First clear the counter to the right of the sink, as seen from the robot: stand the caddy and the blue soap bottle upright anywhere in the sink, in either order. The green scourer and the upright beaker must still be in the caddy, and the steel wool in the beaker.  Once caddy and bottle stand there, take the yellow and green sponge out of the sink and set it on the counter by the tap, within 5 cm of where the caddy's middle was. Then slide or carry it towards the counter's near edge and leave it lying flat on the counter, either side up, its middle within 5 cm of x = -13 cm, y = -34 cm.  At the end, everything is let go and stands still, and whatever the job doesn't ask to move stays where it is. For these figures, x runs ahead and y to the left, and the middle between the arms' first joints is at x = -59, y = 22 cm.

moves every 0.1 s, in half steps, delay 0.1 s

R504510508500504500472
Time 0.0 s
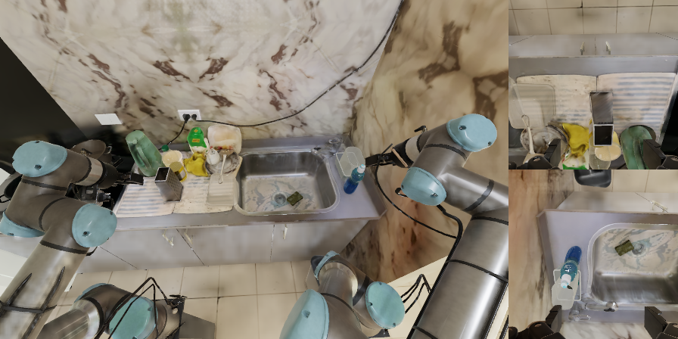C550 R603639368498586550400501494087 L385645358499589545400500498087

R508520515500508500472
R519548540500522500472
R527574561500534500490
R539606588500550500484
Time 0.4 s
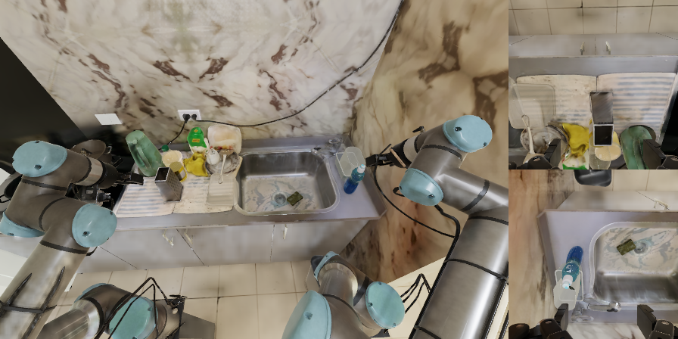C550 R605642371501586550400501500061 L385645358499589545400500498087

R548630608500560500500
R553648622499568502500
R555658629499572502500
R556664633502576501500
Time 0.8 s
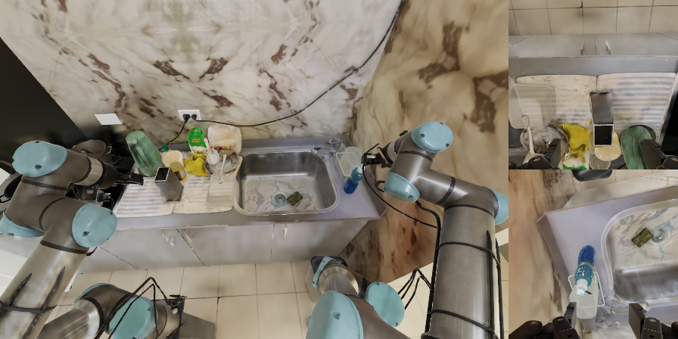C550 R611658384513587548403501525059 L385645358499589545400500498087

R558668634502576501500
R554658626502572501500
R549646616502566501500
R538618592500554500500
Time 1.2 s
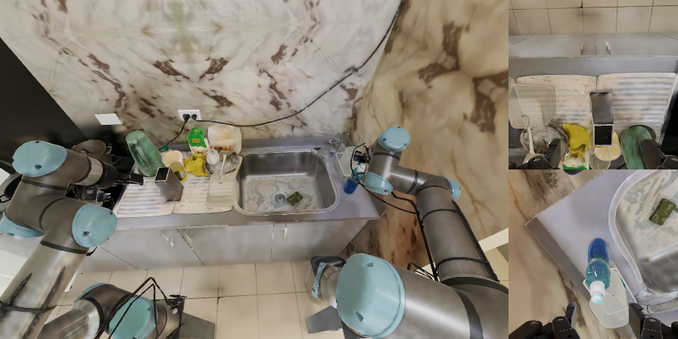C550 R619679401528587541417500556059 L385645358499589545400500498087

R529590572500542500500
R519558546500526500500
R512534529500516500500
R506516514500508500500
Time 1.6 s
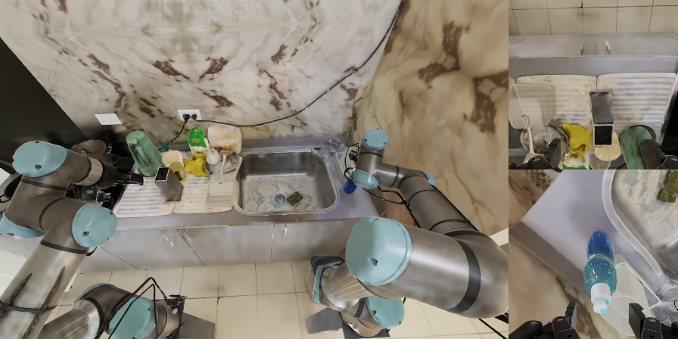C550 R622687408533587537425500566059 L385645358499589545400500498087

R503508509
R501502504
hold
hold
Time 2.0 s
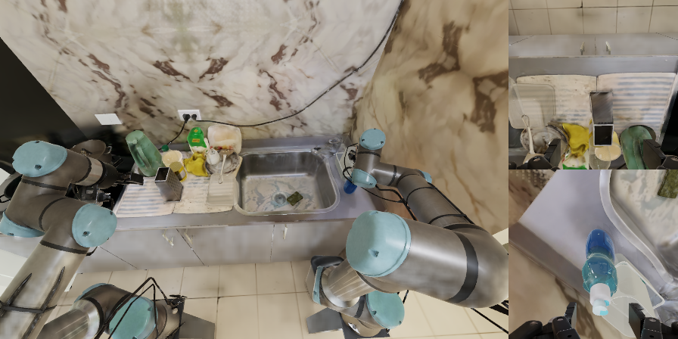C550 R622688409534587536426500568059 L385645358499589545400500498087

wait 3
R506514506
R511528512
R520550523
R528570530
R528574530
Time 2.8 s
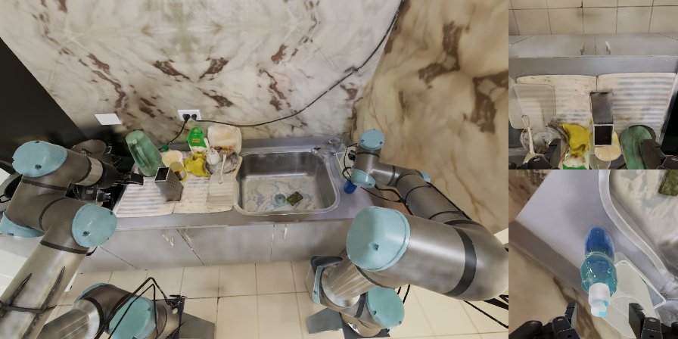C550 R624693411534587537426500568059 L385645358499589545400500498087

R527570527
R519554519500500500460
R513536511500500500460
R509522505500500500460
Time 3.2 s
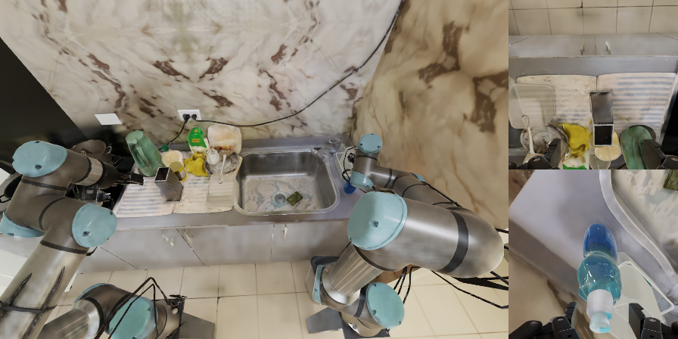C550 R626700414534587537426500568053 L385645358499589545400500498087

R504514501
R502508501500500500460
R501504498500500500468
R501504498500500500470
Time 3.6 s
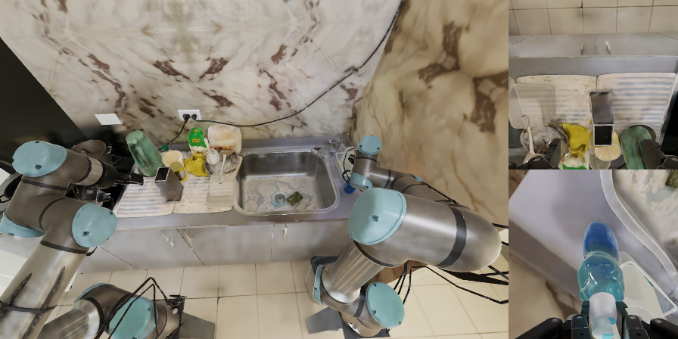C550 R627700415534586537426500568030 L385645358499589545400500498087

R499504497499500502470
R499504497497500501470
R499504497
R499504497
R499504497
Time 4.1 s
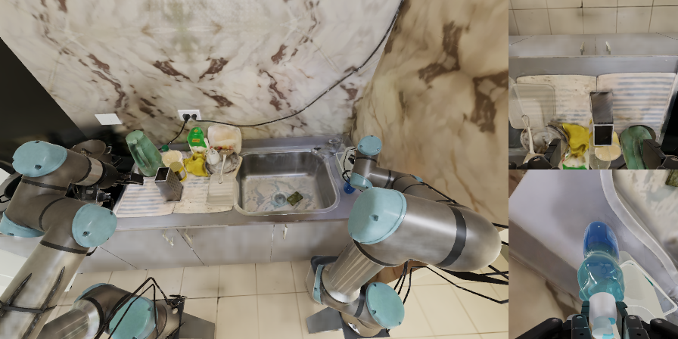C550 R627700415534586537426500568030 L385645358499589545400500498087

R497504497
R497504497
R497502497
R497502495
R497502495
R496494492
R494486487
R489464475
R485442468
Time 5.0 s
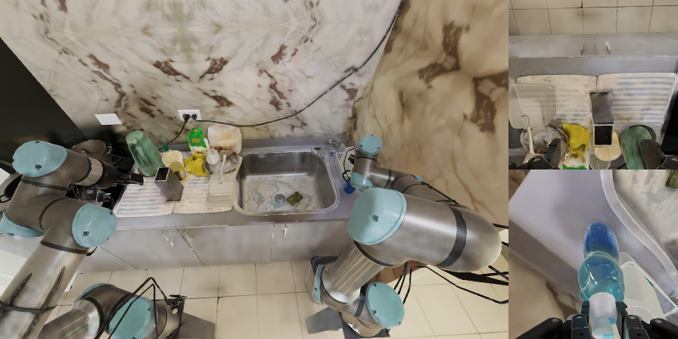C550 R627699413534587536426500568030 L385645358499589545400500498087

R485436468
R484438470
R490452480
R492466487
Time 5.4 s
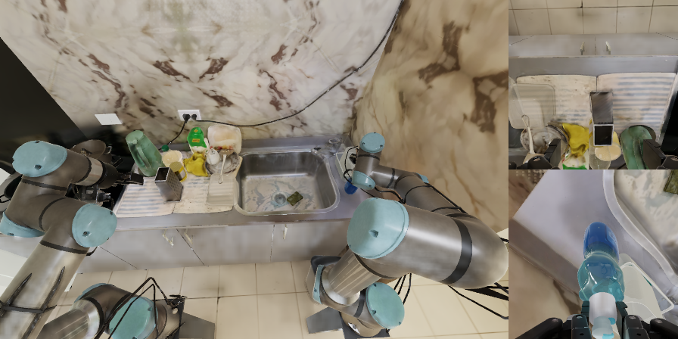C550 R625694410533587536426500568030 L385645358499589545400500498087

R496478492
R497486497
R499490497
R498492499
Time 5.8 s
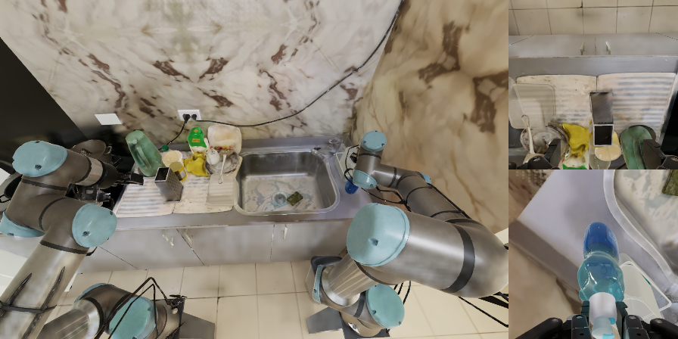C550 R625692409533587536426500568030 L385645358499589545400500498087

R498492499
R498494499
hold
hold
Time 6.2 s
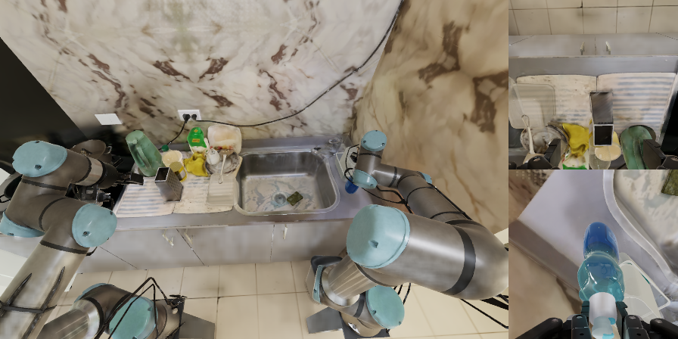C550 R625691409534587536426500568030 L385645358499589545400500498087

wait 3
R488502498
R474502496
R433502491
R396502484
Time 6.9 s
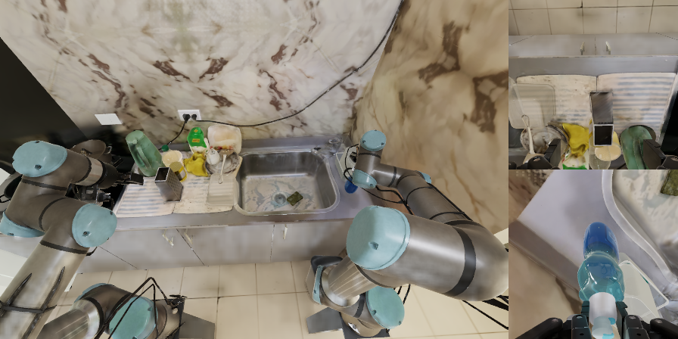C550 R623691409534587537426500568030 L385645358499589545400500498087

R351502488
R319502495500502500490
R299502518
R291502538500506500490
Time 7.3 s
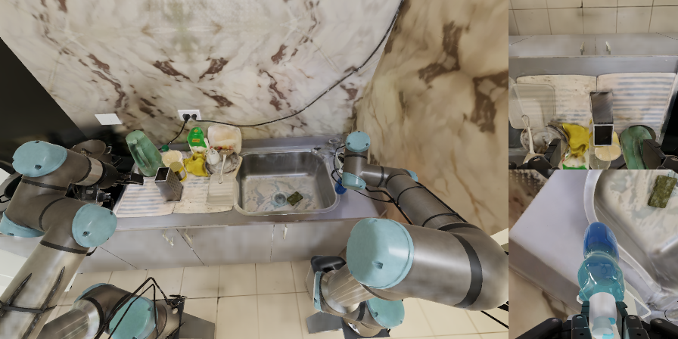C550 R601691409534587536427500568030 L385645358499589545400500498087

R288502565500508500490
R291502582500510500490
R298512601500510500490
R303520611500510500490
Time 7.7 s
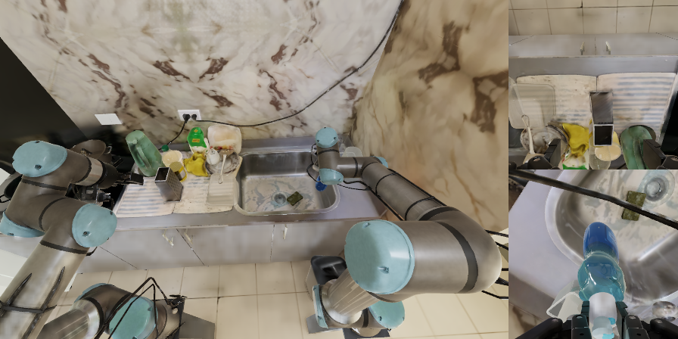C550 R580691416535587535429500570030 L385645358499589545400500498087

R332552625500512500490
R358580631500512500490
R407618634501512498490
R449648635501510498490
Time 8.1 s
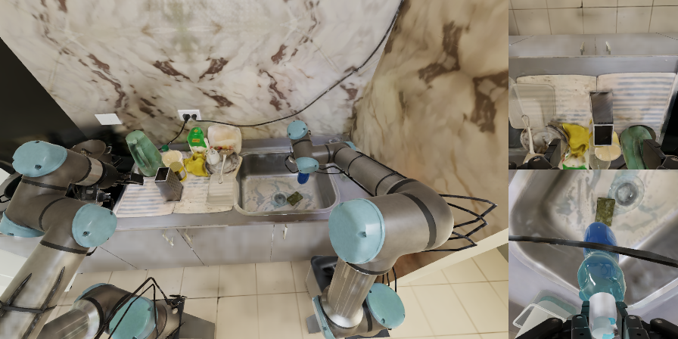C550 R560697432536587534432500574030 L385645358499589545400500498087

R488670630500510500490
R514684628500510500490
R529690625500510500490
R541694622500510500490
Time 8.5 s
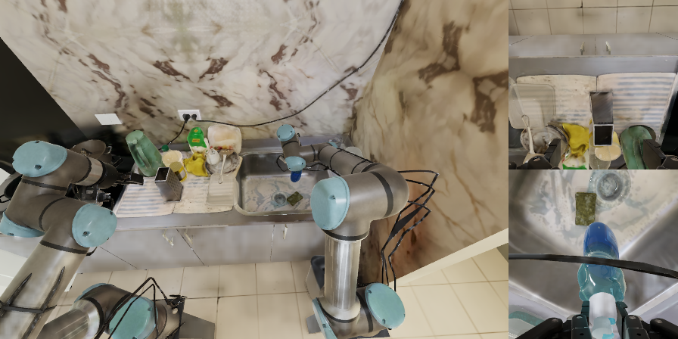C550 R558717447538587532435500576030 L385645358499589545400500498087

R543694615500508500490
R543692608500508500490
R533674582500506500490
R525654558
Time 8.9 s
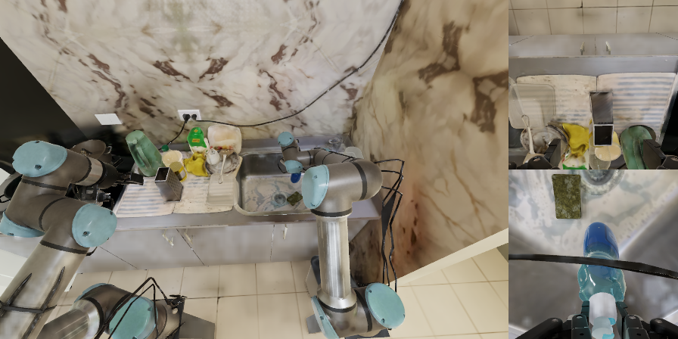C550 R563742462539587531438500579030 L385645358499589545400500498087

R516620535
R509594518
R506562508
R503538503
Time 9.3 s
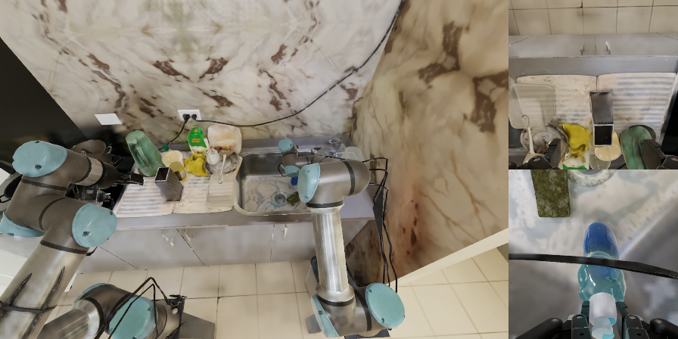C550 R565753465540587531439500579030 L385645358499589545400500498087

R504522501
R502512501
R502508501
hold
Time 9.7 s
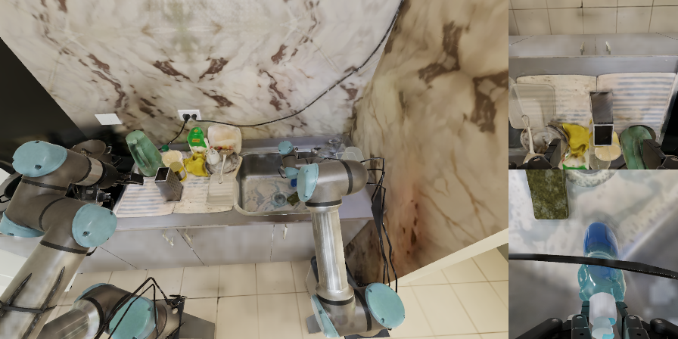C550 R565756465540587531439500579030 L385645358499589545400500498087

hold
hold
R501500498498500499524
R501502498498500499524
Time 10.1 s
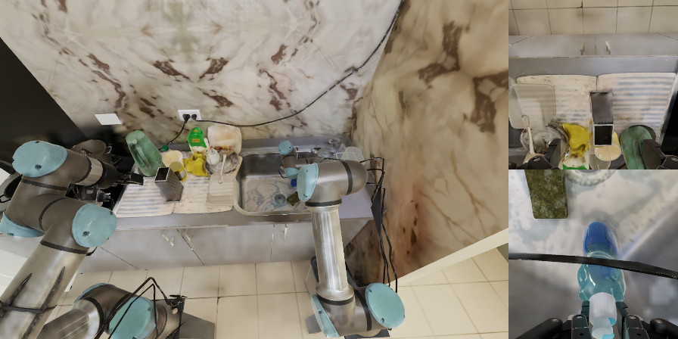C550 R565756466540586531439500579030 L385645358499589545400500498087

R501502498498500499524
R501502498498500499524
R501500498500500500520
R500498500500500500505
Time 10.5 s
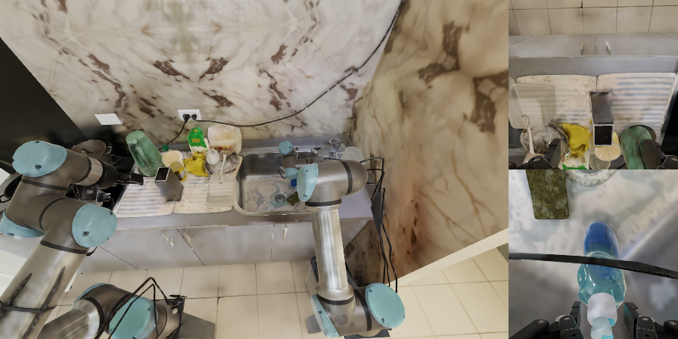C550 R565756465540587530439500579054 L385645358499589545400500498087

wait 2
R493486496
R488474492
R476438478
R463406465
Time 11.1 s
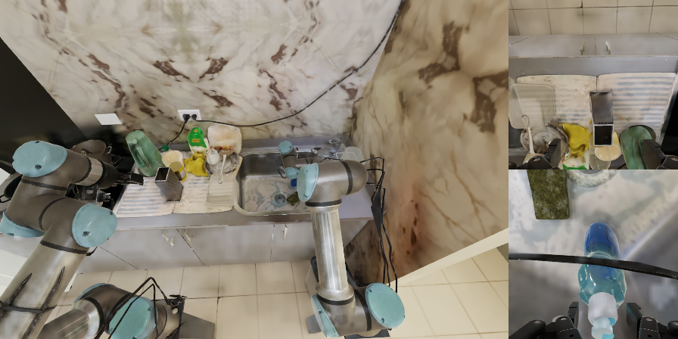C550 R564753464540587530439501579055 L385645358499589545400500498087

R476384442501508503500
R493372422503514503500
R533370397506524506466
R566372378508532509466
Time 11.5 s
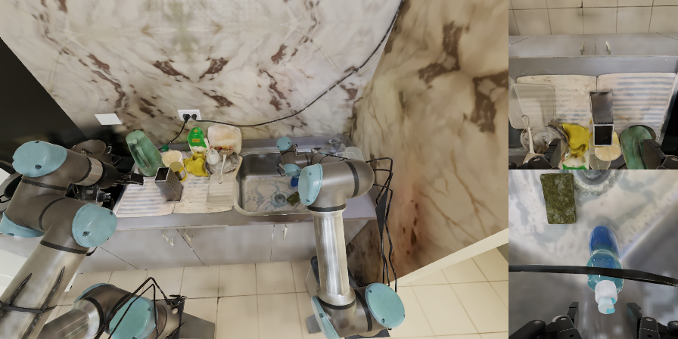C550 R563739456540587529443499582055 L385645358499589545400500498087

R599376368510540509466
R623380363510546509490
R642388365512550510478
R655392369513552511493
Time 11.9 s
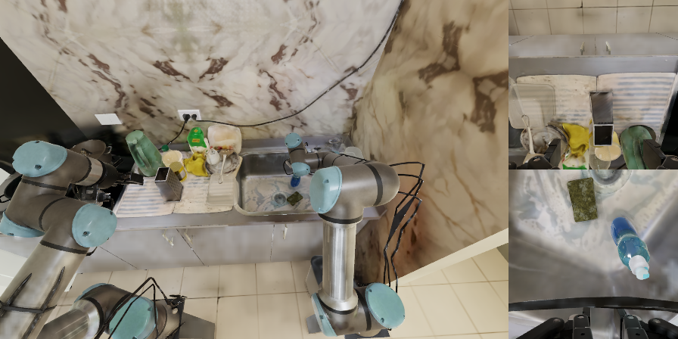C550 R577724440542587525459493591021 L385645358499589545400500498087

R667402379513554511500
R677408386516554509500
R675420405514552509500
R671430418515550507500
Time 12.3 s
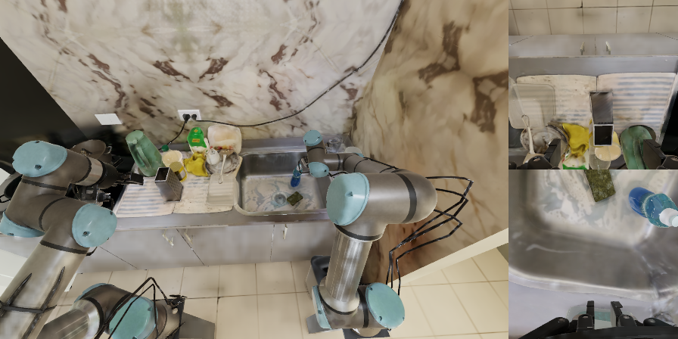C550 R595714428543588521478487597021 L385645358499589545400500498087

R640448437511540506500
R609460455510532503500
R570476470506522502500
R542486482504512501500
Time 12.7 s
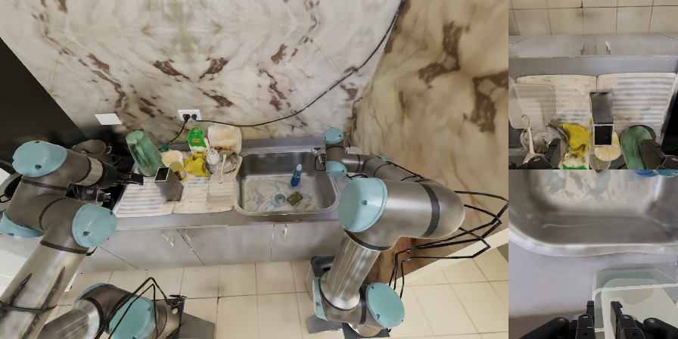C550 R611708421545588518494483598021 L385645358499589545400500498087

R522492490502508501500
R510496495
R505498497
hold
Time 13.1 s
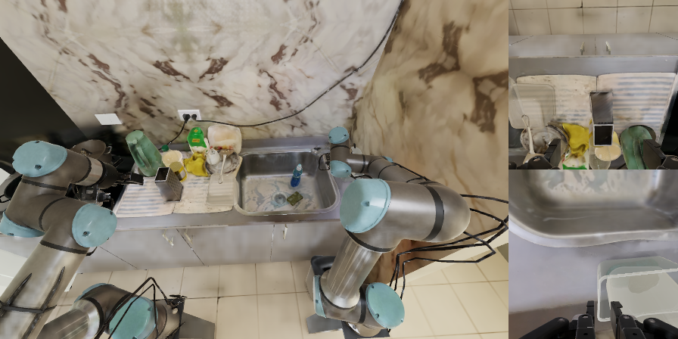C550 R614707420545588517497482598021 L385645358499589545400500498087

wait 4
R503510503
R509520505
R520544509
R532566512
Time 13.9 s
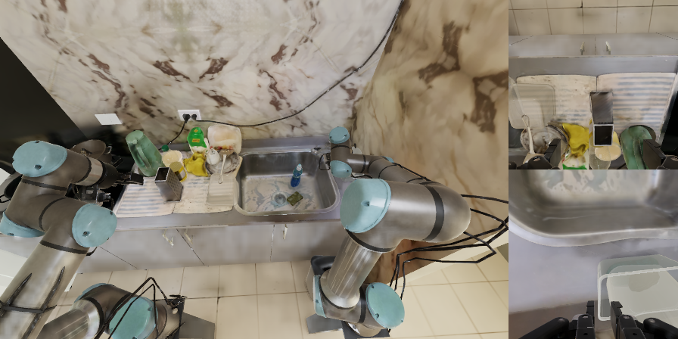C550 R615709420545588517498482598021 L385645358499589545400500498087

R539582517
R545592518
R543586518
R537578516
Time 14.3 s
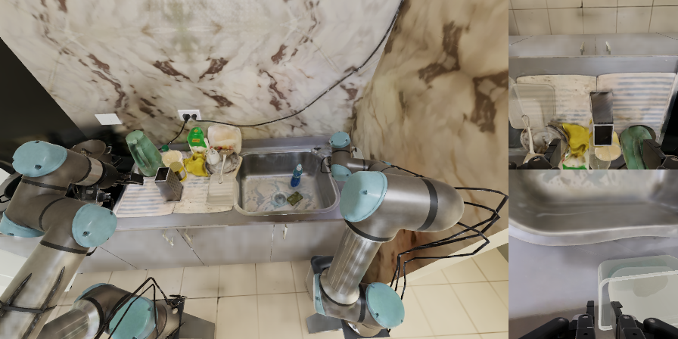C550 R620717422545588517498482598021 L385645358499589545400500498087

R534570513
R530564512
R526554510
R522548509
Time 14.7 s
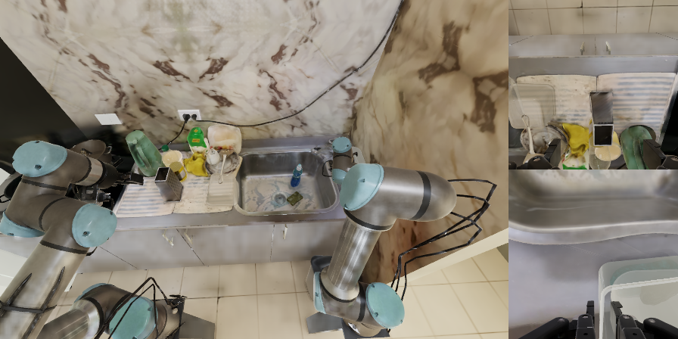C550 R624726424545588517498482598021 L385645358499589545400500498087

R515536507500500500480
R511526506500500500480
R505516504500500500480
R504510501
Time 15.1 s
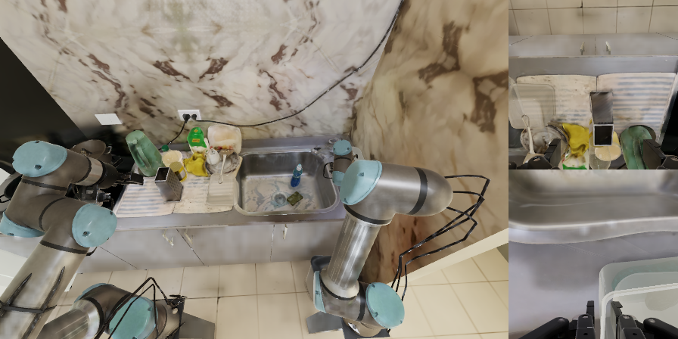C550 R626729424545587517498482598005 L385645358499589545400500498087

R502508501500498500491
R500506500
R500506500
R498504499
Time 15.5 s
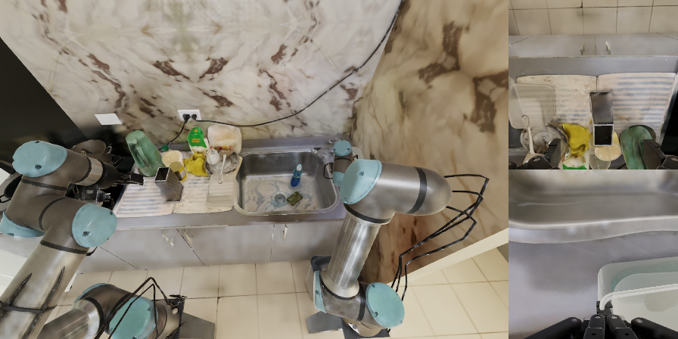C550 R626729424545587518497481598001 L385645358499589545400500498087

hold
R500492494
R499482489
R500456475
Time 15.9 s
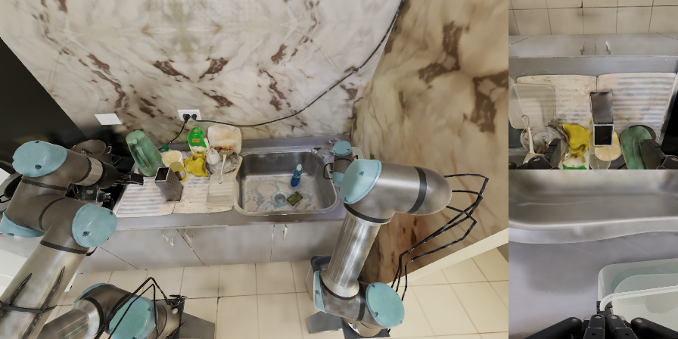C550 R626729424545588518497482598001 L385645358499589545400500498087

R499432462
R501426463
R501430465
R500448475
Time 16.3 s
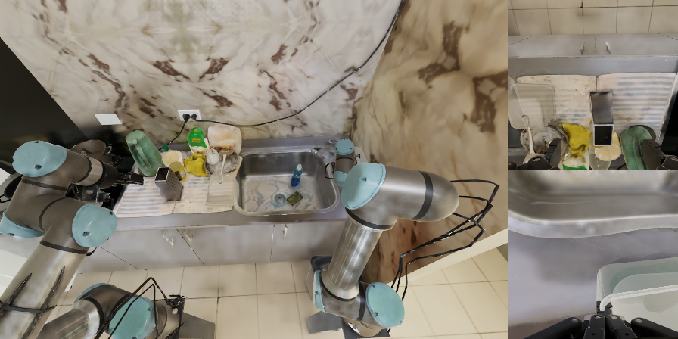C550 R626722419545588517497482598001 L385645358499589545400500498087

R500464485
R501478492
R501486496
R501490498
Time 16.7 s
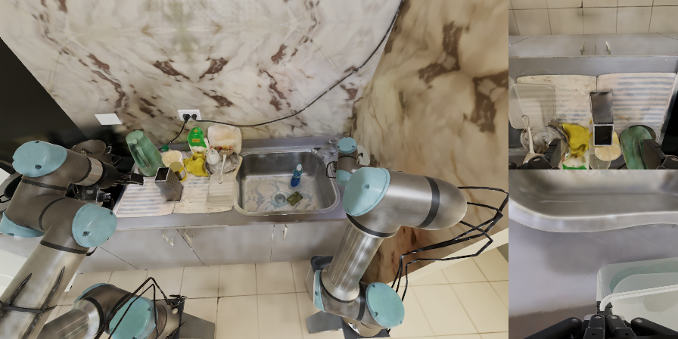C550 R626720418545588517497482598001 L385645358499589545400500498087

R500492500
R500494500
R500496500
hold
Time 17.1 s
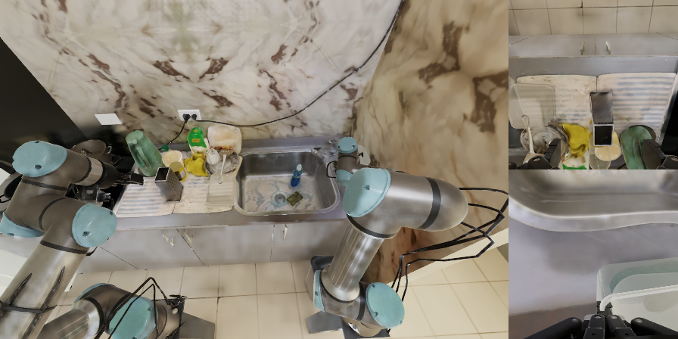C550 R626719418545588518497482598001 L385645358499589545400500498087

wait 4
R494500494
R485500487
R465500464500496500500
R448500446500492500500
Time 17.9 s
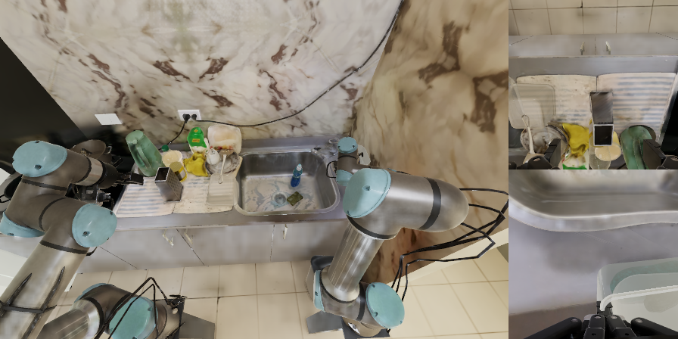C550 R624719416545588518497482598001 L385645358499589545400500498087

R418500421500486500500
R394500403500480500500
R365500402500472500500
R344500408500468500500
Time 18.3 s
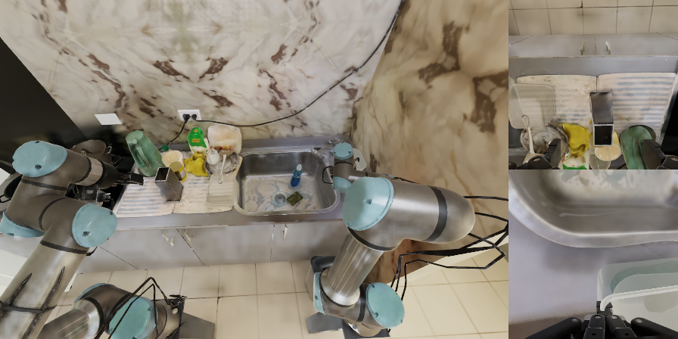C550 R615718407544587520491482598001 L385645358499589545400500498087

R327502436500460500500
R315502460500454500500
R310508492500444500500
R308514516499438502500
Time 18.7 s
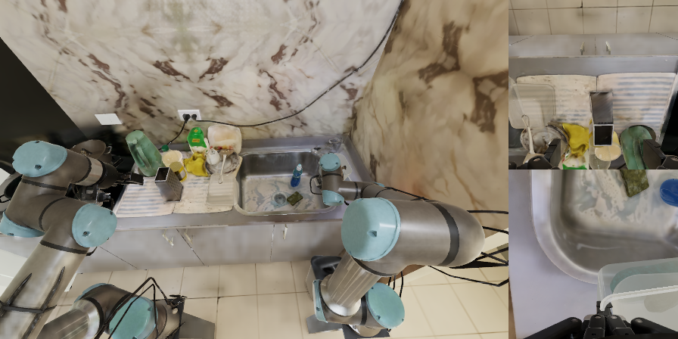C550 R591719400539587529472482594001 L385645358499589545400500498087

R313526545499428502500
R319538566499420502500
R334548592500414500500
R348558607500410500500
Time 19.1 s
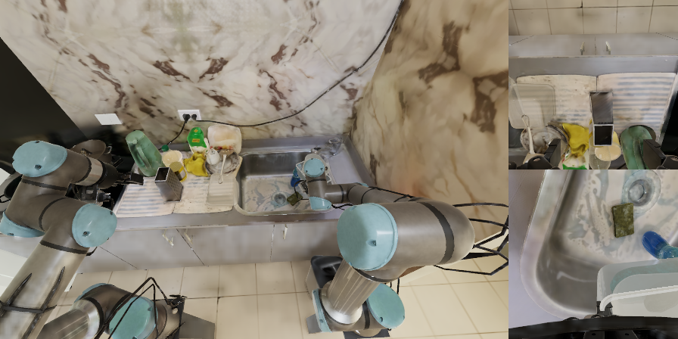C550 R572722406530588538448482583001 L385645358499589545400500498087

R363564620500408500500
R373570628500406500500
R380572632502404501500
R384574633502404501500
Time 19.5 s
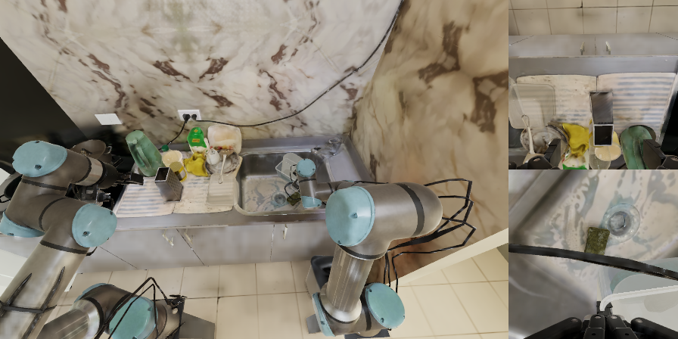C550 R554731422511588546417482553001 L385645358499589545400500498087

R386574634502404501500
R388574634502404501500
R391582631500410500499
R395590626500414500500
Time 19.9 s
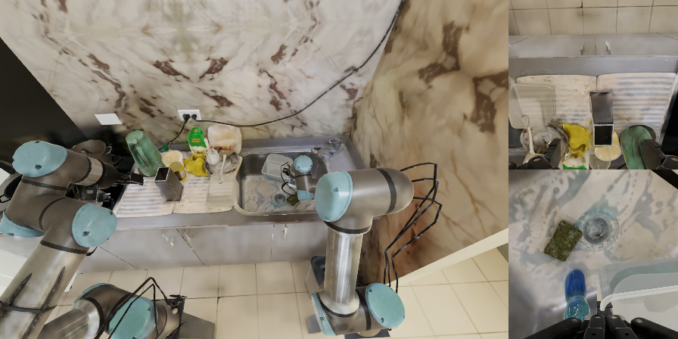C550 R542738437494588548404482522001 L385645358499589545400500498087

R405612614500426500500
R415632601500438500500
R432654583500454500500
R443670568500468500500
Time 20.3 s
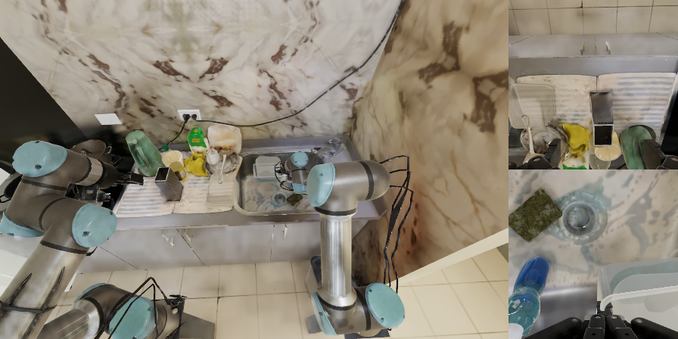C550 R532752450480588544402482493001 L385645358499589545400500498087

R454672551500480500500
R466670535500488500499
R478646522499494502500
R486624512
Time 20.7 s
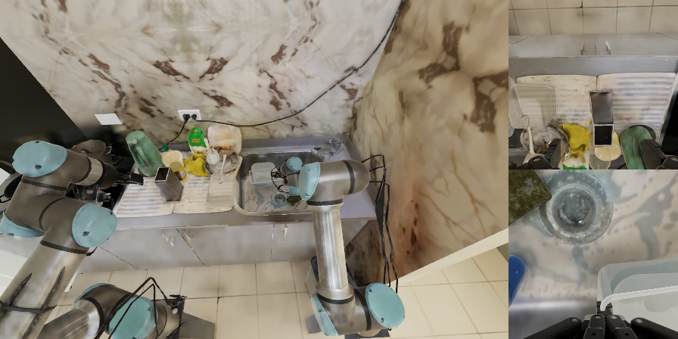C550 R527772456477588542403482485001 L385645358499589545400500498087

R492594506
R495570503
R496546501
R496528501
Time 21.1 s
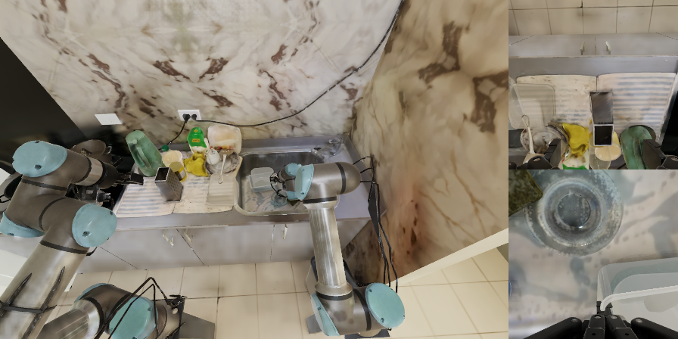C550 R526782457476588542403481484001 L385645358499589545400500498087

R498516499
R498510499
R498506499
R498504499
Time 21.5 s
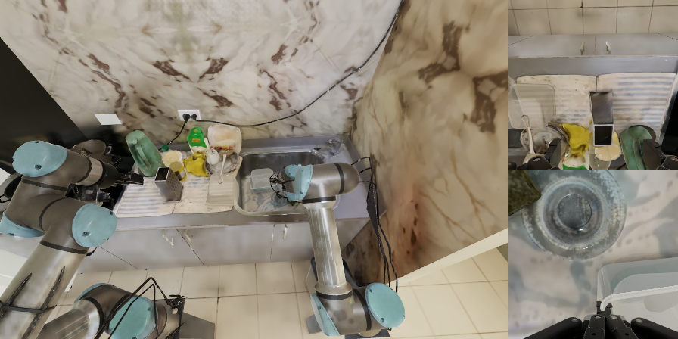C550 R526784457476588542403481484001 L385645358499589545400500498087

R498504499
hold
hold
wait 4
R500500500501500498521
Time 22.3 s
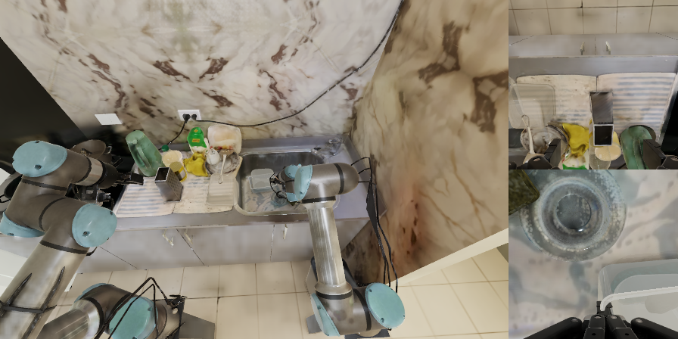C550 R526784457476588542403481484001 L385645358499589545400500498087

R500500500501500498521
R500500500500500500521
R500500500500500500521
R500500500500500500509
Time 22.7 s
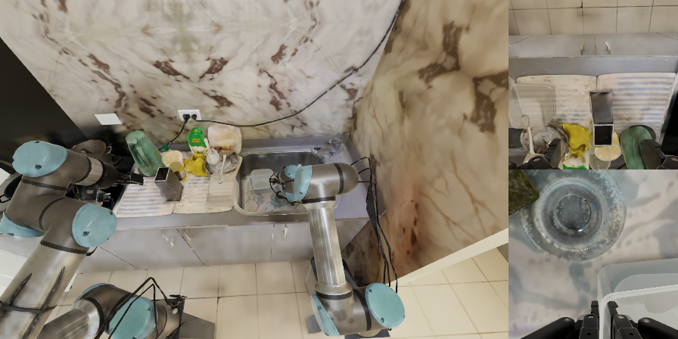C550 R525785457476588542403482484021 L385645358499589545400500498087

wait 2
R504490495
R507478490
R514448475
R522418465
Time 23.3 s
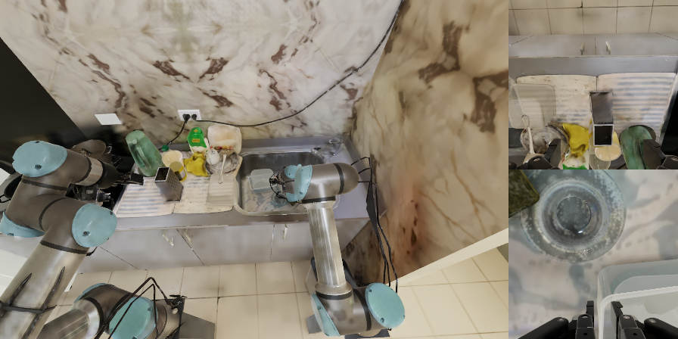C550 R526782456476588542403482484021 L385645358499589545400500498087

R532406453500506500500
R538402447499510497500
R548426448495526494540
R556450451490542491540
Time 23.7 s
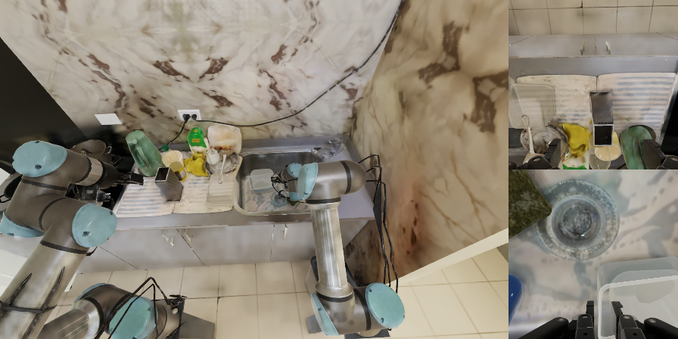C550 R529773451478588542403482487021 L385645358499589545400500498087

R568482450485562487540
R578506447480580483540
R587522446476592482540
R592532443473600481535
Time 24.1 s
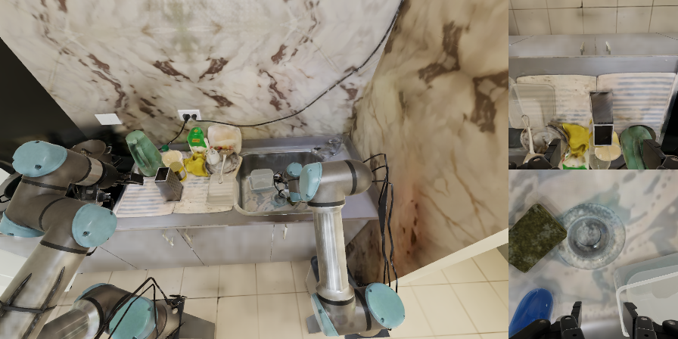C550 R538771445494592539402488514061 L385645358499589545400500498087

R594536442470604482521
R594536442469604486522
R588534446470598488512
R582530448471590491500
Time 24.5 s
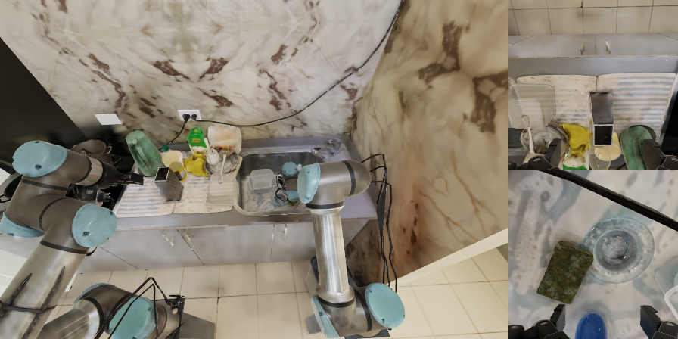C550 R550777437516596523419500559082 L385645358499589545400500498087

R565524460477572495500
R552520468480556496500
R534514479488536498500
R521508488492522499500
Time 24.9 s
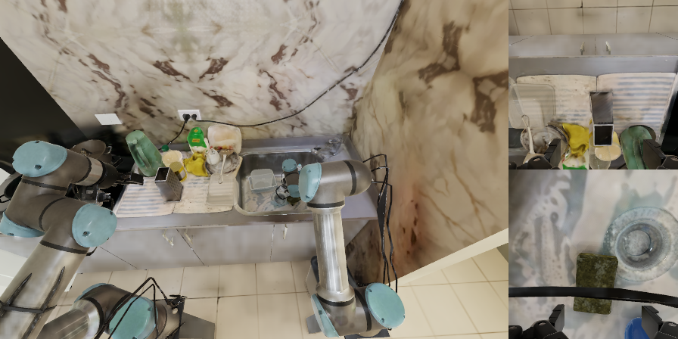C550 R556779433522597510436506576083 L385645358499589545400500498087

R513506494496512499500
R508504496498506499500
R505502497
hold
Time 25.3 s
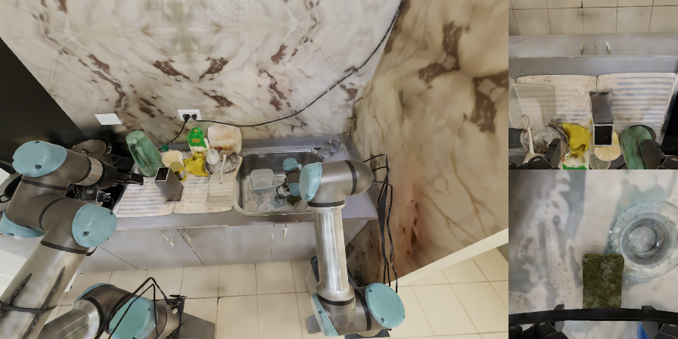C550 R557780432523597508439508579083 L385645358499589545400500498087

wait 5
R500512500
R500524500
R501554503
R503580503
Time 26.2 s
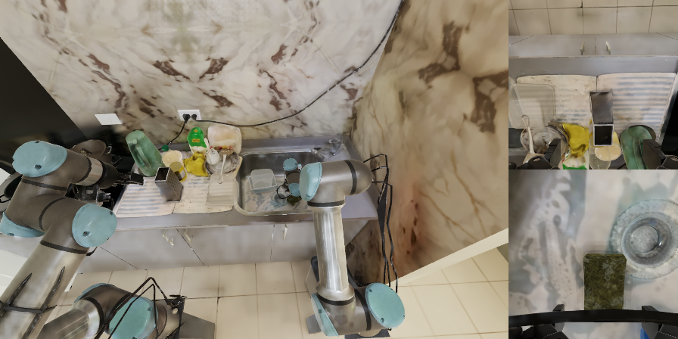C550 R558782432523597507440508580083 L385645358499589545400500498087

R503588505
R503590505
R503576505
R501562504
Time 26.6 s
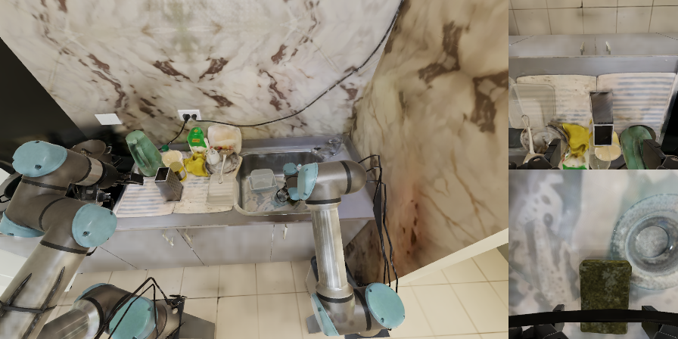C550 R558793432523597507440508579083 L385645358499589545400500498087

R501542503500500500460
R499528502500500500460
R499516502500500500460
R499508504
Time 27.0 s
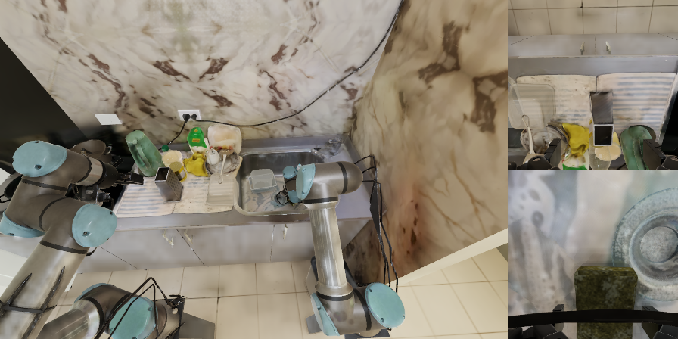C550 R559797432523597507440508579070 L385645358499589545400500498087

R499502504500500500460
R499500504502500501460
R499500502502500501460
R499500502500500500460
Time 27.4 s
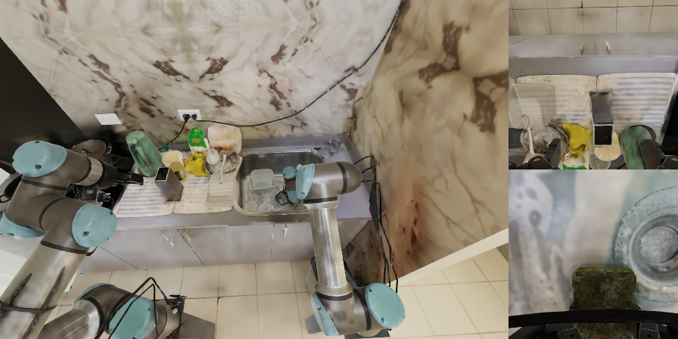C550 R559798432523597507440508580054 L385645358499589545400500498087

R500488500500500500460
R499478497
R499450497
R496424499
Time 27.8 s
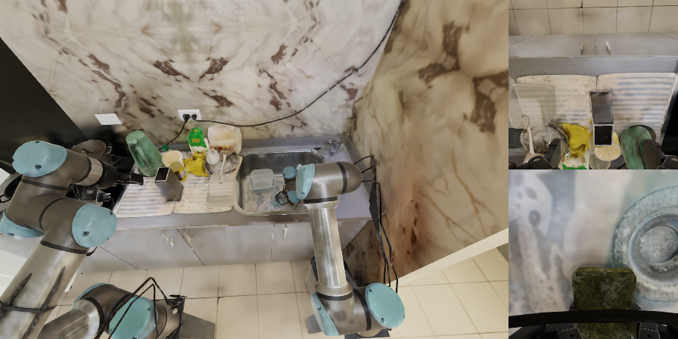C550 R559796432523597507440508580054 L385645358499589545400500498087

R496420499
R496424499
R496444499
R498464499
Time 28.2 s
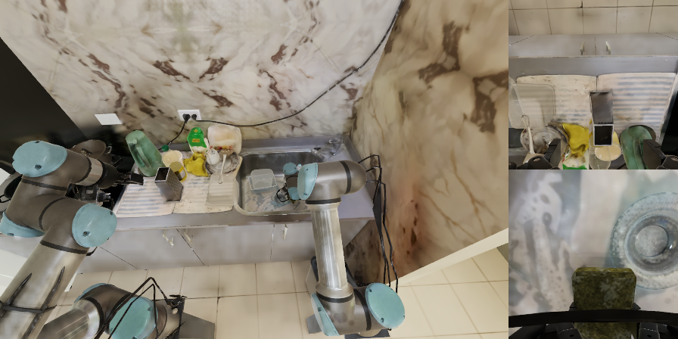C550 R558788432523597507440508580054 L385645358499589545400500498087

R498478499
R498488499
R498492499
R498494499
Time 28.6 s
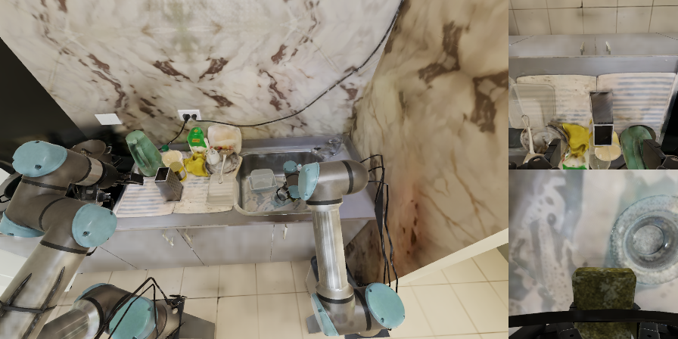C550 R558786432523597507440508580054 L385645358499589545400500498087

R498494499
R500496500
hold
hold
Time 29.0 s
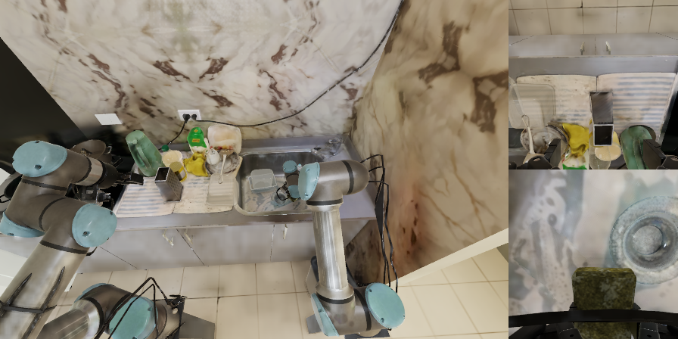C550 R558785432523597507440508580054 L385645358499589545400500498087

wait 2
R500488500
R500474500
R507434498502504501490
R514396496503508499490
R537358489503514499490
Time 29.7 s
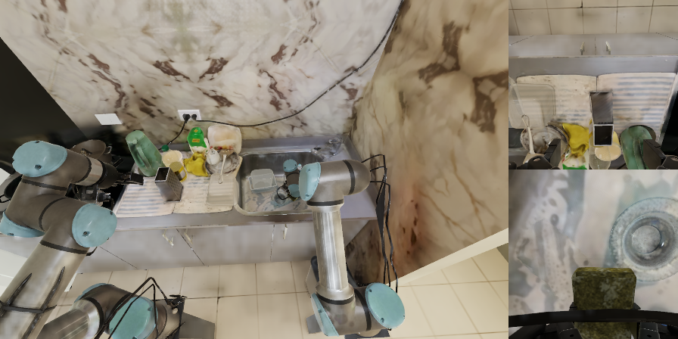C550 R559778432523597507441508580054 L385645358499589545400500498087

R559328481503520497490
R585318470505526497490
R606316463506530495490
R629324457506534495490
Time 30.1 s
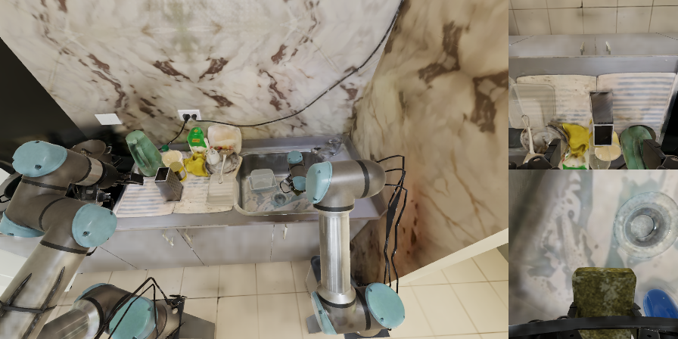C550 R566760430524597507448507585054 L385645358499589545400500498087

R647334454506536495490
R667352471506536495490
R681366486506536495490
R691392519506532495490
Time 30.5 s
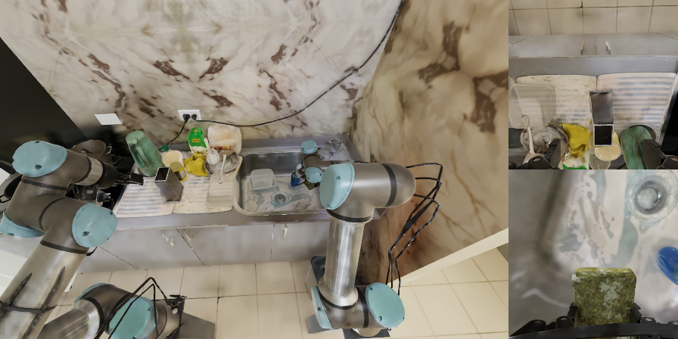C550 R586739426527596505462506592054 L385645358499589545400500498087

R698412544506530495490
R698440578504526495490
R695460600504522495490
R673492603503518497490
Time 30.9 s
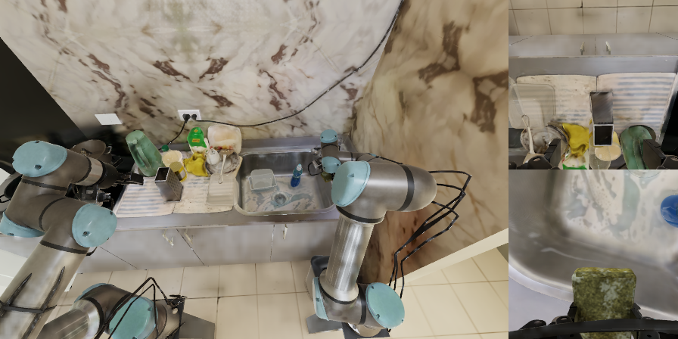C550 R607730432530595504472504596054 L385645358499589545400500498087

R653518601501514496490
R612546578501510498490
R579570557501506498490
R548572534
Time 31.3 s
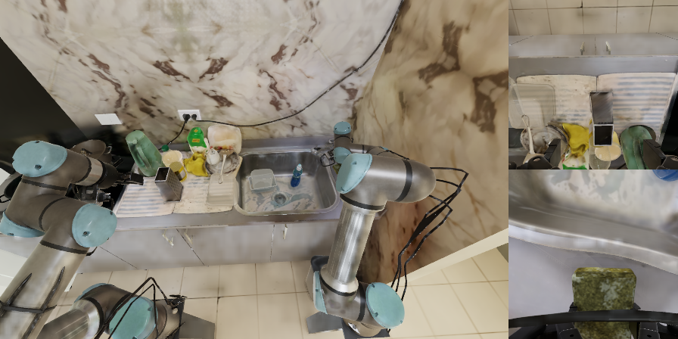C550 R623732443531595503477504597054 L385645358499589545400500498087

R527568519
R515548511
R509532505
R506520502
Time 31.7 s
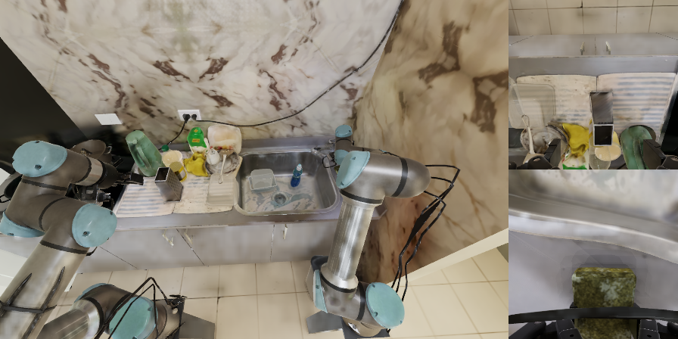C550 R626740445531595503478504597054 L385645358499589545400500498087

R504512501
R504508501
R502506501
R502504501
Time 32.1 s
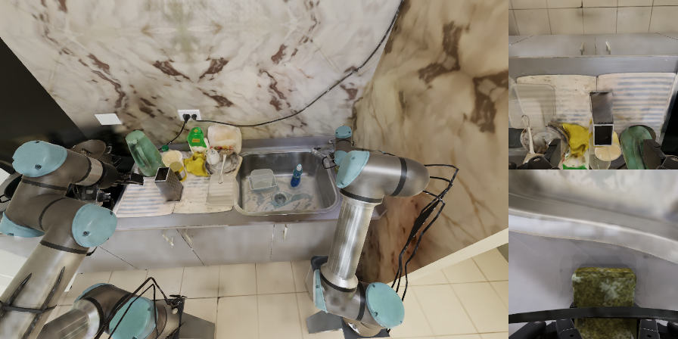C550 R627740445531595503478504597054 L385645358499589545400500498087

hold
hold
hold
R500498500500500500524
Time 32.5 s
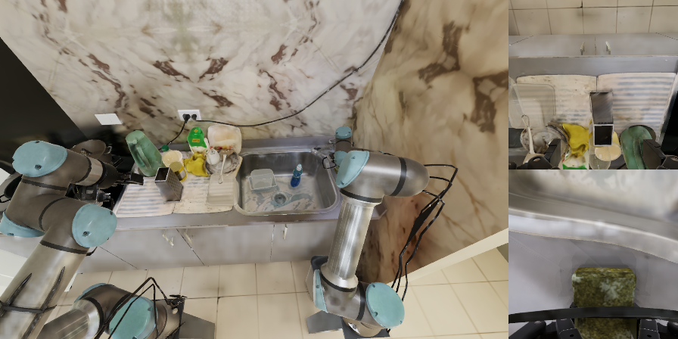C550 R627741445531595503478504598054 L385645358499589545400500498087

R500498500500500500524
R500500500500500500524
R500500500500500500524
R500500500500500500521
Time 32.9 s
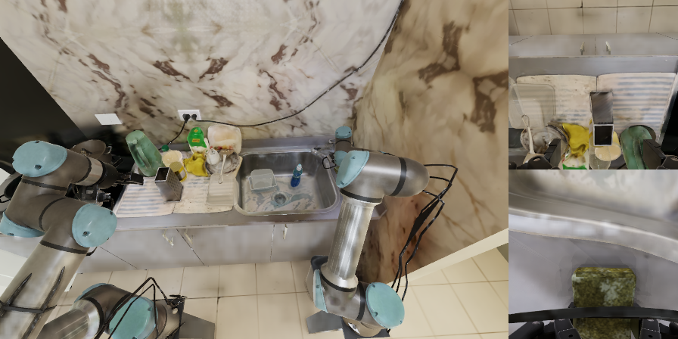C550 R627741445531595503478504598075 L385645358499589545400500498087

R500500500500500500505
hold
hold
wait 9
R500502500500500500460
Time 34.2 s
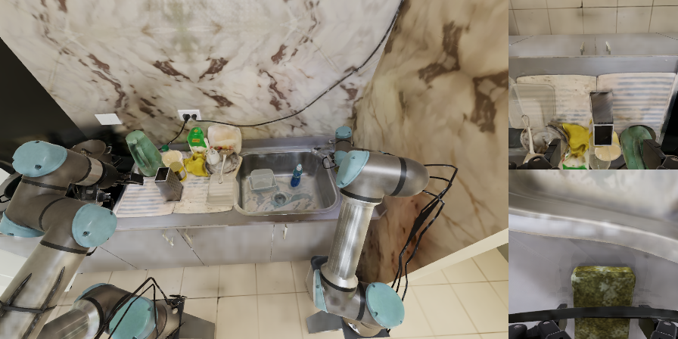C550 R627741445531595503478504598078 L385645358499589545400500498087

R500506500500500500460
R500506500500500500460
R500506500
R500504500500500500460
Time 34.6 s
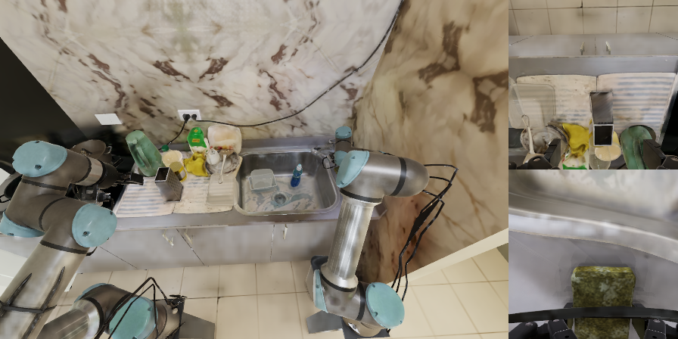C550 R627741446531595503478504598054 L385645358499589545400500498087

R499504497499500502460
R499490497499500502460
R499476496499500502460
R501458477
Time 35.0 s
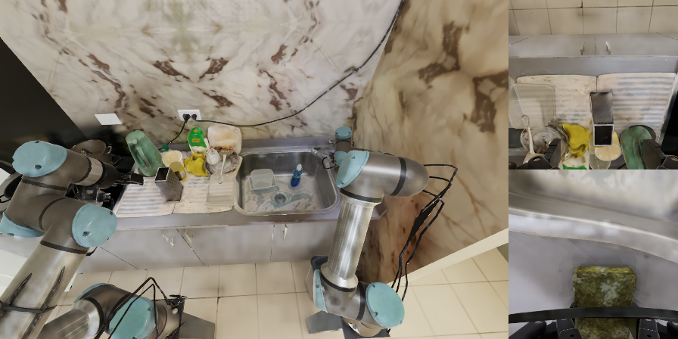C550 R627741445531595503478504598054 L385645358499589545400500498087

R503440459
R508446415
R510458375
R514472337
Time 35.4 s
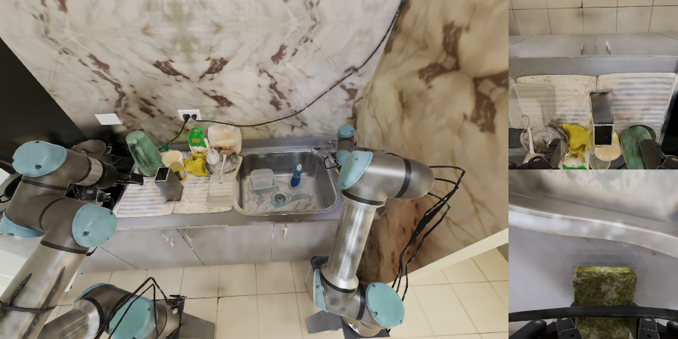C550 R628736439530595502478504597054 L385645358499589545400500498087

R516482310
R518488292
R517492283
R516496293
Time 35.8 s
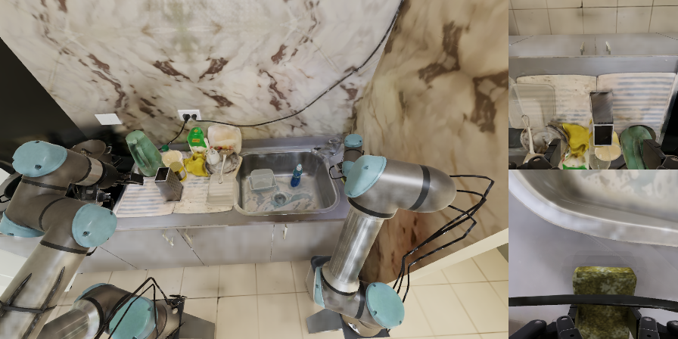C550 R630734416530595502478504597054 L385645358499589545400500498087

R515498308
R512518351
R509534387
R504544430
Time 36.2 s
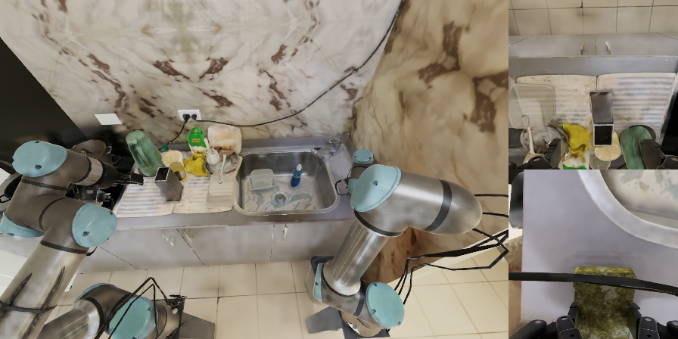C550 R632735394530595503478504597053 L385645358499589545400500498087

R502546461
R500532479
R501522492
R499512496
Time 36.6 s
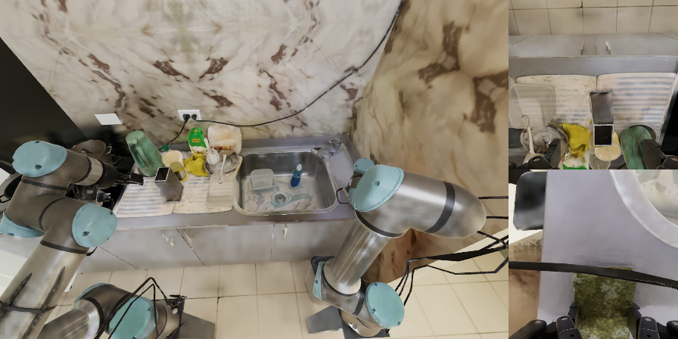C550 R632740389531595503478504598053 L385645358499589545400500498087

R501506498
hold
hold
R500500500500500500526
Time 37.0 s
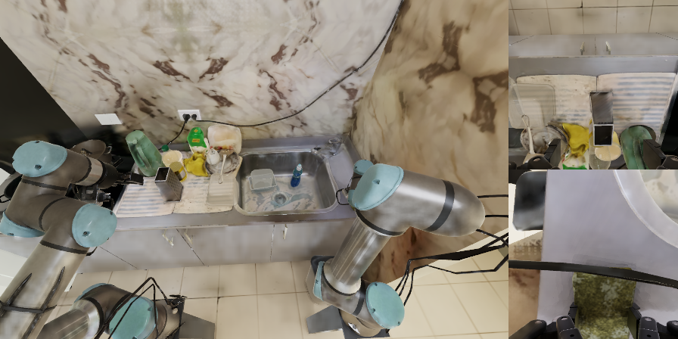C550 R632741389531595503478504598054 L385645358499589545400500498087

R499502502500500500526
R499500502500500500526
R499500502500500500526
R499500502501500498523
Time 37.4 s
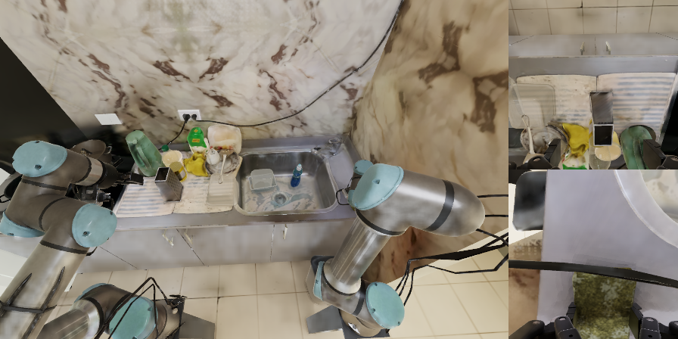C550 R632741389530595503478504598072 L385645358499589545400500498087

R499500502501500498508
R497484501
R496466501
R485426500
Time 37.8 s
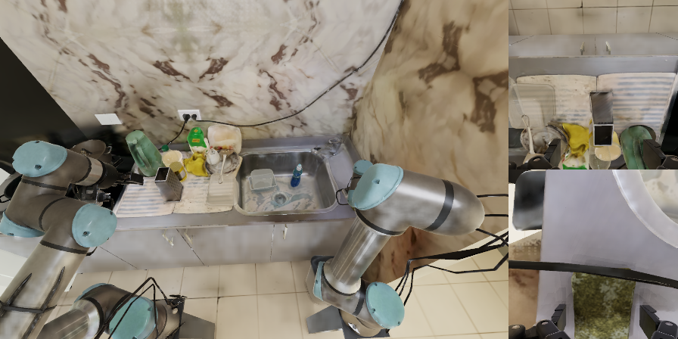C550 R632740389531595503478504598080 L385645358499589545400500498087

R473388498
R457360497
R442344496
R445364495
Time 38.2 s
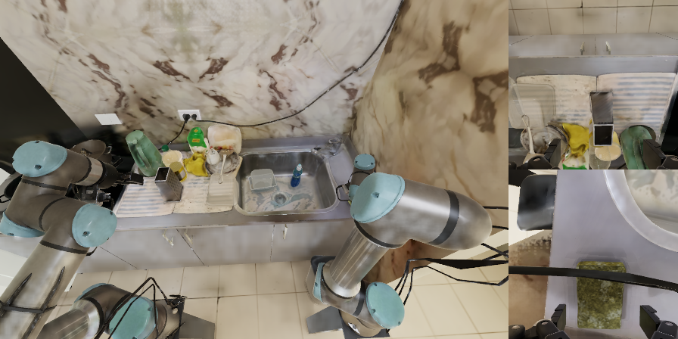C550 R628728389531595503478504598080 L385645358499589545400500498087

R449386494
R466424495
R478454497
R488474498
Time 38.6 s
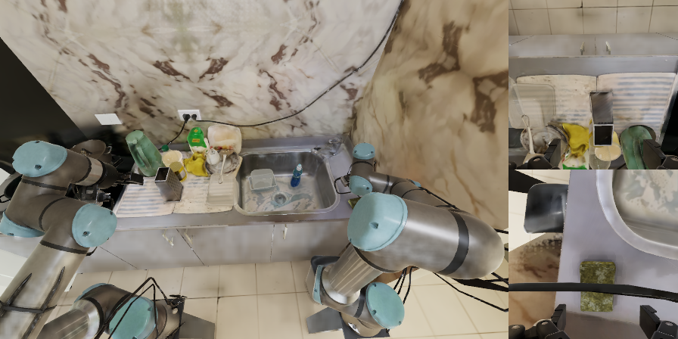C550 R623715389531595503478504598080 L385645358499589545400500498087

R494486498
R498492499
R501496498
R501496498
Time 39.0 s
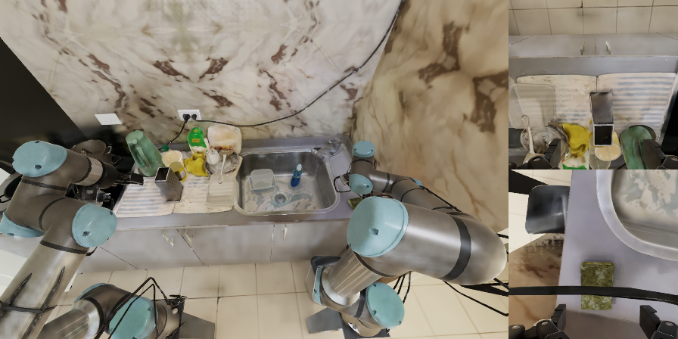C550 R622714389531595503478504598080 L385645358499589545400500498087

hold
hold
hold
hold
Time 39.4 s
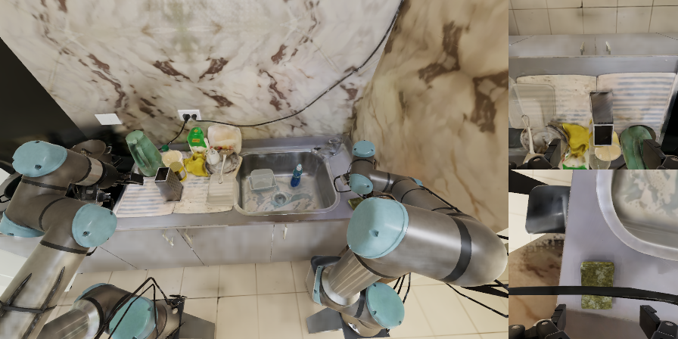C550 R622713389531595503478504598080 L385645358499589545400500498087

hold
hold
hold
hold
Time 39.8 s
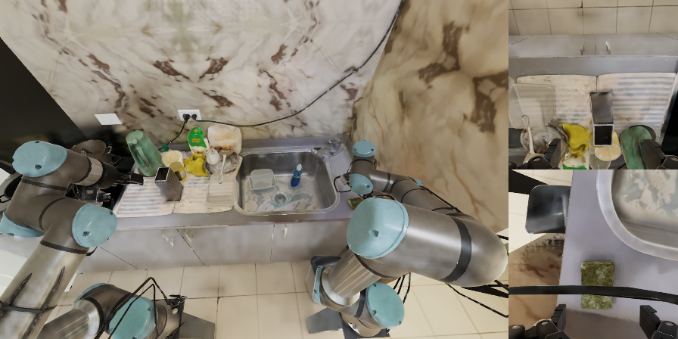C550 R622713389531595503478504598080 L385645358499589545400500498087

hold
hold
hold
hold
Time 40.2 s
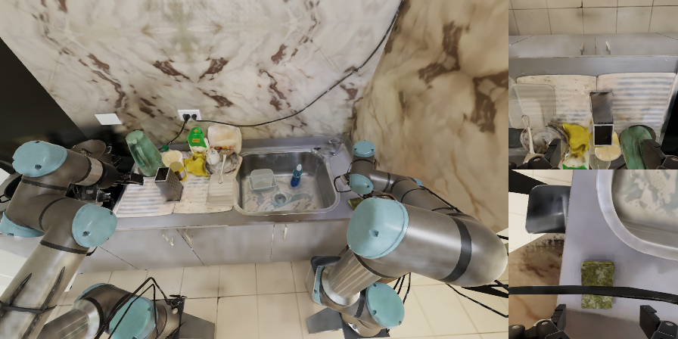C550 R622713389531595503478504598080 L385645358499589545400500498087

hold
hold
hold
hold
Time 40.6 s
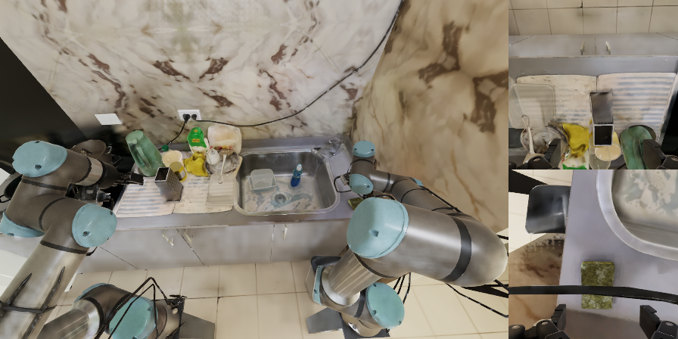C550 R622713389531595503478504598080 L385645358499589545400500498087

done
